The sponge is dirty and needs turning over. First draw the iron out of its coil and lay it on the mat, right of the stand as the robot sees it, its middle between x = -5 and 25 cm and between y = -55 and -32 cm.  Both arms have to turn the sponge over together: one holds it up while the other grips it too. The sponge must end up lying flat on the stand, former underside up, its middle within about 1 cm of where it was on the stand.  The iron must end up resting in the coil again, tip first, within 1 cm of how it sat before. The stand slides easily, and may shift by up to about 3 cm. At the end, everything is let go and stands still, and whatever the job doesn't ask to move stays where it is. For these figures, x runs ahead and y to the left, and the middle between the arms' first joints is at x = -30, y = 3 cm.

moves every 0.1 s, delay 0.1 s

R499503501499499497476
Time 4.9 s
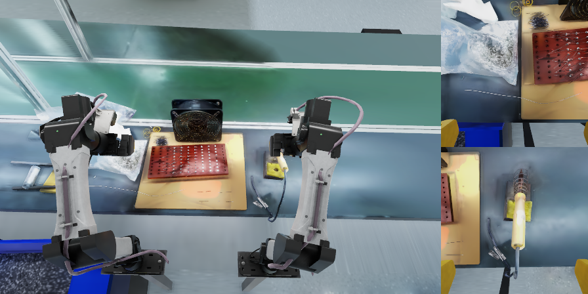C556 R558664359502588548600499498094 L421665362501588548600500498094

R498507501497498495476
R495514502494495490488
R495518504493494485500
R495522505491493481500
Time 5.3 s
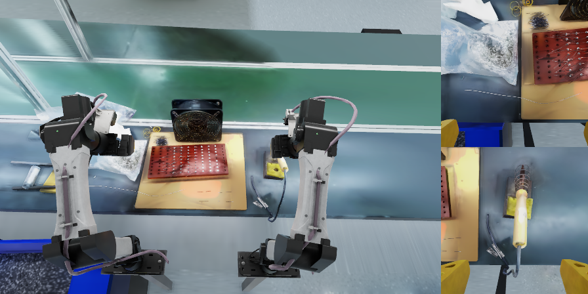C556 R556668359505590544600493503071 L421665362501588548600500498094

R498524506490493479500
R499524506490493477500
R500523506491493476500
R501523507491493476500
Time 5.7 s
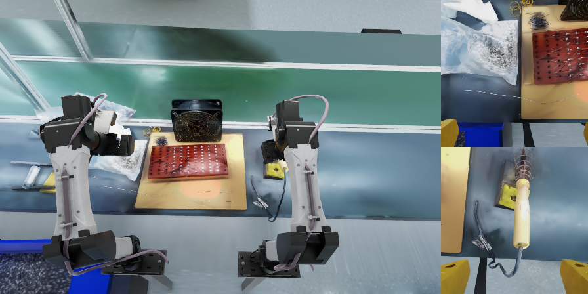C556 R552676360519592534596475515071 L421665362501588548600500498094

R502524507491493476500
R504525508492494478500
R506523508494494481500
R508519508496495484500
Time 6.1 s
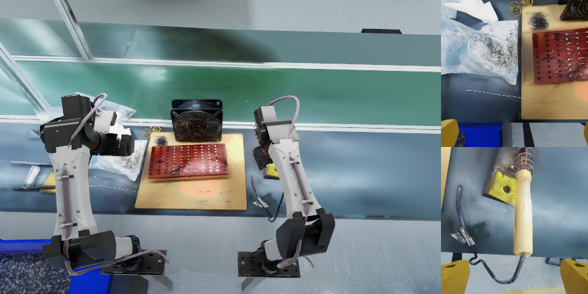C556 R551686362535590527588459525071 L421665362501588548600500498094

R507514506497496487500
R506511505498497490500
R506509505498498493500
R506508505499498495500
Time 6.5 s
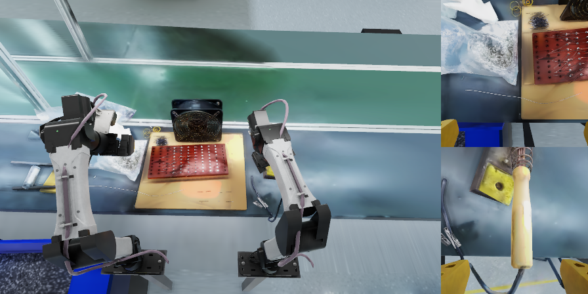C556 R553690363541587526583452529071 L421665362501588548600500498094

R505508505499498496500
R506508504499499496500
R506509504499499496500
R506507504499499496500
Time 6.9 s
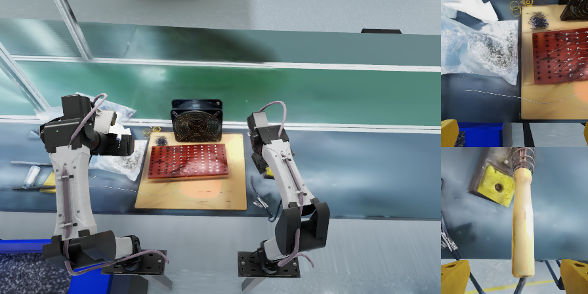C556 R553692364542587526582451530071 L421665362501588548600500498094

R506505503499499497500
R505502503
R505501502
R504501502
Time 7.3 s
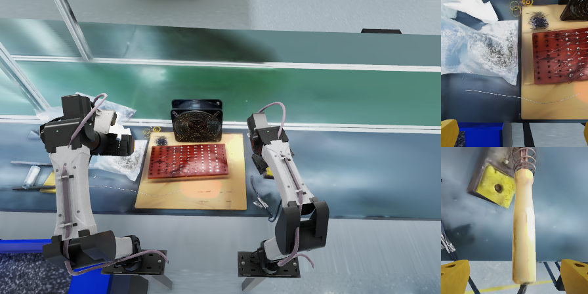C556 R554693364542587526581451532071 L421665362501588548600500498094

R504501502
R504501502
R503501501
hold
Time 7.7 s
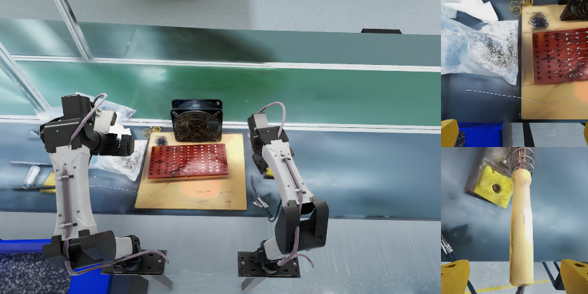C556 R555694365544586526580449532071 L421665362501588548600500498094

hold
hold
hold
R503506502
R507511503
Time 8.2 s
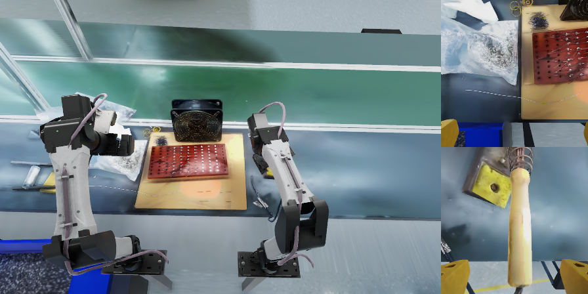C556 R555694365544586527580449531071 L421665362501588548600500498094

R511517503
R511519503
R507514501
R505512501
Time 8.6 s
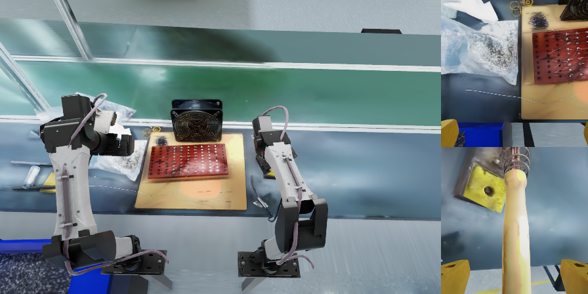C556 R559700367546585526580448530071 L421665362501588548600500498094

R504511502
R505512502
R503511501
R500508501
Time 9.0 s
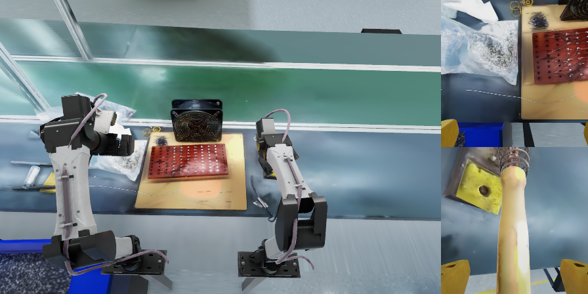C556 R562703368546585526579447530071 L421665362501588548600500498094

R499507501
R500508502
R501509502
R500509501
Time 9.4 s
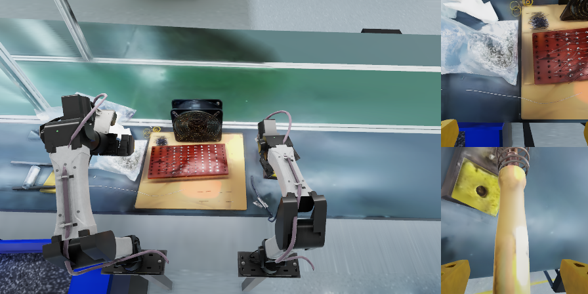C556 R563705368546585526579447530071 L421665362501588548600500498094

R498507500
R497504500
R496502501
R496502501
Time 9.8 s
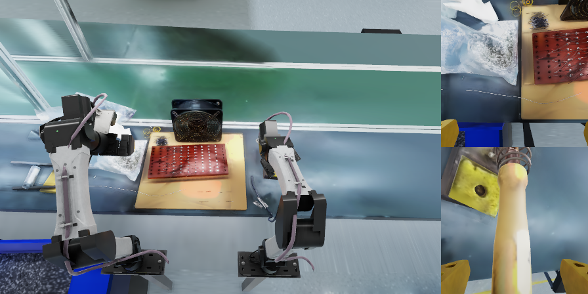C556 R564706368546585526579447531071 L421665362501588548600500498094

R496502501
R496501501
R496501501
R497500501
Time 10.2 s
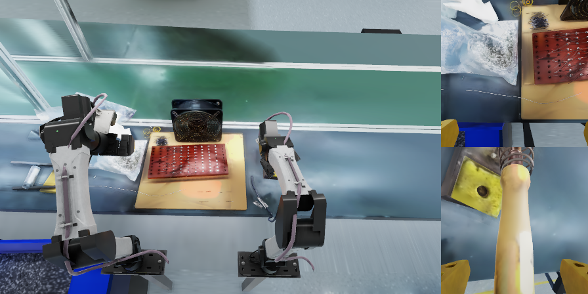C556 R563706368545586526580449531071 L421665362501588548600500498094

hold
hold
hold
hold
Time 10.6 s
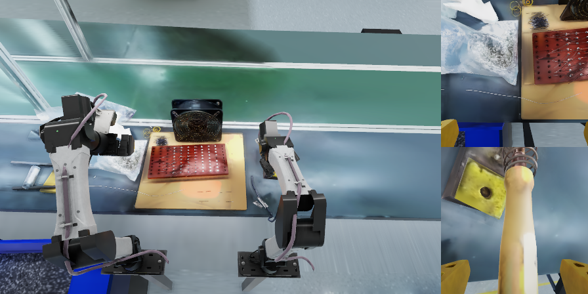C556 R563707368544586526580449532071 L421665362501588548600500498094

R500499500500501500460
R500499500500501500460
R500499500500500500460
R500498500501500500468
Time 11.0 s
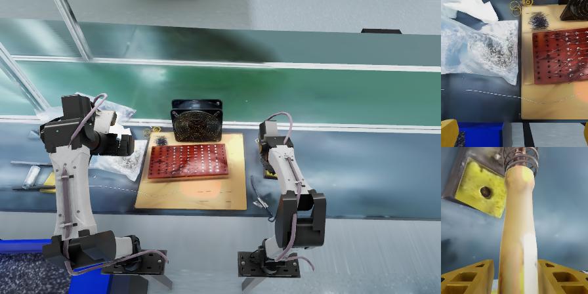C556 R563707368545585526580448531026 L421665362501588548600500498094

R499499500500500500475
R498499500500500501475
R499499501500500501475
R498493492
R498487485
R497477472
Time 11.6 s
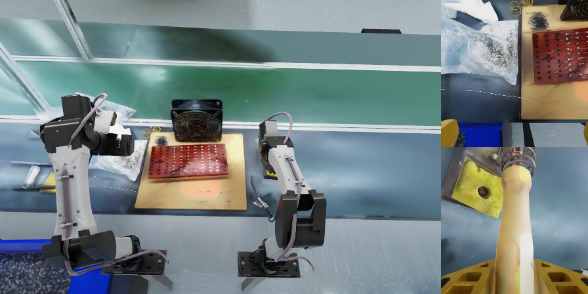C556 R563706367545586525580449531026 L421665362501588548600500498094

R496469462
R495465458
R495465461504499499490
R496465462504500499490
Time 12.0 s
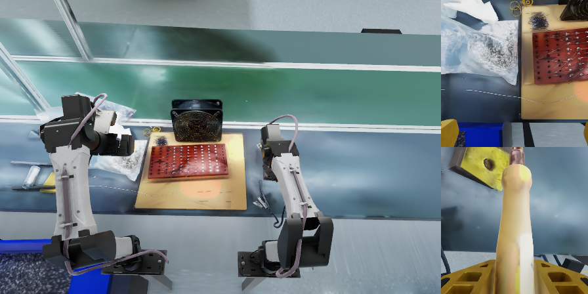C556 R562697353544587523581451532026 L421665362501588547600500498094

R496465463504500499490
R496464464504500499490
R496464464505499499490
R507469473508501502490
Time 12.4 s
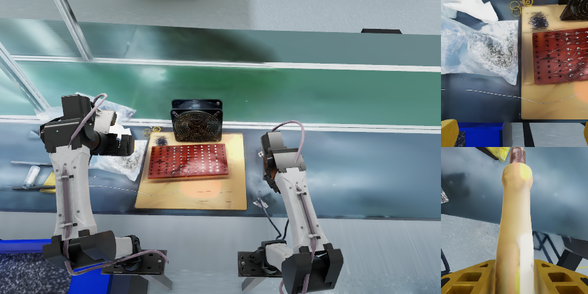C556 R560687338544587521581451534026 L421665362501588547600500498094

R519475482511503504490
R529488499512503506490
R533498512511500506490
R533509517508497506490
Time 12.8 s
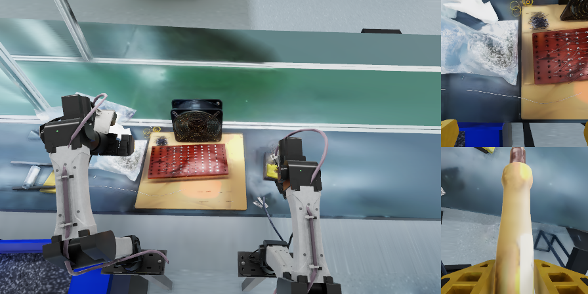C556 R569681336540586531587453518026 L421665362501588547600500498094

R520515509502494505490
R518517511502494506490
R523517516504495507490
R530519519506497508490
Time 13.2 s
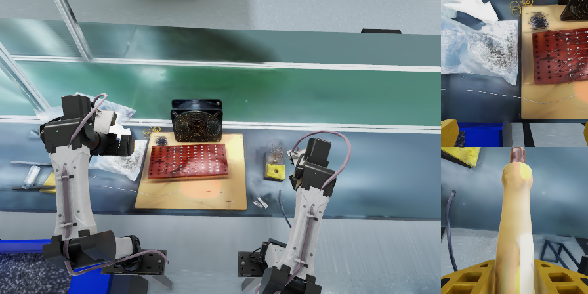C556 R579685340535587535590458514026 L421665362501588547600500498094

R519516512504496506490
R517515513505496507490
R521515517507497507490
R530518520508499508490
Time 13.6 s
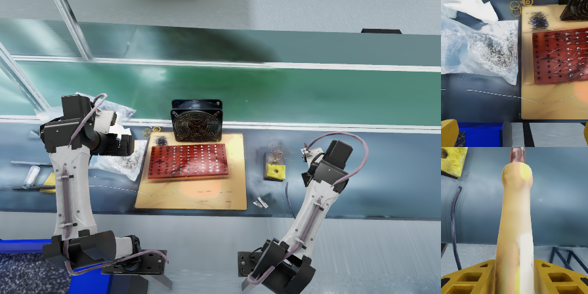C556 R588690345530587540593463510026 L421665362501588547600500498094

R518516513505498507490
R516517513507498508490
R520518516510498508490
R526524519511499510490
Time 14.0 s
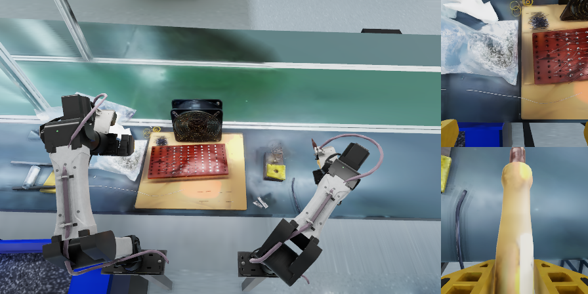C556 R598695350525585546595470505026 L421665362501588547600500498094

R515521513507498508490
R511522513508497509490
R513524514511497509490
R518532515512498510490
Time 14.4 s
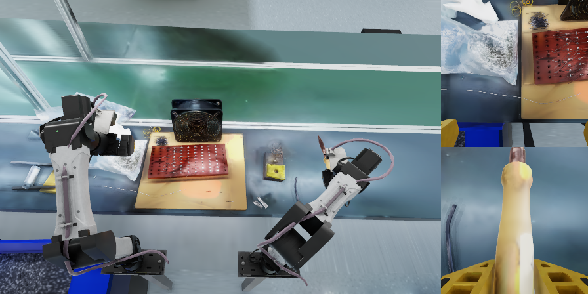C556 R606702355519582553597477502026 L421665362501588547600500498094

R507527510508497510490
R503528509509496510490
R505529512512496509490
R508538512513496511490
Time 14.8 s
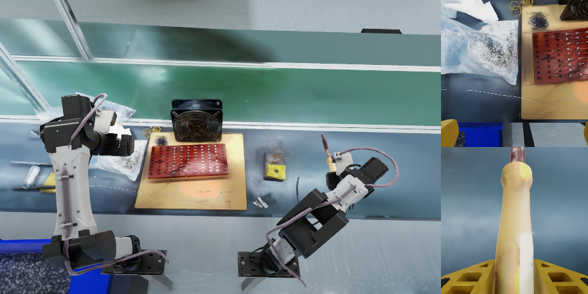C556 R612711358513578561599484500026 L421665362501588547600500498094

R500531507509496510490
R498529507509496510490
R501528510512496508490
R502529509511496508490
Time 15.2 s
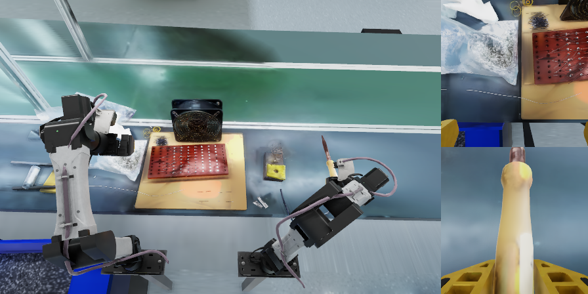C556 R616722361506573568600492500026 L421665362501588547600500498094

R496532504508497509490
R495526504508497507490
R496516504507497505490
R494515502505497504490
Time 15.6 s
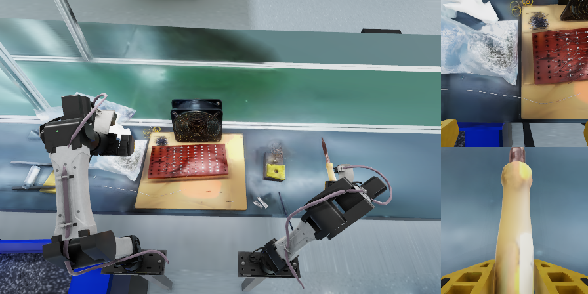C556 R617732362500570572600498501026 L421665362501588547600500498094

R495514502504498503490
R495515501504498503490
R494514500503498503490
R494511499503498502490
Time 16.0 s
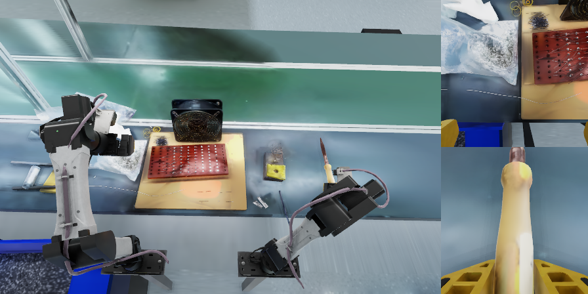C556 R617736363499568573600500501026 L421665362501588547600500498094

R494510500503498502490
R494510499503499502490
R493512499502499502490
R493511498502499503490
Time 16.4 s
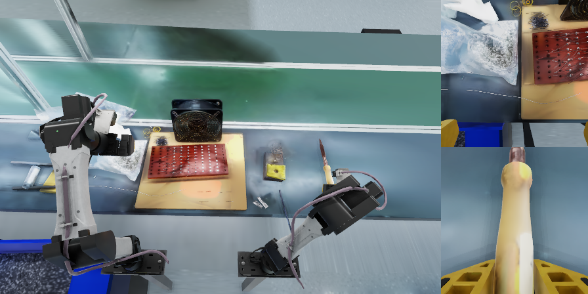C556 R618739363499567574600499502026 L421665362501588547600500498094

R493509499502499503490
R493506499502499502490
R494504498
R493503498501499502490
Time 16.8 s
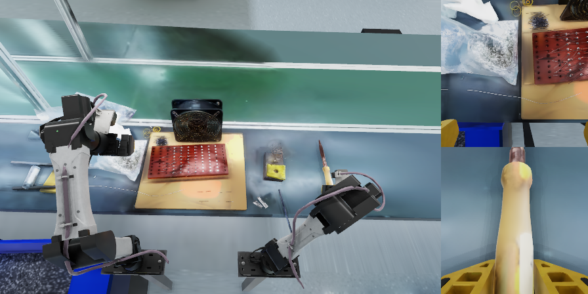C556 R617740363499567574600499502026 L421665362501588547600500498094

R494503499501499502490
R494503499501499502490
R495502499
R496502499
R498501500
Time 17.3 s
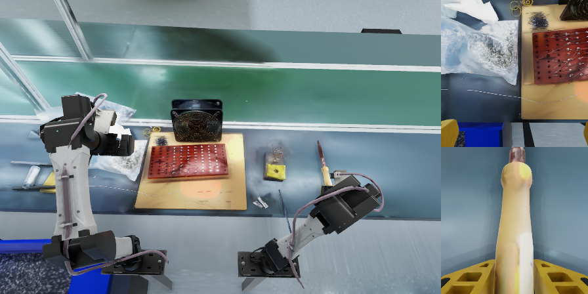C556 R616741363498567574600501502026 L421665362501588547600500498094

hold
hold
hold
R500500500500500500540
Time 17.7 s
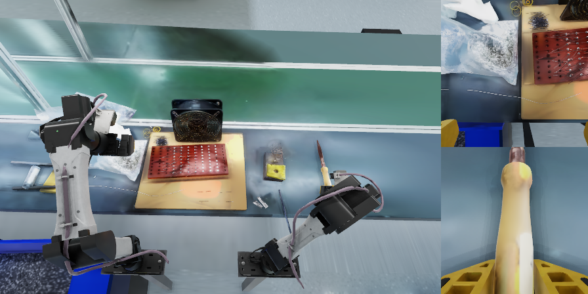C556 R616741363497567575600501503026 L421665362501588547600500498094

R500500500500500500540
R500501499500500500535
R501502499499500500507
R501502498
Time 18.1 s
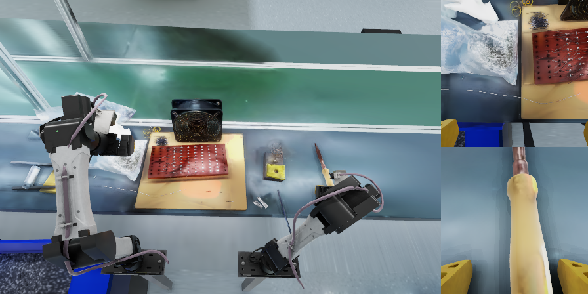C556 R616740363497566575600501503069 L421665362501588547600500498094

R501501498
R501501499
R502501499
R502491498
R501481497
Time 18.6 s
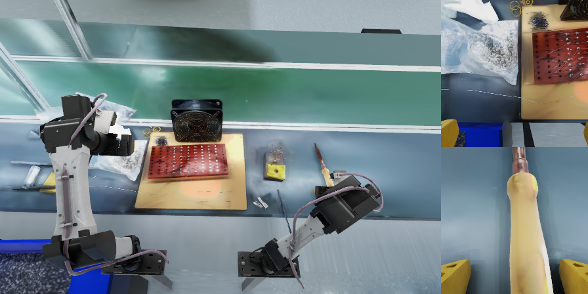C556 R615741363496566575600502504069 L421665362501588547600500498094

R502460496
R504441498501501496500
R495433504503502492524
R482433508504502490524
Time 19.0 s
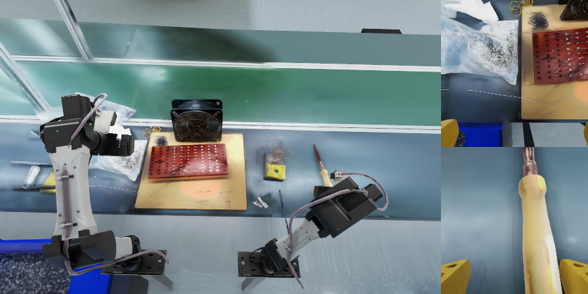C556 R612731359493568573600507503081 L421665362501588547600500498094

R467455508502503493512
R455479506500503498500
R455495503498505501500
R472497502498505501500
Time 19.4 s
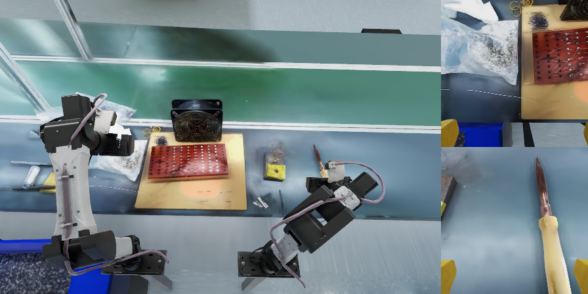C556 R599720362497567574600502503093 L421665362501588547600500498094

R473494503499506499500
R470493504499506498500
R459493503499505499500
R474493503499505499500
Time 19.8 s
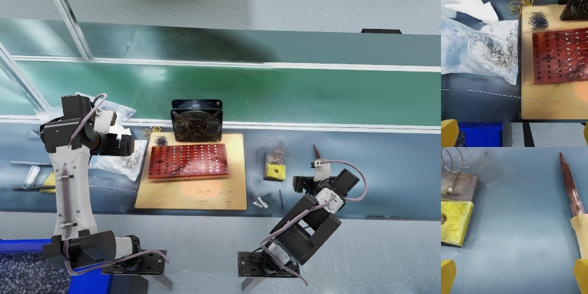C556 R587720363497568573600502502093 L421665362501588547600500498094

R476494502499506499500
R471495503499507499500
R462495503500506498500
R476493503501507498500
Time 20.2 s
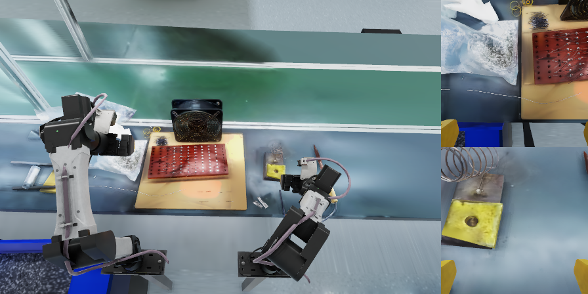C556 R575719364498570572600502501093 L421665362501588547600500498094

R480497503500508499500
R481499504500508499500
R478499504500507499500
R483497504500507499500
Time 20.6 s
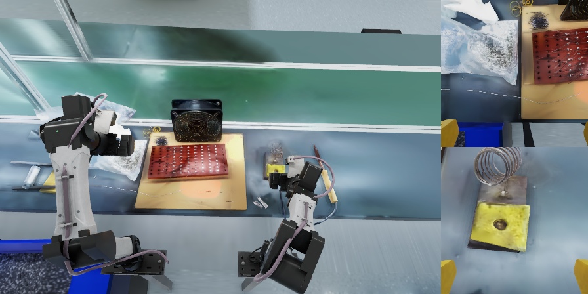C556 R566720365499571570600502499093 L421665362501588547600500498094

R488496504501507498500
R494499505502506498500
R498501505502506498500
R500503505501505498500
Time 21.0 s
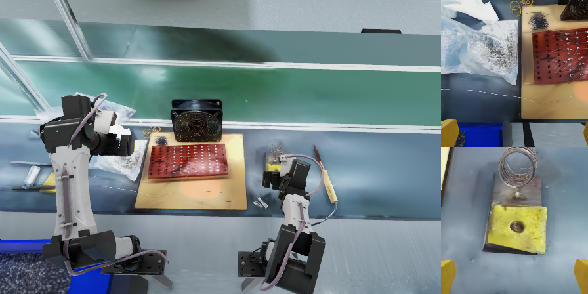C556 R562721367501570571600502496093 L421665362501588547600500498094

R499505505500504499500
R499506505500503499500
R498506505
R498504504
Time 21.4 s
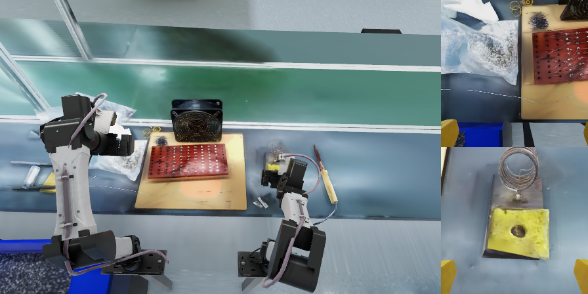C556 R562723368502571570600502495093 L421665362501588547600500498094

R499502502
hold
hold
hold
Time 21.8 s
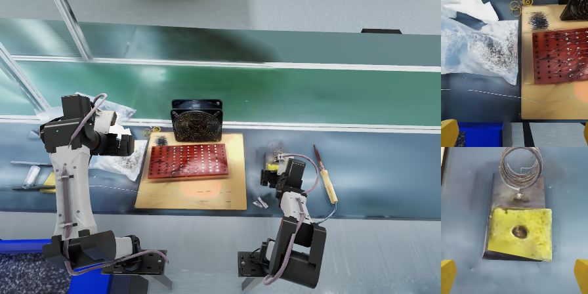C556 R561724369503571570600502495093 L421665362501588547600500498094

hold
hold
hold
hold
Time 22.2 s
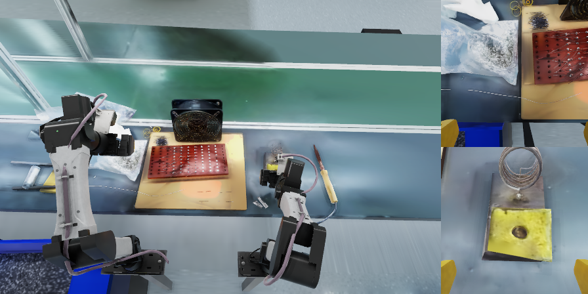C556 R561724369504571570600501493093 L421665362501588547600500498094

R500498501
R500498500
R501505506501501500500
R502511512501502500500
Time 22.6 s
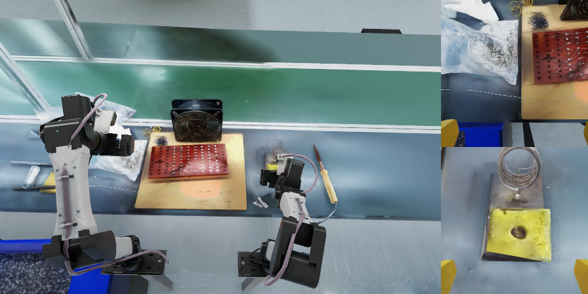C556 R562723370505570572600500493093 L421665362501588547600500498094

R503521515499503500500
R503526513497504501500
R504523512497504501500
R503515506497503501500
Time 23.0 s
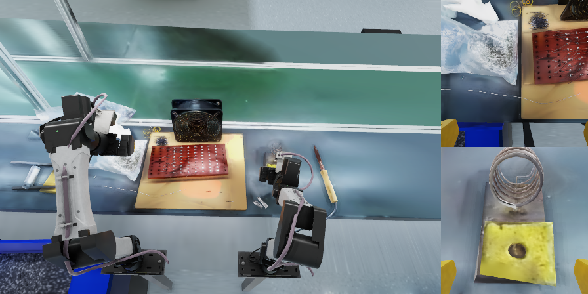C556 R562729375507569572600500490093 L421665362501588547600500498094

R503511507498502500500
R502507510
R502509510500501500500
R502506509
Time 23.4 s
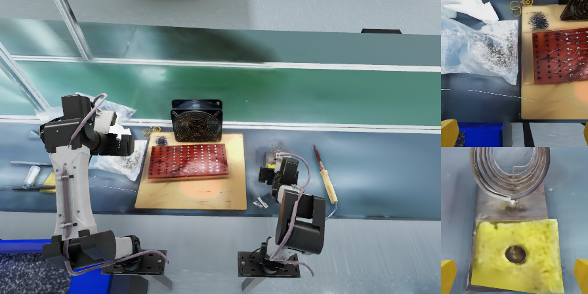C556 R563733376508570571599500489093 L421665362501588547600500498094

R502505509
R502505509
R502506510
R502505510
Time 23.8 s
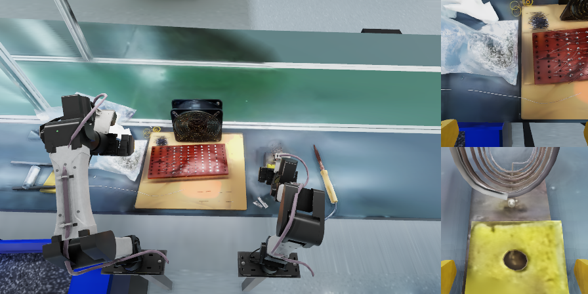C556 R563736377508571570599500488093 L421665362501588547600500498094

R502501509
R502498509
R502496509
R502496509
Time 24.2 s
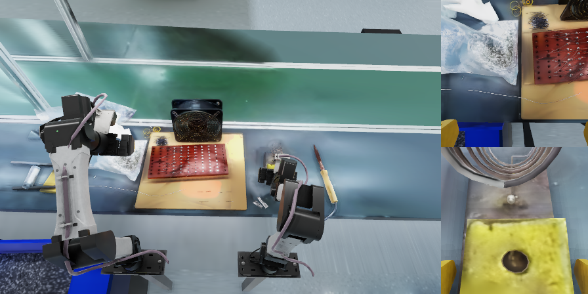C556 R563738377508571570599501488093 L421665362501588547600500498094

R502495509
R502496509
R502495508
R501497505
R500498503
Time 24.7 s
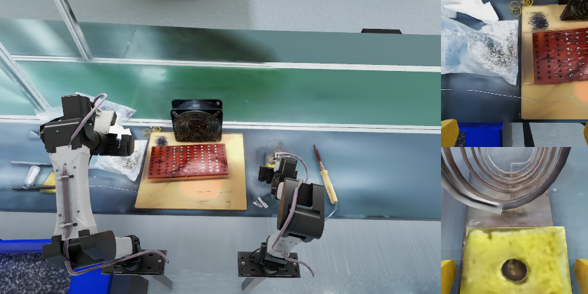C556 R563737379508570571599500488093 L421665362501588547600500498094

hold
hold
hold
hold
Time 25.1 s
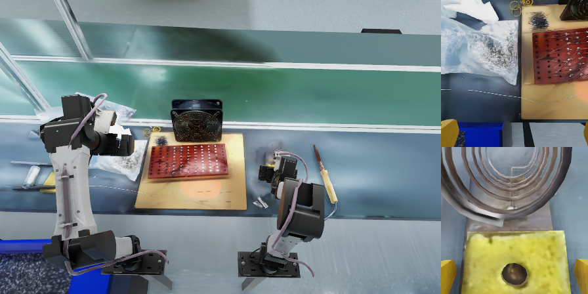C556 R563736380508570571599500488093 L421665362501588547600500498094

hold
R500500500499501500476
R500500500499501500476
R501500499499501500488
R501501498
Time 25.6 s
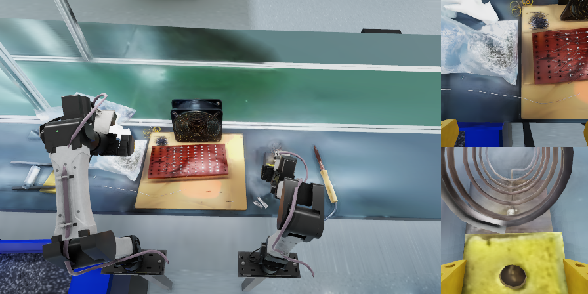C556 R563736380509570571599500487071 L421665362501588547600500498094

hold
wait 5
R500493498500500500495 L507502501499502497495
R500486497500500500495 L513504502498503494495
R499477490501500500495 L527509504496506488495
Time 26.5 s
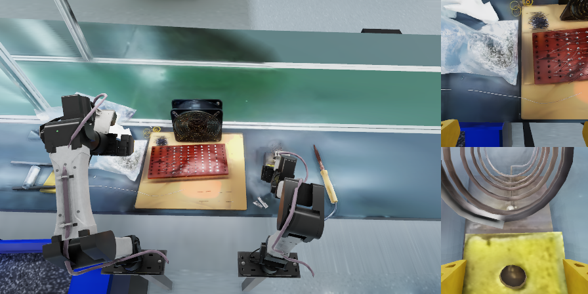C556 R563736378508573568599500487070 L421666362502588547600500497090

R499469486503500500508 L539512506495509482495
R498461482506498499500 L543513506494510480495
R495462477505496499500 L543514505494510479495
R494468473503494499500 L541513504494509480495
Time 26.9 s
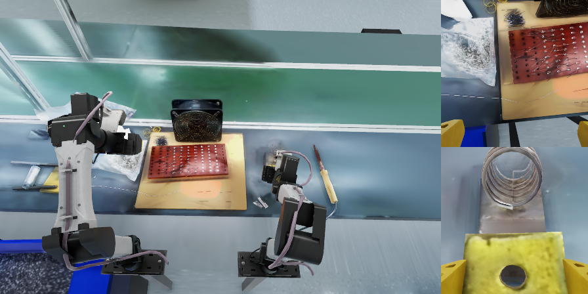C556 R562724373509571570599500487070 L431669364519589542598484489083

R490475477502487498500 L544513504494510479495
R486478483503480498500 L548513505494510477495
R487486491503482498500 L538509505495508481495
R485484499505479498500 L540509504494508480495
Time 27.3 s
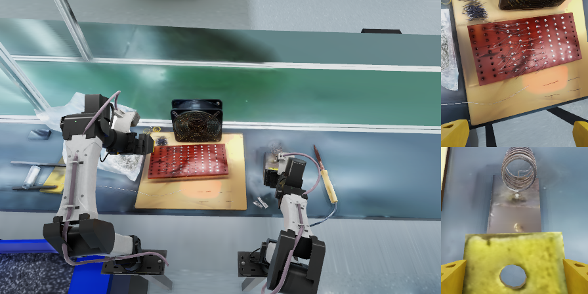C556 R560718365503572570600499497070 L442674365538586533592466483076

R484483502505476497500 L544509505495510479495
R487484503505480498500 L537508504495509482495
R486480506507478497500 L539509503494509481495
R485479505507476497500 L543509504494509479495
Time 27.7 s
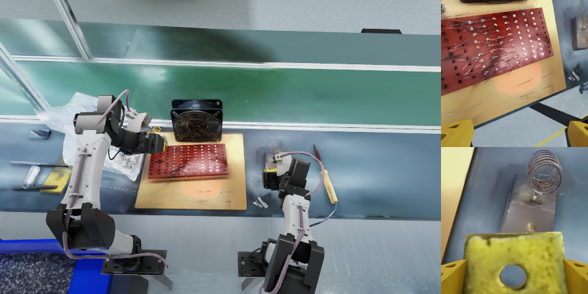C556 R557716365492572569599498515070 L452677367553581526585451478069

R488482505507479498500 L537507502495508482495
R487482505507478498500 L538508501493508480495
R484484503505476498500 L542507503494509479495
R486486503505479498500 L536506501494508482495
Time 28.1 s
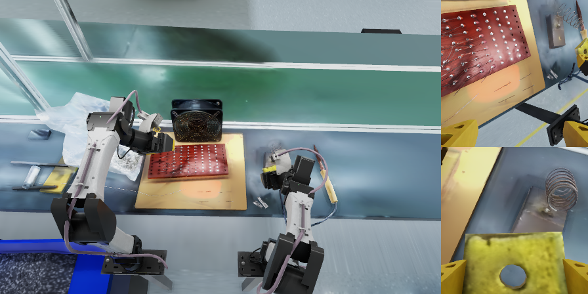C556 R554712365480571568594496533070 L463680369568571519573438473062

R486483505507478498500 L538507499492509480495
R486483503507476498500 L541507501493510478495
R488485503506480499500 L535506500494509482495
R487484504507478498500 L537507498491509480495
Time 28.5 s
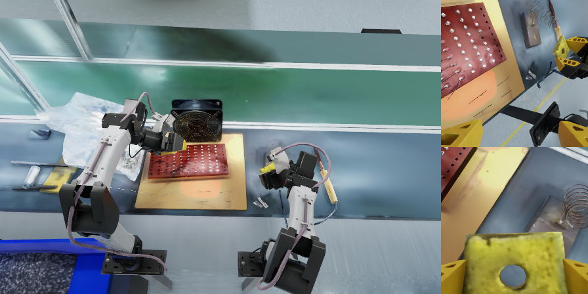C556 R551709365469570564587493549070 L474684370579560508560425471054

R486483503507476498500 L541505500492510478495
R488485504507480499500 L534504498492509481495
R488484504509479499500 L535506496490509481495
R486483503508477499500 L539504499492510479495
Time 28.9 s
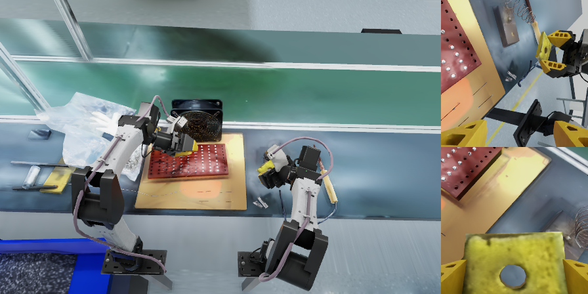C556 R548706365459570558576491564070 L483687372588547500545416470047

R489485503507481500500 L533503497492509482500
R488483505509479499500 L533507494488509481500
R486483503508477499500 L536506497489510479500
R488485504508480500500 L530504494488509483500
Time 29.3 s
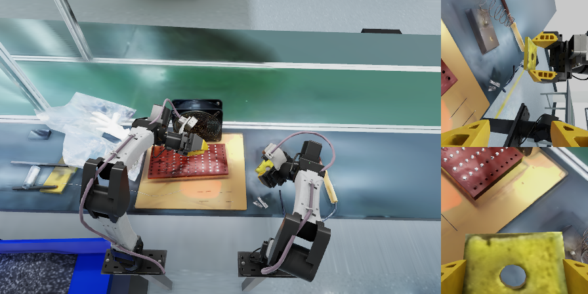C556 R545703364450571550563490577070 L495689375595531493527410465045

R489485504509480500500 L531507489483510484500
R487485503508480500500 L535507492486510483500
R487486504508480500500 L535509489482511485500
R487486504509481500500 L533517481472510493500
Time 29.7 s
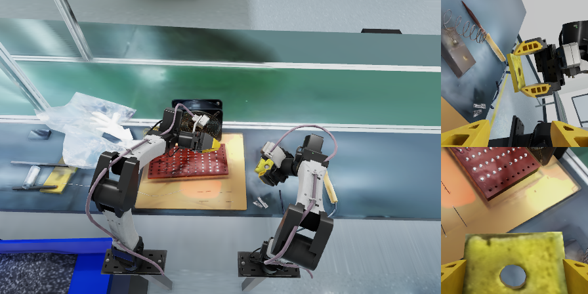C556 R544700364444571543550487586070 L507689377598511485503410456045

R487488504508483501500 L529521482469509498500
R488489504507485501500 L527519485473507500500
R489490504506487502500 L523519488476505502500
R490491503506489502500 L518517491479504503500
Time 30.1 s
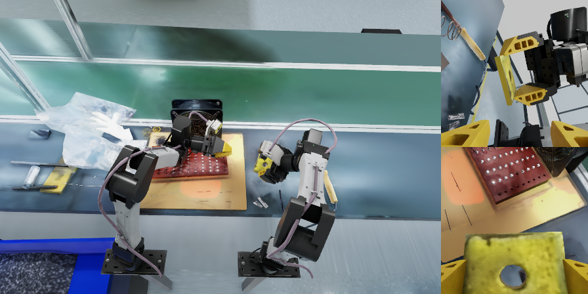C556 R542698364440571537538485591070 L516692373597502477494405469045

R491493503506491503500 L512512494486502503500
R492493503505493503500 L510510495490501502500
R492494502504493504500 L511508496495501501500
R492494502504494504500 L512509497496501501500
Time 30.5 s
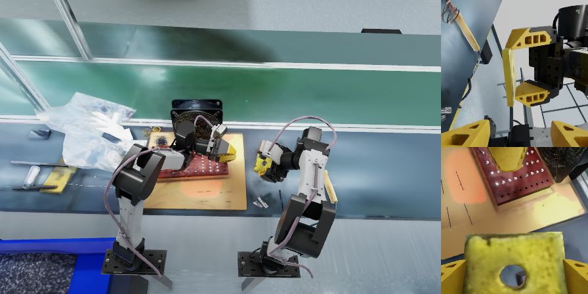C556 R541697365439571535533482593070 L519694371597501474495402479045

R492494503504494504500 L512509497497500501500
R492493503503494503500 L512506498
R492493503503494503500 L512505499
R492494503504495503500 L511505500
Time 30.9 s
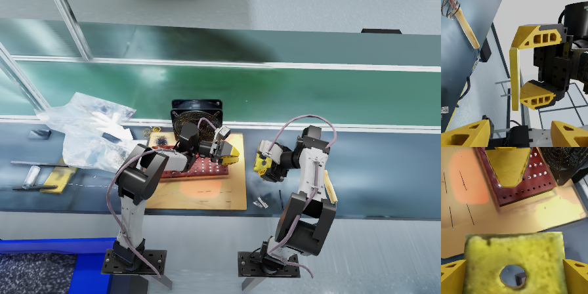C556 R541696365438571533529482594070 L522696370596501474496402482045

R493496502503496504500 L508504501
R493496502503496504500 L506502501
R494496502503497504500 L505501502
R494496502503497504500 L505501501
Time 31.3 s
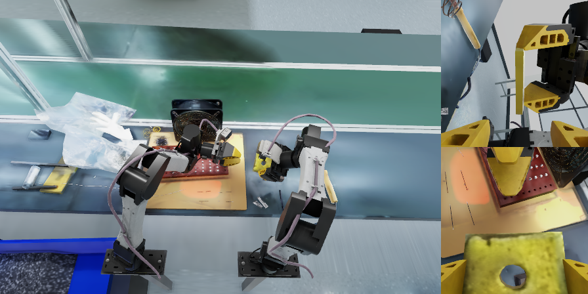C556 R540696365437571533528481594070 L523697370597501474496402482045

R494496502502498503500 L505501501
R496497501501498503500 L505501501
R498498501 L504500501
L502499501
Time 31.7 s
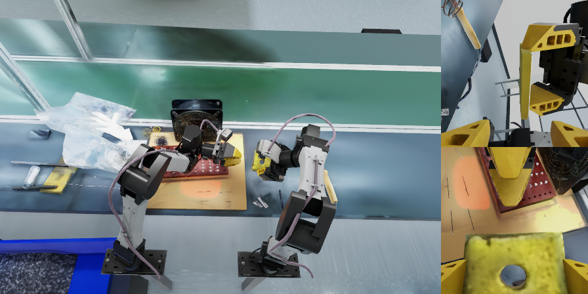C556 R539695365434568532526480594070 L524697370597501474496402482045

L501499501
hold
hold
hold
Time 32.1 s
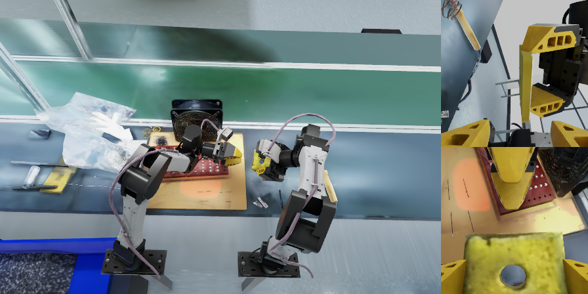C556 R539695365434568532526480595070 L524697370597501474496402482045

hold
L507498497
L514497494
L522496492
L524496492
L518498496
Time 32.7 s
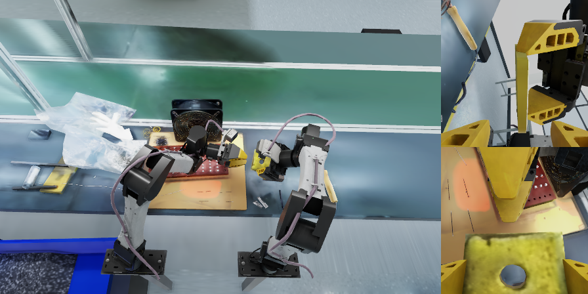C556 R539695365434568532526480595070 L530695367596500473495402480045

L515500498
L512502500
L512502500
L510502499
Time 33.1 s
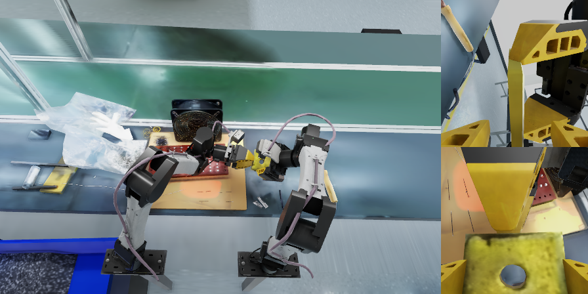C556 R539695365434568532526480595070 L535695366596500473495402481045

L509502500
L508502500
L508503500
L508503500
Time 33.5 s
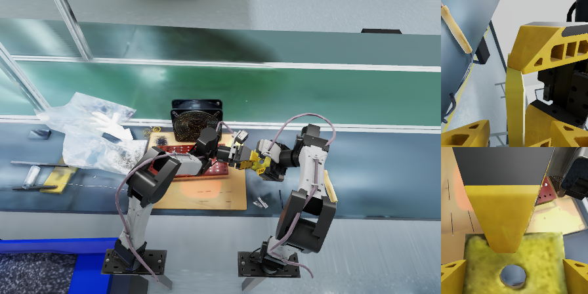C556 R539695365434568532526480595070 L538695365596500474495402481045

L506503500
L503502500
L501502501
L500502501
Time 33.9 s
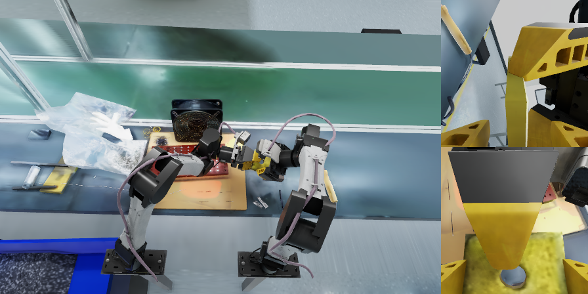C556 R539695365434568532526480595070 L539695365597500474495402481045

L500502501
L500502501
hold
hold
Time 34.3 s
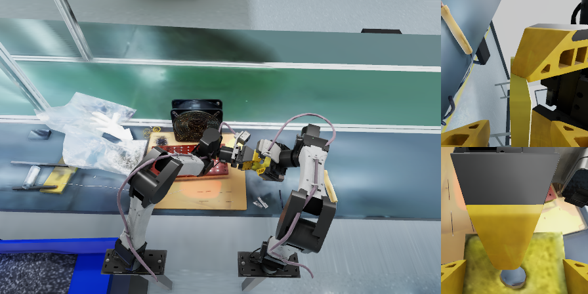C556 R539695365434568532526480595070 L539695365597501474496402482045

hold
L500501500500500500462
L500500500500500500462
L500500500500500500484
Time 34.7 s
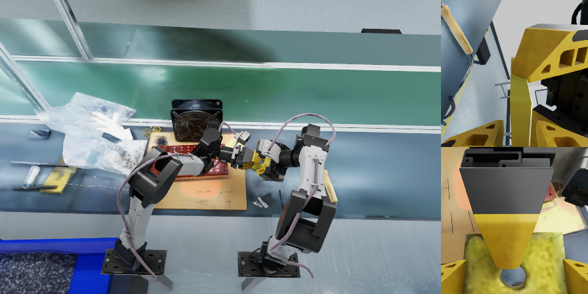C556 R539695365434568532526480595070 L539695365597501474496402482006

hold
hold
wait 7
R500500500500500500524
R500500500500500500524
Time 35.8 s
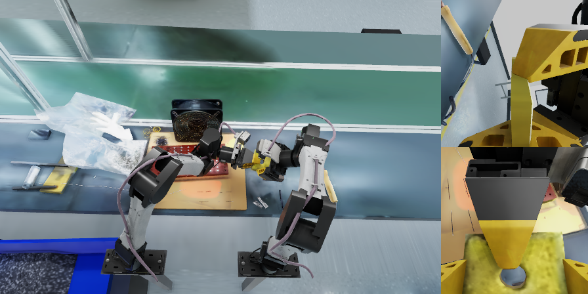C556 R539695365434568532526480595081 L539695365597501474496402481005

R500500500500500500512
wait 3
R501499499
R502497499
R506493497
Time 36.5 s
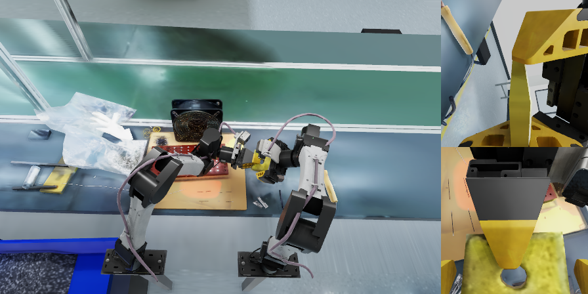C556 R539695365434568532526481595093 L539695365597501474496402481005

R511489496
R510491498
R509492499503499499500 L499500500507500498500
R508493498 L499500500513500496500
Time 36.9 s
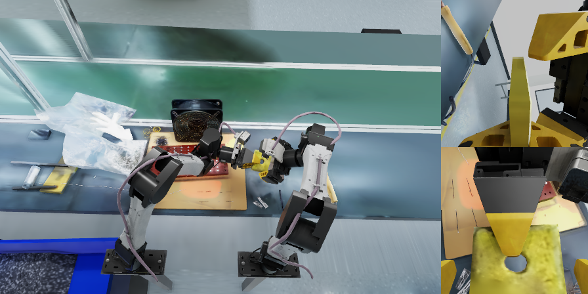C556 R541692363434568531526482595093 L539695365597501474496402481005

R508493498 L499500500517500495500
R508493499 L499500500519500495500
R505495499 L499501500515500496500
R505495499 L499501500528500493500
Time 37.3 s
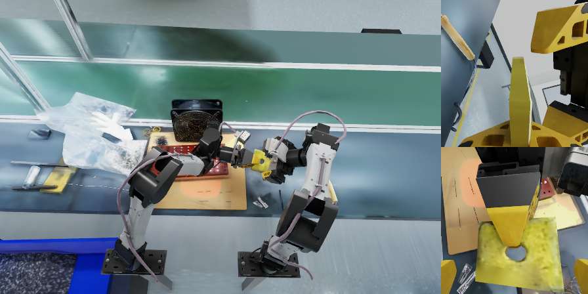C556 R544690363434569532526481595093 L540695365597501474492406467005

R505495498 L500501500541500489500
R506494499 L499500500547500488500
R505496500 L499501500558500485500
R503498501 L499500500569500482500
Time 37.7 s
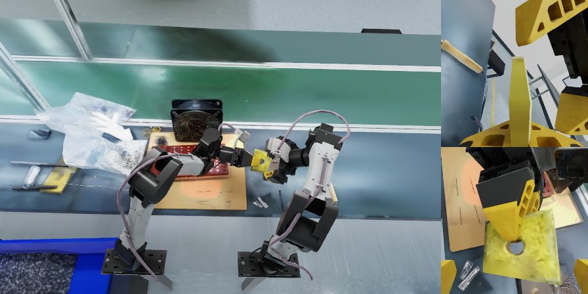C556 R545688362435569532526481595093 L540695365597501474483427434005

L499500500577500480500
L499500500581500479500
L499500499583500478500
L499500499584500478500
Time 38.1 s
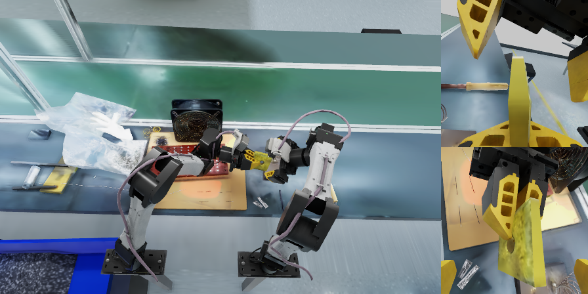C556 R545689362435569532525480595093 L540695365597501474474494404005

L499500499585500478500
L499500499585500478500
L499500499585500477500
L499500499585500478500
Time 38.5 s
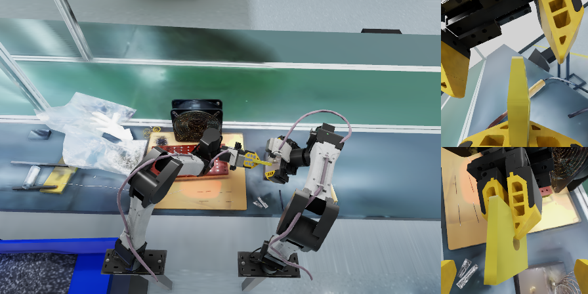C556 R545688362435569532525480595093 L540695365597500474481571432005

L499501499579500479500
L499501499573500481500
L499502499556500486500
L499502499542500489500
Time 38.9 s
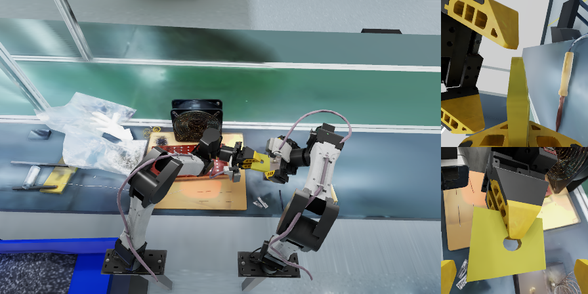C556 R545688362434568532525480595093 L540695365596500474499600496005

L499502499526500494500
L499502499514500497500
L499502499507500498500
L499501499504500499500
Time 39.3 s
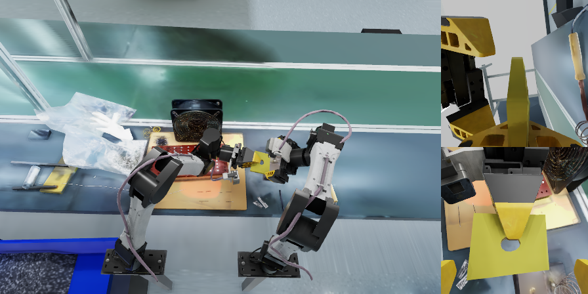C556 R545688362434568532525480595093 L540695365596501474504599517005

L499501499
L499502499
L499501498
L499501499
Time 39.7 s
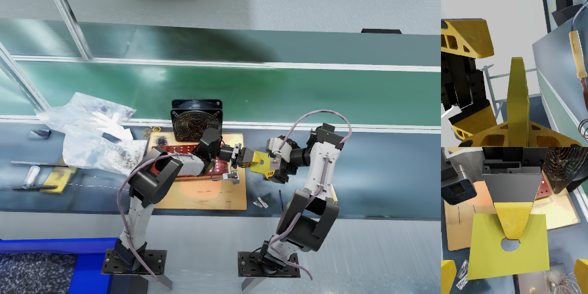C556 R545688362434568532525480595093 L540695365596500474505598519005

L499502499
L499502499
L499501499
L499501499
L499502499
L499501499
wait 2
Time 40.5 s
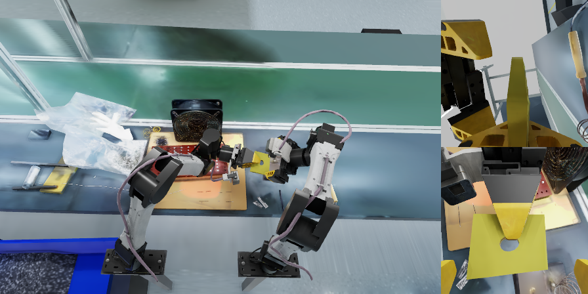C556 R545688362434568532525480595093 L539695365596501474504598519005

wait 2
R495504501
R491509501
R488513501
R484515497496501501500
R485512495496501501500
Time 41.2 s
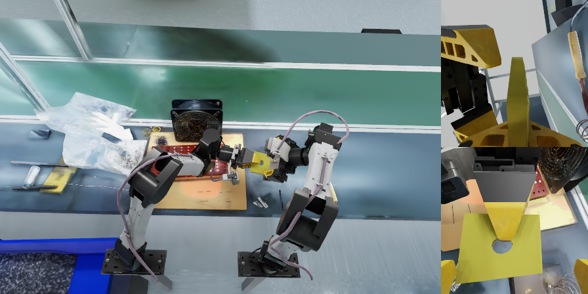C556 R544691364435568533525478594093 L539696365596501474504598519005

R487509494497501501500
R489509494
R488509494
R488510494
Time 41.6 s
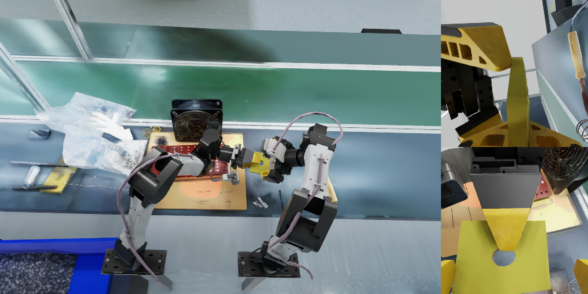C556 R542693365434568533526479594093 L539696365596501474504598519005

R488509494
R490507494
R493505493
R494504493
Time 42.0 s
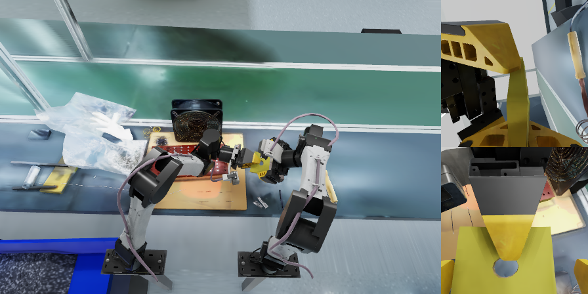C556 R540694365434568533527480594093 L539696365596501474504598519005

R494504493
R495504494
R495504494
R496503495
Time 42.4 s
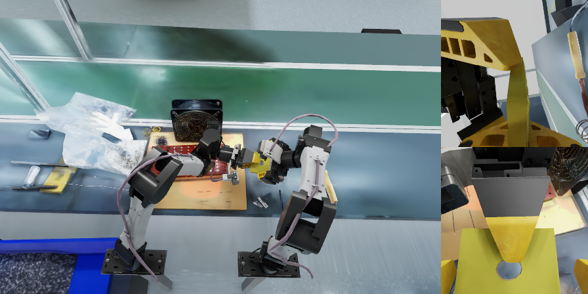C556 R539695364434568533527481594093 L539696365596501474504598519005

R498502497
R499502499
hold
hold
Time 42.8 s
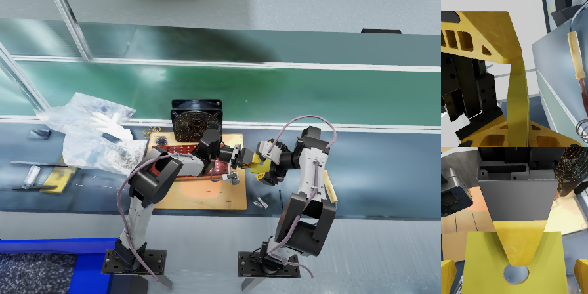C556 R539695363434568532527481595093 L539696365596501474504598519005

hold
hold
hold
R500500500500500499476
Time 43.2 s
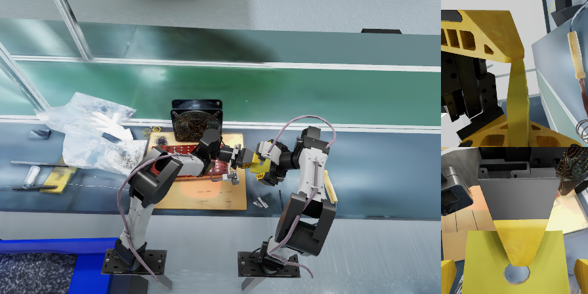C556 R539695363434568532527481595093 L539696365596501474504598519005

R500500500500500499476
R500500500500500500488
hold
hold
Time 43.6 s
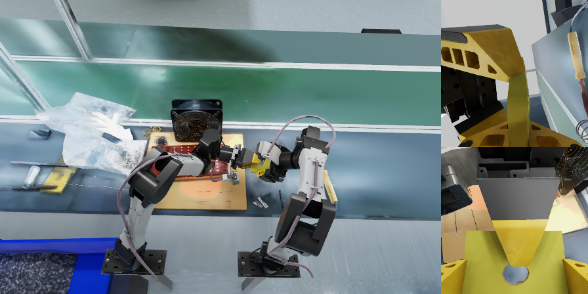C556 R539695363435569532526481595071 L539696365596501474504598519005

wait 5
L500499500500500500539
L500499500500500500539
L500500500500500500519
L500502500
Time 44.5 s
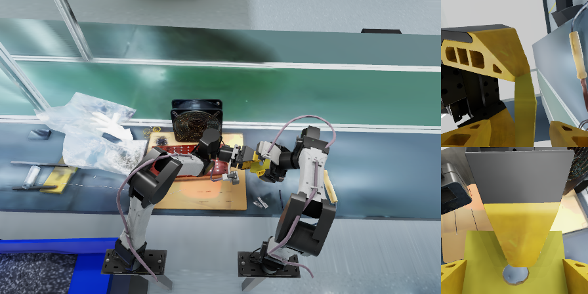C556 R539695363435569532526481595071 L539695365596500474505598519043

L501503500
L501503500
L500503500
L501503500
L492503503
L483503505
L470502506
L458500508500499500500
L459496506
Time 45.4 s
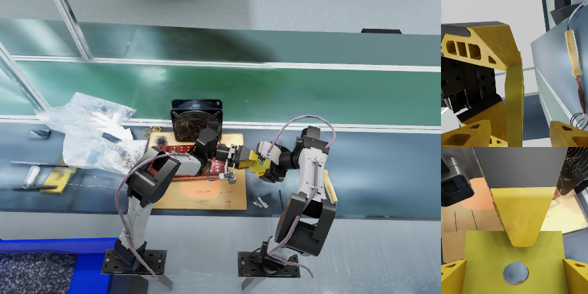C556 R539695363435569532526481595071 L533696368597501476503598518043

R502501500499503500500 L460492501501495499500
R503502500499505501500 L459491498500491500500
R504502500499506501500 L462491498500490500500
R506503501499511501500 L461489501501486500500
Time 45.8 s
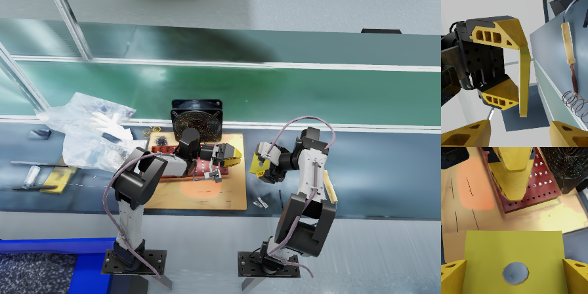C556 R539696363435569533528482594071 L519693368599501484502598518043

R510505501499516502500 L460491503501483500500
R510504500498516502500 L466493503501485500500
R511506500496520503500 L465492505502484499500
R513509501496523503500 L462494505501482500500
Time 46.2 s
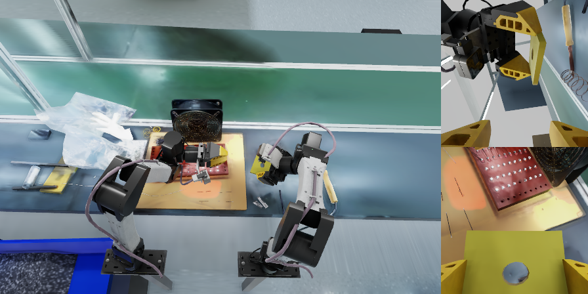C556 R540698363439567543541480589071 L508689368600501499500598519043

R511508499494519503500 L471497505500486500500
R513508499493520504500 L478497505501489500500
R515510502495523504500 L482501504499491501500
R517512501495527504500 L485503503499493501500
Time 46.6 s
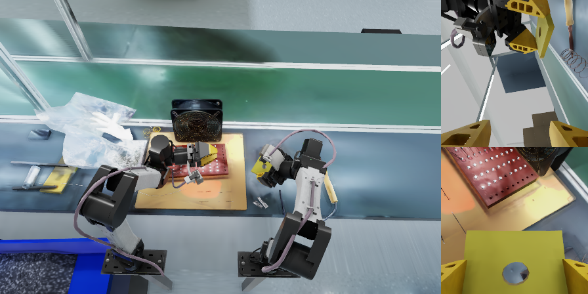C556 R543701364446566553557483580071 L500687369599500512497598519043

R518512499494528505500 L491502502500496500500
R519513499493529505500 L496504502
R520514500493530505500 L496506502
R520514500493531505500 L497506502
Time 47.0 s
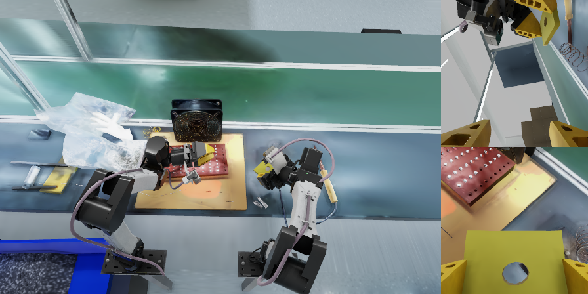C556 R547704363458565564576487564071 L498686369599500514497598519043

R520514500493531505500 L497506502
R521514500494531505500 L497505502
R520514500494531505500 L498505501
R520514500494531504500 L499504501
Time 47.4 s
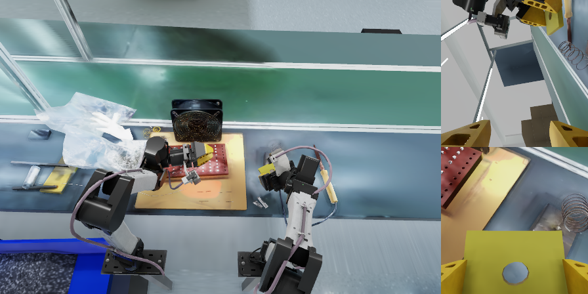C556 R552708363474566571591493540071 L497687369599500516497598520043

R520513501495531504500 L500504500
R522513501496531504500 L500503501
R522514501496532504500 L500503501
R522517505496529503500 L500502501
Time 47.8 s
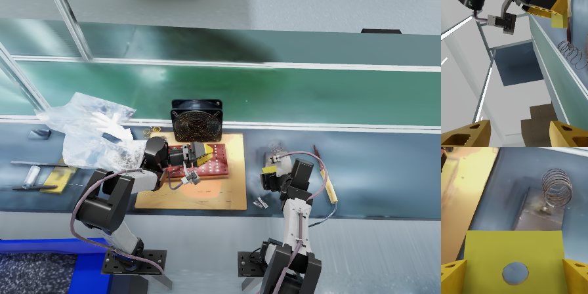C556 R556712363490568573599498515071 L497688369599500516497598519043

R520519508497526502500
R519520508497522501500
R515518504496517501500
R513514505497513500500
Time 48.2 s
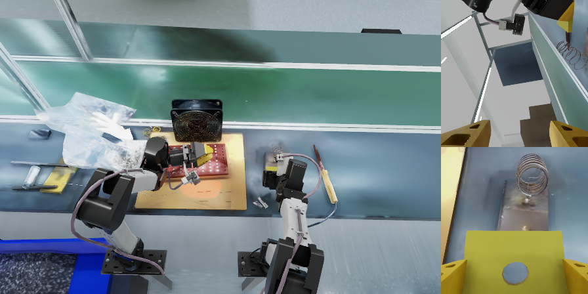C556 R559718365502570572600501496071 L497688369599500516497598519043

R510510507499509499500
R508510507499507499500
R507510505499505499500
R506510506499505499500
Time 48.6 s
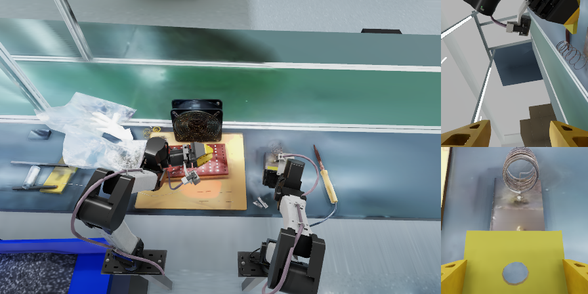C556 R561721367505570571600502491071 L497688369599500516497598519043

R506510506499504498500
R505509505499504498500
R505506503499504498500
R505504502499503498500
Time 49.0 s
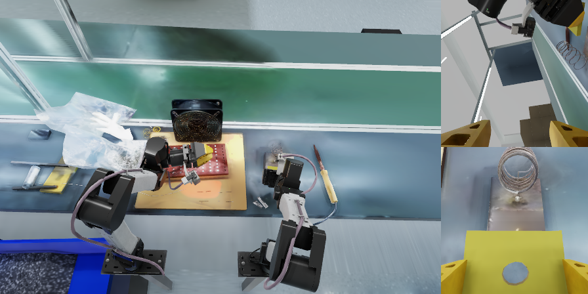C556 R561723369506570571599502490071 L497688369599500516497598519043

R505502502500503498500
R505502502500503498500
R505502501500503498500
R504502501499503498500
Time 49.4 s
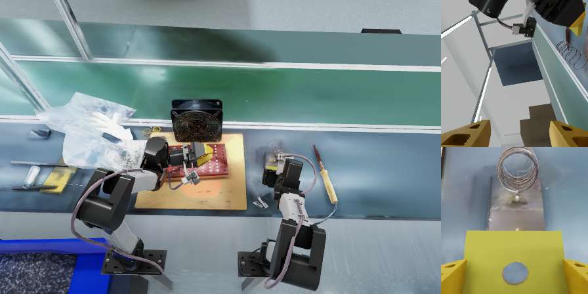C556 R561723369506570571599502490071 L497688369599500516497598519043

R503502501
R503500501
R502499501
R501498502
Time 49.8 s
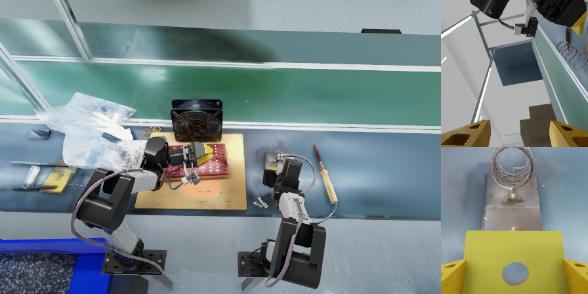C556 R562724369509571570599500488071 L497688369599500516497598519043

R501498502
R500498502
R500497502
R500497502
R500497502
R500497502
R500497502
R500497502
R500497502
R500497502
R500497502
R500498502
hold
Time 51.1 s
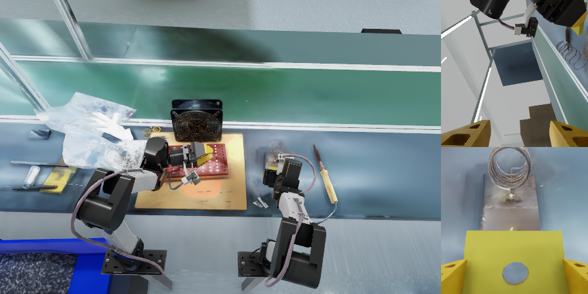C556 R562724369509571570599500487071 L497688369599500516497598519043

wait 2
R501505506
R502510512501498500500
R502517516
R502520516498497501500
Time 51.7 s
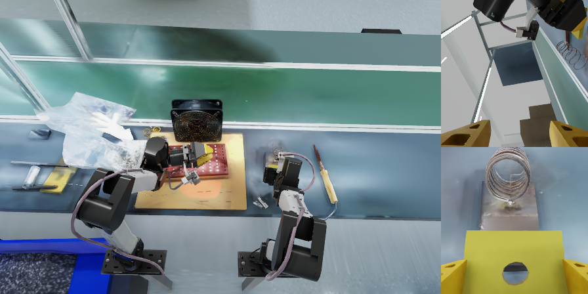C556 R563726373509569571599500487071 L497688369599500516497598519043

R501517512498497501500
R501514511499496500500
R501512509500497500500
R501511507
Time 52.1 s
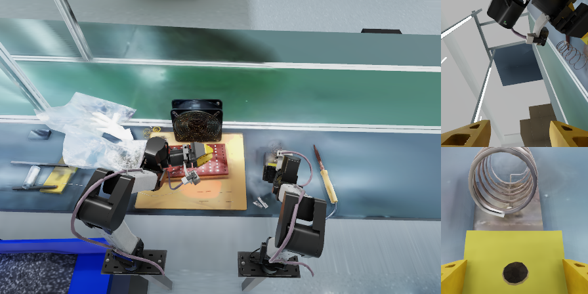C556 R564731378508570571599500489071 L497688369599500516497598519043

R500511504
R500510503
R500509502
R500509501
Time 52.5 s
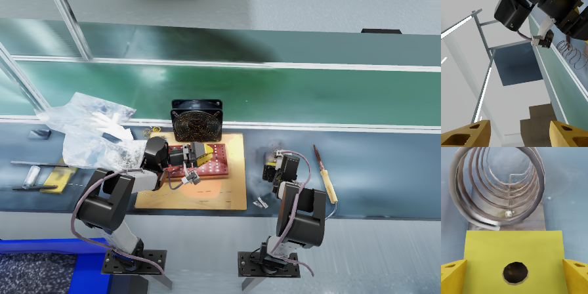C556 R564734379508570571599500489071 L497688369599500516497598519043

R500510501
R499510500
R499508499
R499505498
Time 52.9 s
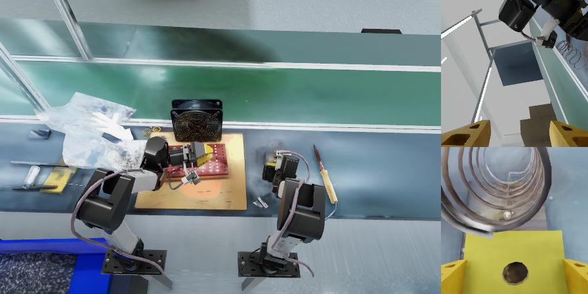C556 R564736380508570571599500489071 L497688369599500516497598519043

R499504498
R499503498
R499503498
R499503498
R499503498
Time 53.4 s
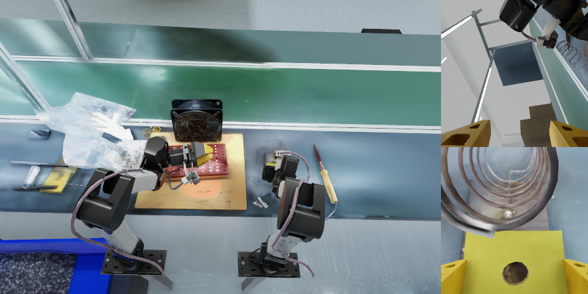C556 R564736380507570571600500490071 L497688369599500516497598519043

R499503498
R499502498
R499502498
R500502498
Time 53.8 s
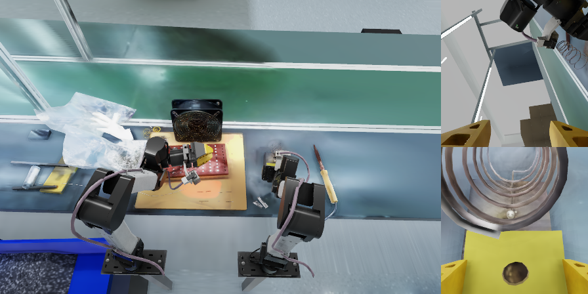C556 R564736380506570571600500491071 L497688369599500516497598519043

R500502498
R500502498
R500502498
R500502498
R500502498
R500502498
R500502498
R500502498
R500502498
R500502498
R500502498
R500502498
R500501498
R500501498
R500501499500499500523
R500501499500499500523
R500500500500500500512
R500498502
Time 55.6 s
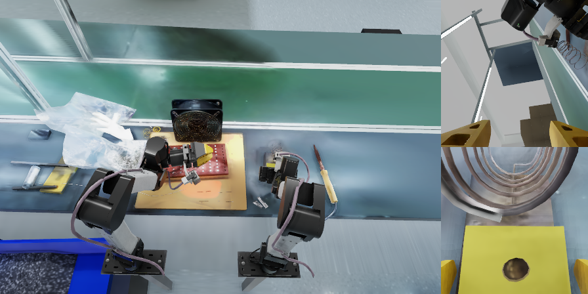C556 R564737379506571570600500492093 L497688369599500516497598519043

R501497502
R501497502
R500490500
R500482499
R500470493
R501458491505500499500
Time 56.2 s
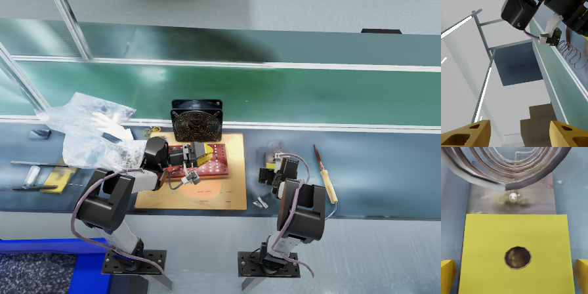C556 R563736376505574567600501492093 L497688369599500516497598519043

R505449482506500499500
R507447472505499499500
R518457475506497498477
R528469482507494498477
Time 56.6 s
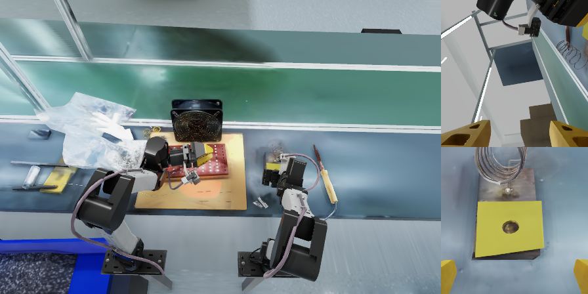C556 R566722366506572569599501489082 L497688369599500516497598519043

R531482485505492499488
R530486489505489499500
R532483496507487497500
R534484498507487497500
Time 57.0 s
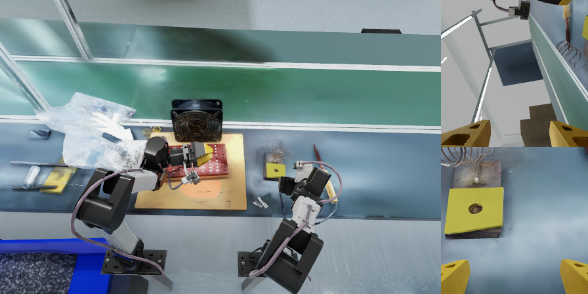C556 R579722359505572569599503490071 L497688369599500516497598519043

R535487497506487497500
R536487497507487497500
R537487497507487496500
R538487497508487496500
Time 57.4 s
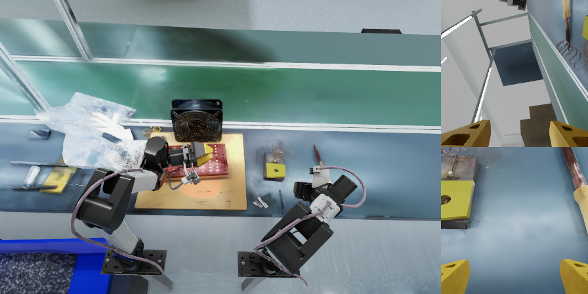C556 R592722354499572569600505496071 L497688369599500516497598519043

R539487497508487495500
R540487496508487495500
R538490497507488494500
R534492498507489494500
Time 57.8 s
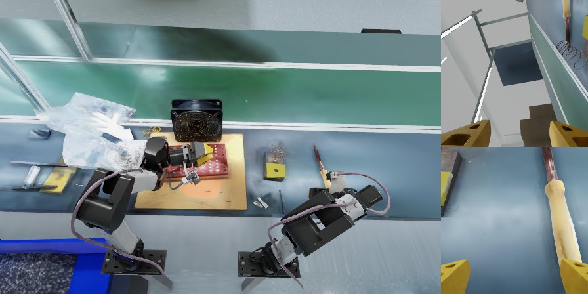C556 R604722350493570571600507503071 L497688369599500516497598519043

R528493499507491494500
R524493500506492495500
R520493501505494496500
R515496503505495496500
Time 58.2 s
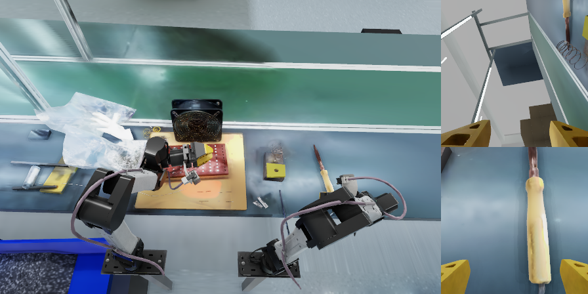C556 R612724348490569572599504510071 L497688369599500516497598519043

R511498503504496497500
R508499503504497498500
R509499504504498498500
R509499504504498498500
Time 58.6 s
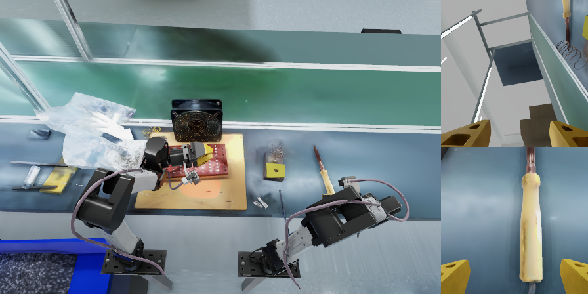C556 R613726347489568572599504512071 L497688369599500516497598519043

R509500504503499498500
R508498504503499498500
R507495504503499498500
R506494503503499498500
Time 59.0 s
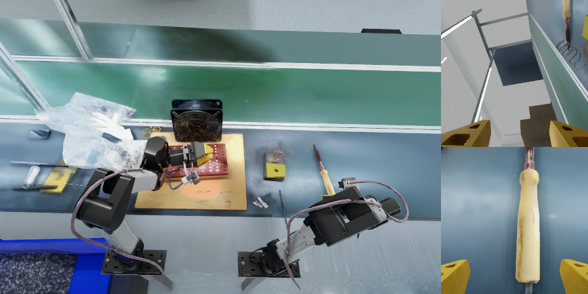C556 R614728347488568573599503513071 L497688369599500516497598519043

R506494503503499499500
R506494504503499499500
R506493504503499499500
R504494503
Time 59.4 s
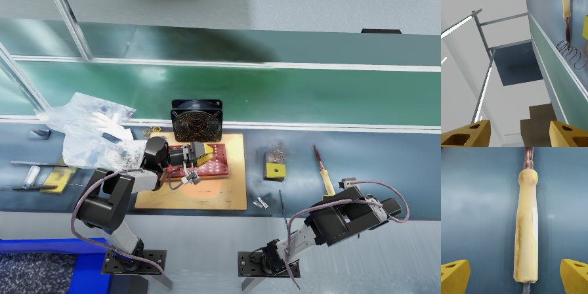C556 R615727348489567573599502513071 L497688369599500516497598519043

R503495502
R501498501
hold
hold
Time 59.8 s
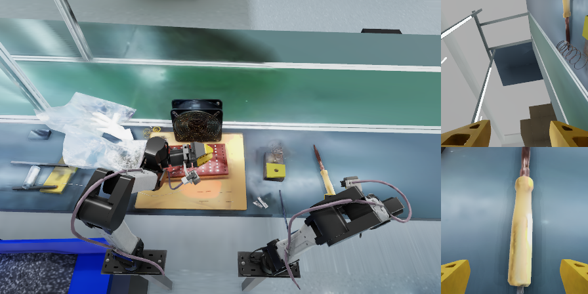C556 R616726348489566575599501514071 L497688369599500516497598519043

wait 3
R500504506499502500500
R500508513498503500500
R500516519497505501500
R494524522495506504500
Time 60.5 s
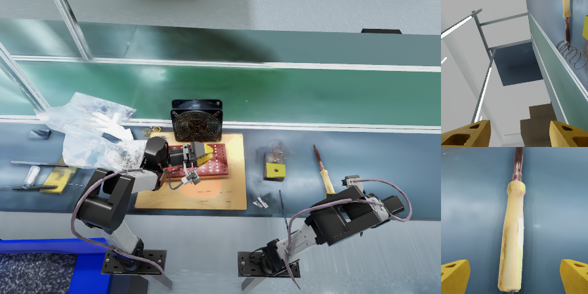C556 R619726352493565576599496513071 L497688369599500516497598519043

R490524514495506506500
R488526507494506507500
R490526504494505506500
R490523502495504505500
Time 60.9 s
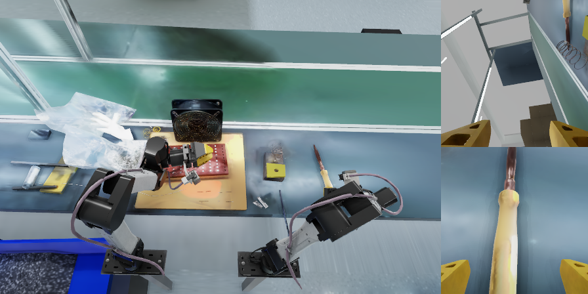C556 R619730357495565576600497509071 L497688369599500516497598519043

R489523500495503505500
R489521500496502504500
R489521500496502503500
R488520499496502503500
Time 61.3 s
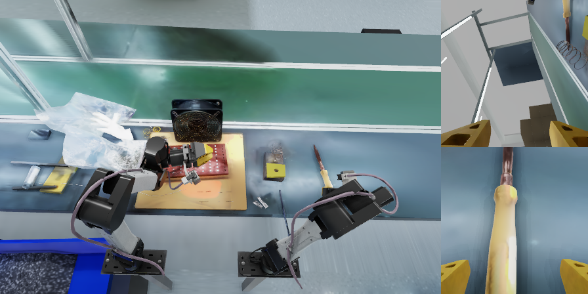C556 R619734359496566575600498508071 L497688369599500516497598519043

R489519499496501503500
R490519499496501504500
R490520499496501503500
R490517499496501503500
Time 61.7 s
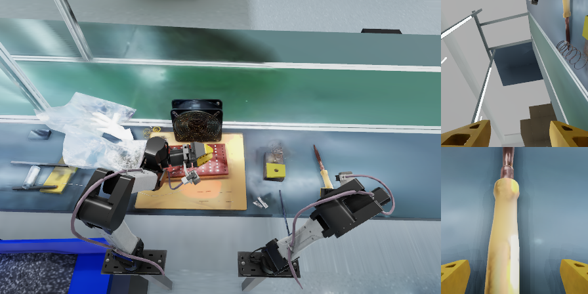C556 R619737359495566575600499507071 L497688369599500516497598519043

R489514498496501503500
R489512498496501503500
R490511498497501502500
R490511498497501502500
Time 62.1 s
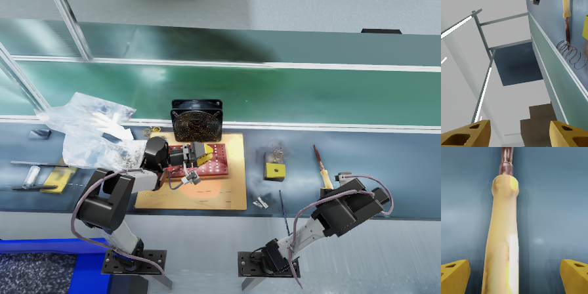C556 R619737359495566575600499507071 L497688369599500516497598519043

R489511497496501503500
R491509497497501502500
R496505498
R498503499
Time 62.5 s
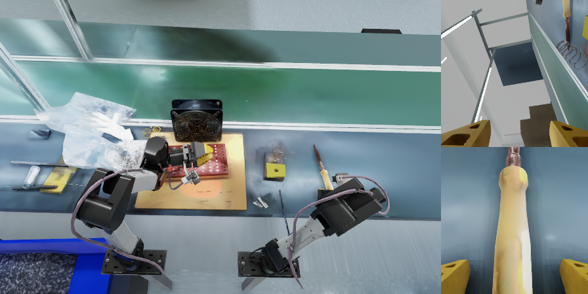C556 R616740358494568573600501506071 L497688369599500516497598519043

hold
hold
hold
hold
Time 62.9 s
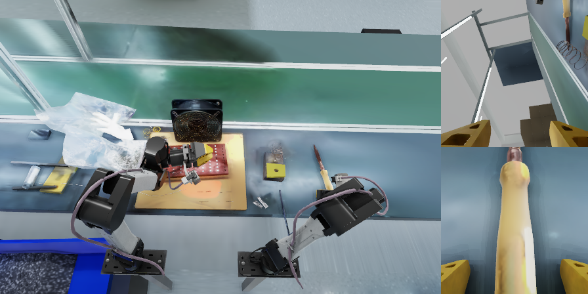C556 R616741359495568573600501506071 L497688369599500516497598519043

R500499500500500500460
R500499500500500500460
R500499500500500500460
R500499500500500500469
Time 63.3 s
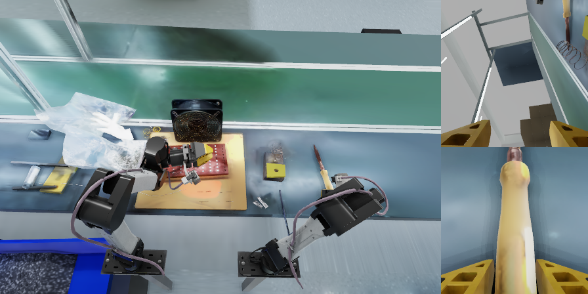C556 R616741359495568573600501506026 L497688369599500516497598519043

R500499500500499500475
R500499500500499500475
R500499500500499500475
R500489496
R500480492
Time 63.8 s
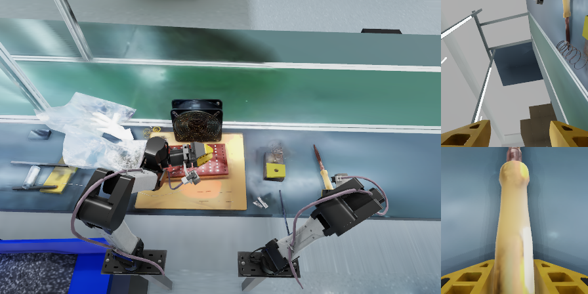C556 R616741358494569572600502506026 L497688369599500516497598519043

R497461486500499496490
R498444483500499490490
R491431484499498482490
R482429486497497477490
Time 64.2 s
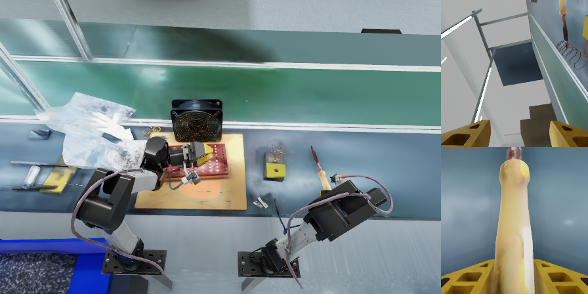C556 R610729353494573568600503507026 L497688369599500516497598519043

R472436486494497476490
R467441488492497476490
R467444487490498476490
R469445485490499476490
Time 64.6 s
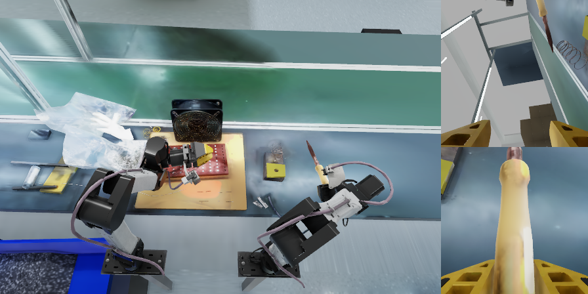C556 R597709348507578562597481514026 L497688369599500516497598519043

R470445484490500475490
R473441484491502473490
R473438484492503471490
R472439481493504471490
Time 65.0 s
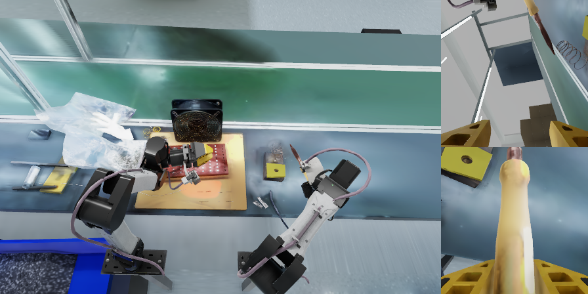C556 R580695343519584550590464527026 L497688369599500516497598519043

R478449479495506473490
R485455480497509475490
R488460482499510477490
R499466489503512482490
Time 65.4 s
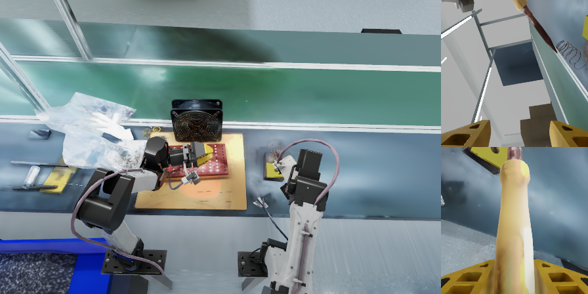C556 R565686335532586540577452541026 L497688369599500516497598519043

R501465492507512483490
R498466492507511484490
R494468494507509486490
R497470499509511488490
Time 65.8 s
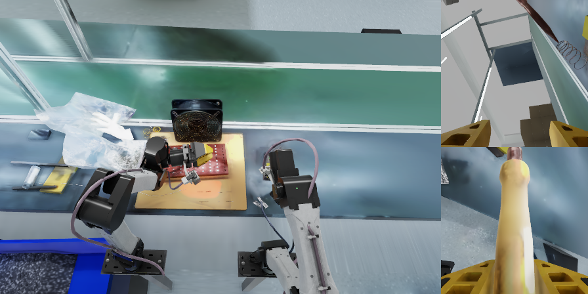C556 R560682330544583535570444544026 L497688369599500516497598519043

R500473502511511491490
R502480506510510493490
R504487508508508494490
R504491508505506495490
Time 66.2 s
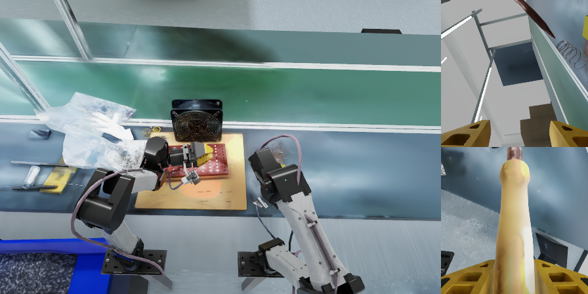C556 R558680329551580532568440541026 L497688369599500516497598519043

R505491506505504495490
R505492506504503496490
R506494506504503496490
R506496506502502496490
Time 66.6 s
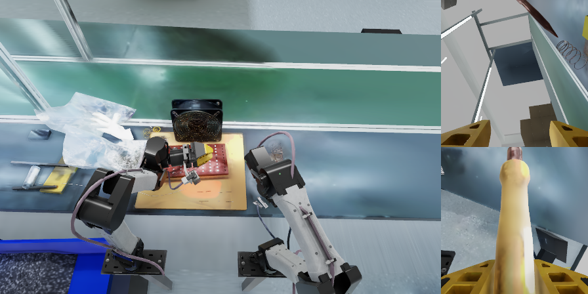C556 R558681330553580529568440542026 L497688369599500516497598519043

R506497506502502496490
R506497506503502496490
R506496505503502496490
R507495504503502496490
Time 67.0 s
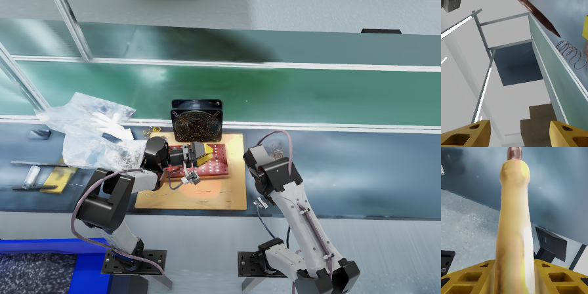C556 R557681331553580528568440542026 L497688369599500516497598519043

R507495503503502496490
R507495503503502496490
R507495503504502496490
R506495503503502497490
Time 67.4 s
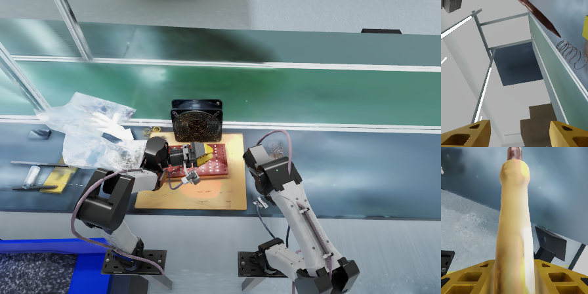C556 R558681332554579528567439542026 L497688369599500516497598519043

R505496502502501497490
R503497501
R501498501
hold
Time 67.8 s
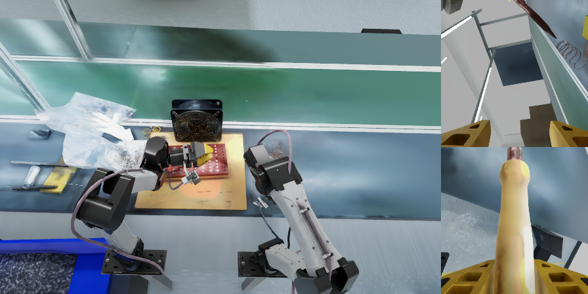C556 R559680332557577529566437540026 L497688369599500516497598519043

hold
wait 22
R500502502
R501504504
R501505503
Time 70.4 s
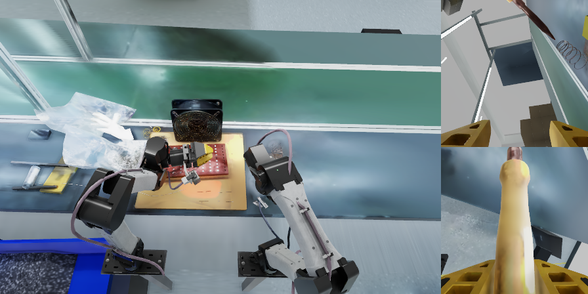C556 R559680333556577530567436538026 L497688369599500516497598519043

R502507503497499500490
R502509503496499500490
R502509502495499499490
R502508499495498499490
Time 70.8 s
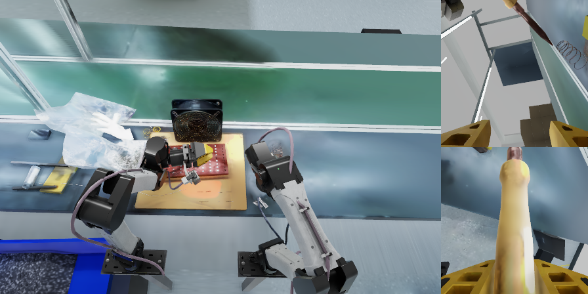C556 R559680335555577531568436537026 L497688369599500516497598519043

R501507497496498499490
R501507497496498499490
R501507496496499499490
R501506496496499499490
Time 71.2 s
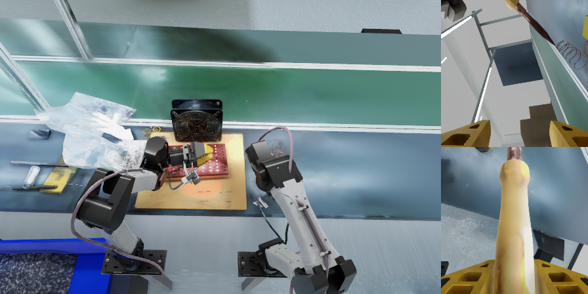C556 R559681335556577530567437538026 L497688369599500516497598519043

R501504497
R501503498
R501502498
hold
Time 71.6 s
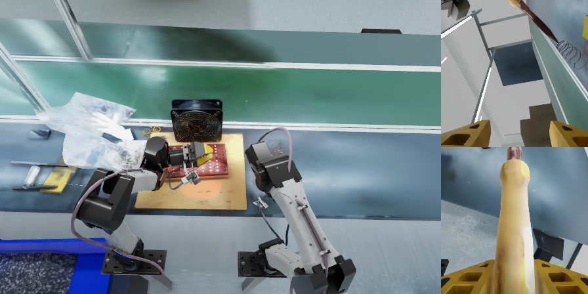C556 R559682335556578529567437540026 L497688369599500516497598519043

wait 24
R500501503
R501503505
R501504507
R500505509
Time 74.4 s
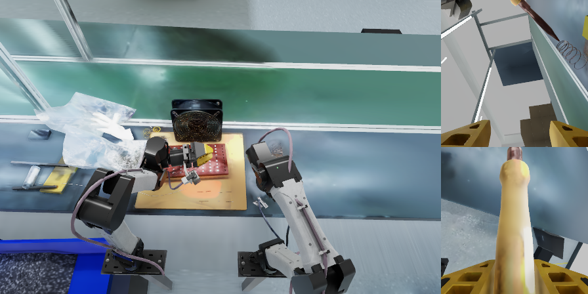C556 R560683335556578528567437539026 L497688369599500516497598519043

R499506509
R499506509
R499506509
R499506510
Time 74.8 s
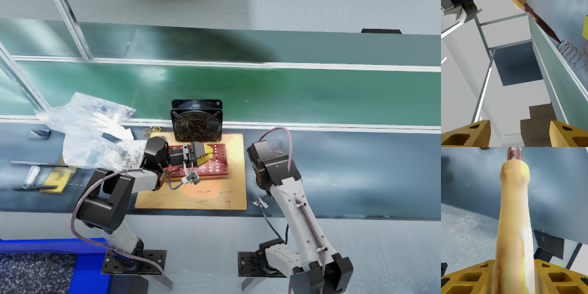C556 R560684337556578529567437539026 L497688369599500516497598519043

R499506509
R499506509
R499506509
R499506509
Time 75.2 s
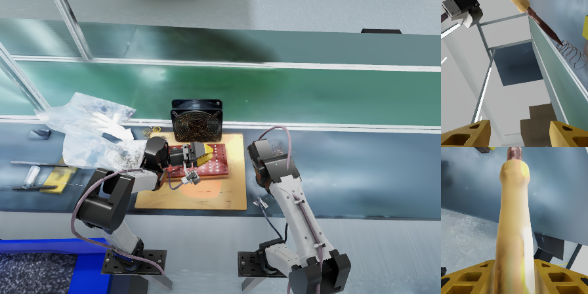C556 R560686340556578529567437539026 L497688369599500516497598519043

R499506509
R499506509
R499506509
R500506509
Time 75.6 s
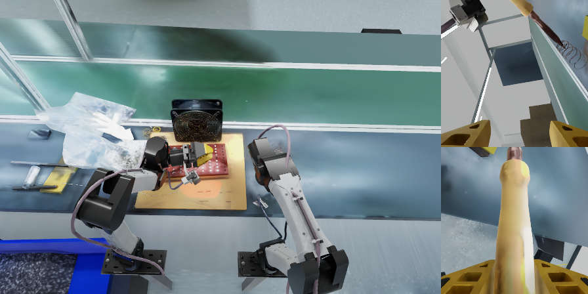C556 R560688342556578528567437540026 L497688369599500516497598519043

R500507510
R499506509
R499507509
R499506509
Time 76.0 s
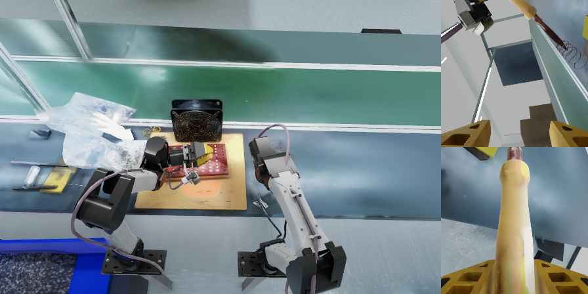C556 R561689344556578528567437540026 L497688369599500516497598519043

R499506509
R499506509
R499507509
R499507509
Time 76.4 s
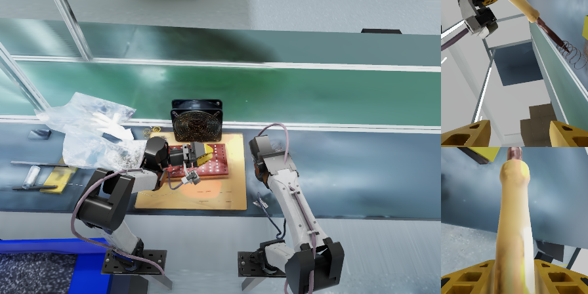C556 R561691346556578529567437540026 L497688369599500516497598519043

R499507509
R499506510
R499506509
R499506509
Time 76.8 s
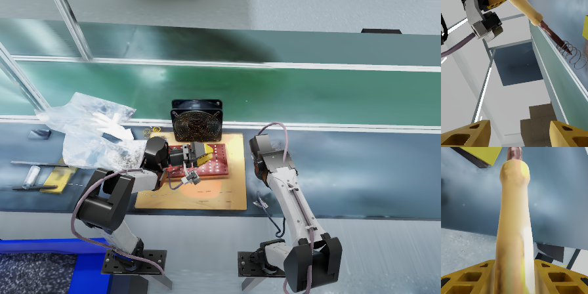C556 R561692348556578528567437540026 L497688369599500516497598519043

R500507509
R500507509
R499507509
R499507509
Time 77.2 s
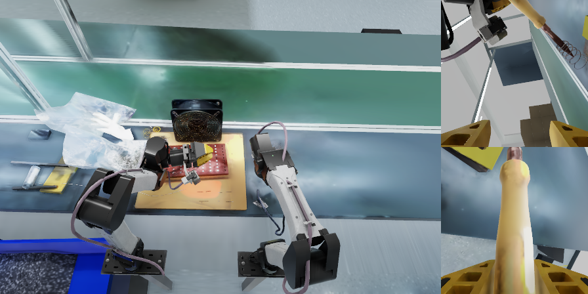C556 R562694350556578528567437540026 L497688369599500516497598519043

R499506509
R499507509
R499507510
R499507509
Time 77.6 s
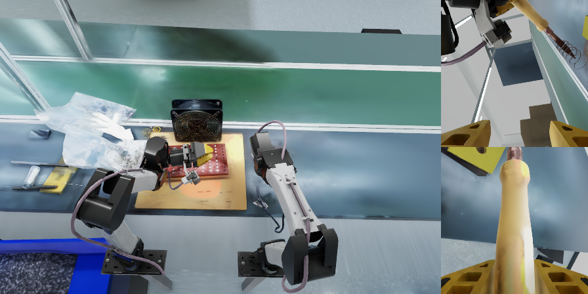C556 R562695352556578529567437540026 L497688369599500516497598519043

R499507509
R499507509
R499507509
R499507509
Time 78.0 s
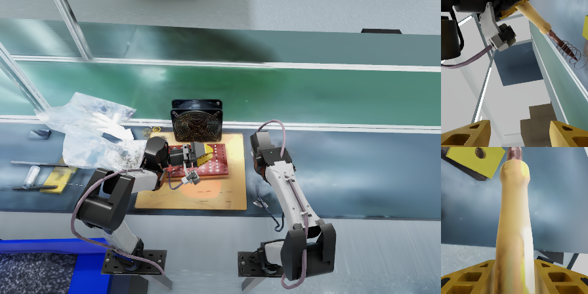C556 R562697354556578528567437540026 L497688369599500516497598519043

R499507510
R499507509
R499507509
R499507509
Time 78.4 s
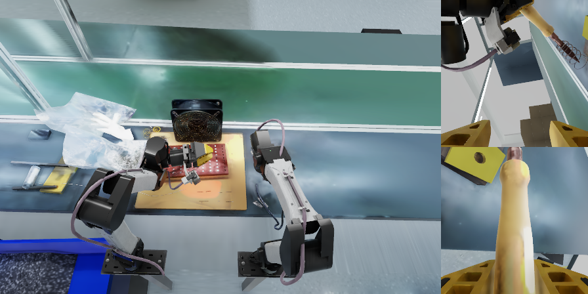C556 R562698357556578528567437540026 L497688369599500516497598519043

R499507509
R499507509
R500508509
R499507509
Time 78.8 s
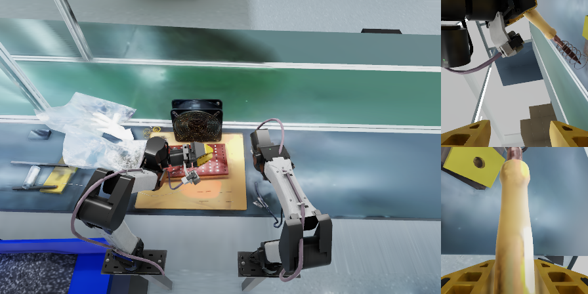C556 R562700359556578529567437540026 L497688369599500516497598519043

R499508509
R499507510
R499507510
R499507509
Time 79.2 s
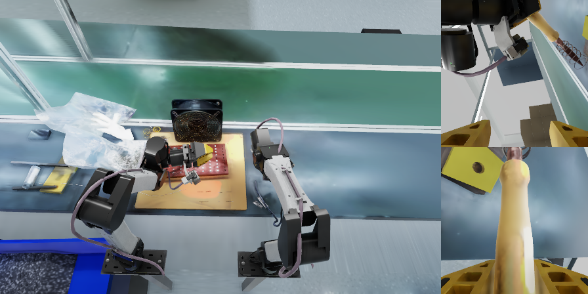C556 R563702361556578528567437540026 L497688369599500516497598519043

R499507510
R499507509
R499508510
R499508510
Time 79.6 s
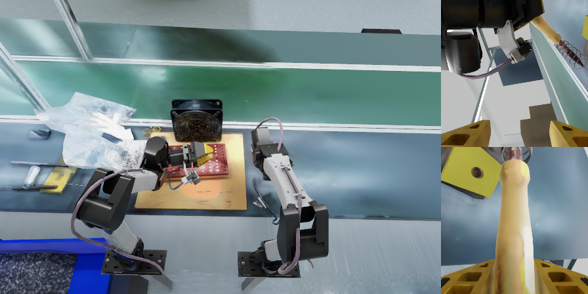C556 R563703363556578528567437540026 L497688369599500516497598519043

R499507509
R499507509
R499508510
R499508510
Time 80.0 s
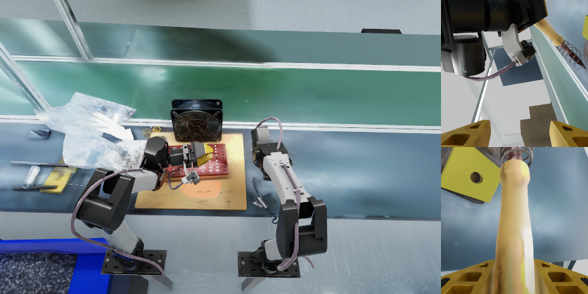C556 R563705365556578528567437540026 L497688369599500516497598519043

R498506507
R498504505
R498503504
R498503504
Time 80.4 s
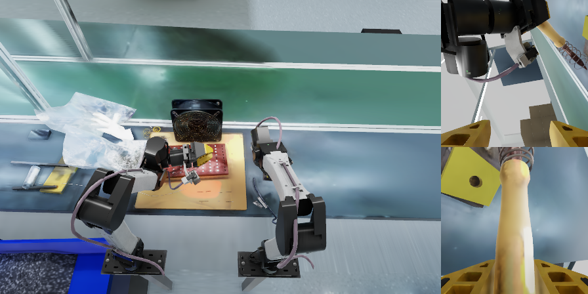C556 R563706366557578528567437540026 L497688369599500516497598519043

R498503504
R498503504
R498503504
R498503504
R498503503
R500500500500500500490
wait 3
R500500500500500500540
R500500500500500500540
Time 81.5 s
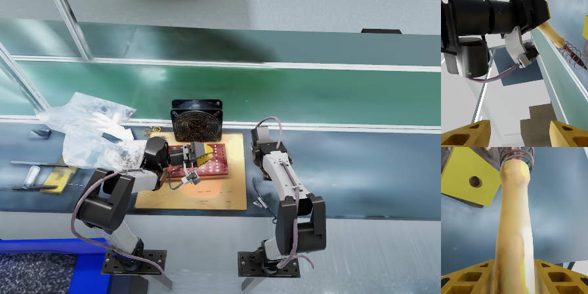C556 R563706366557577528566437540034 L497688369599500516497598519043

R500500500500500500535
R500500499500500500507
hold
hold
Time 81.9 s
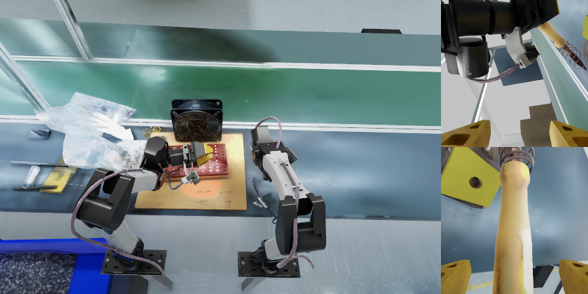C556 R563706366557577528566437540069 L497688369599500516497598519043

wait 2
R494491496
R488483493
R478464491502502502500
R469445495507503505500
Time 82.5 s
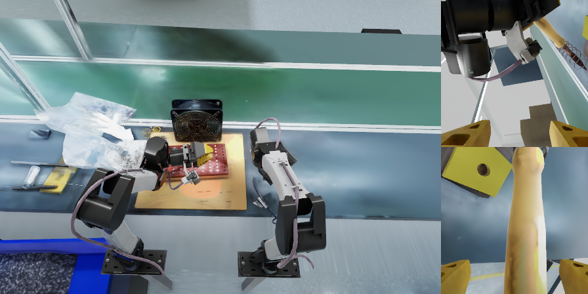C556 R561704361557579522565440547069 L497688369599500516497598519043

R469432499512509511500
R471429499513513516500
R474438501513514518500
R475452503511512517500
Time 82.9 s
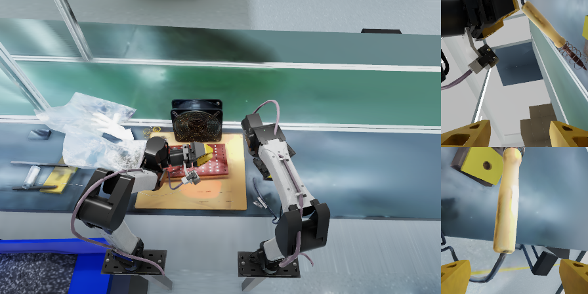C556 R554681359551583523575445537069 L497688369599500516497598519043

R482475503507508513500
R487489503505505508500
R492496501502503505500
R494496501501502503500
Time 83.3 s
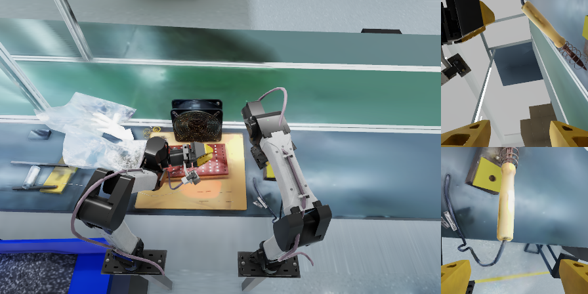C556 R550676359545586523581450530069 L497688369599500516497598519043

R494495502502501502500
R495495502502501502500
R496496501
R498498500
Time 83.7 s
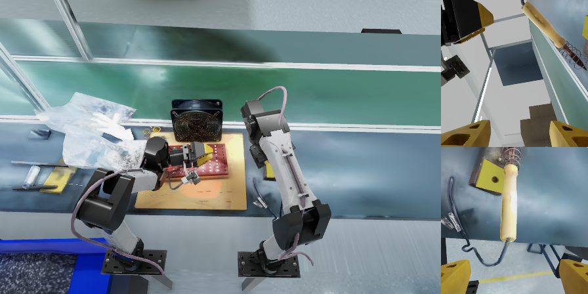C556 R549675359543587524583451528069 L497688369599500516497598519043

hold
hold
hold
hold
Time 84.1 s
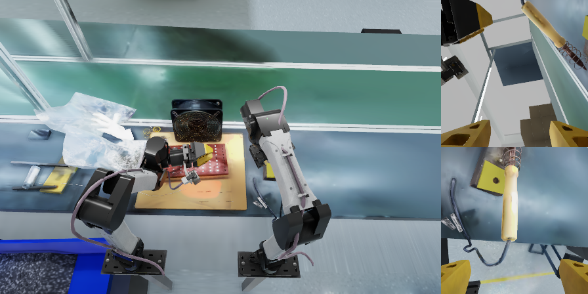C556 R549675359543587524583452528069 L497688369599500516497598519043

hold
hold
hold
hold
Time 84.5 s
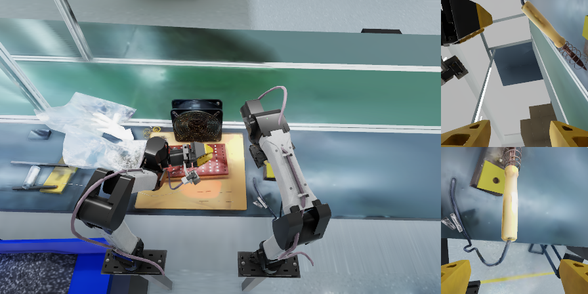C556 R549675359543587524583452528069 L497688369599500516497598519043

hold
hold
hold
hold
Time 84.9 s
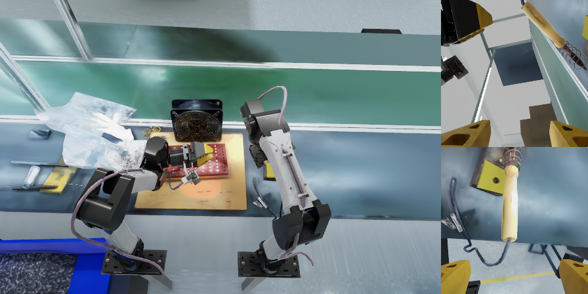C556 R549675359543587524583452528069 L497688369599500516497598519043

hold
hold
hold
hold
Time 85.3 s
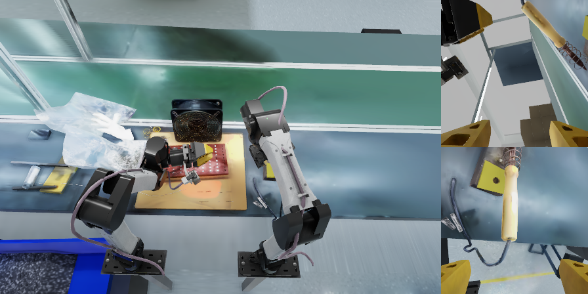C556 R549675359543587524583452528069 L497688369599500516497598519043

done
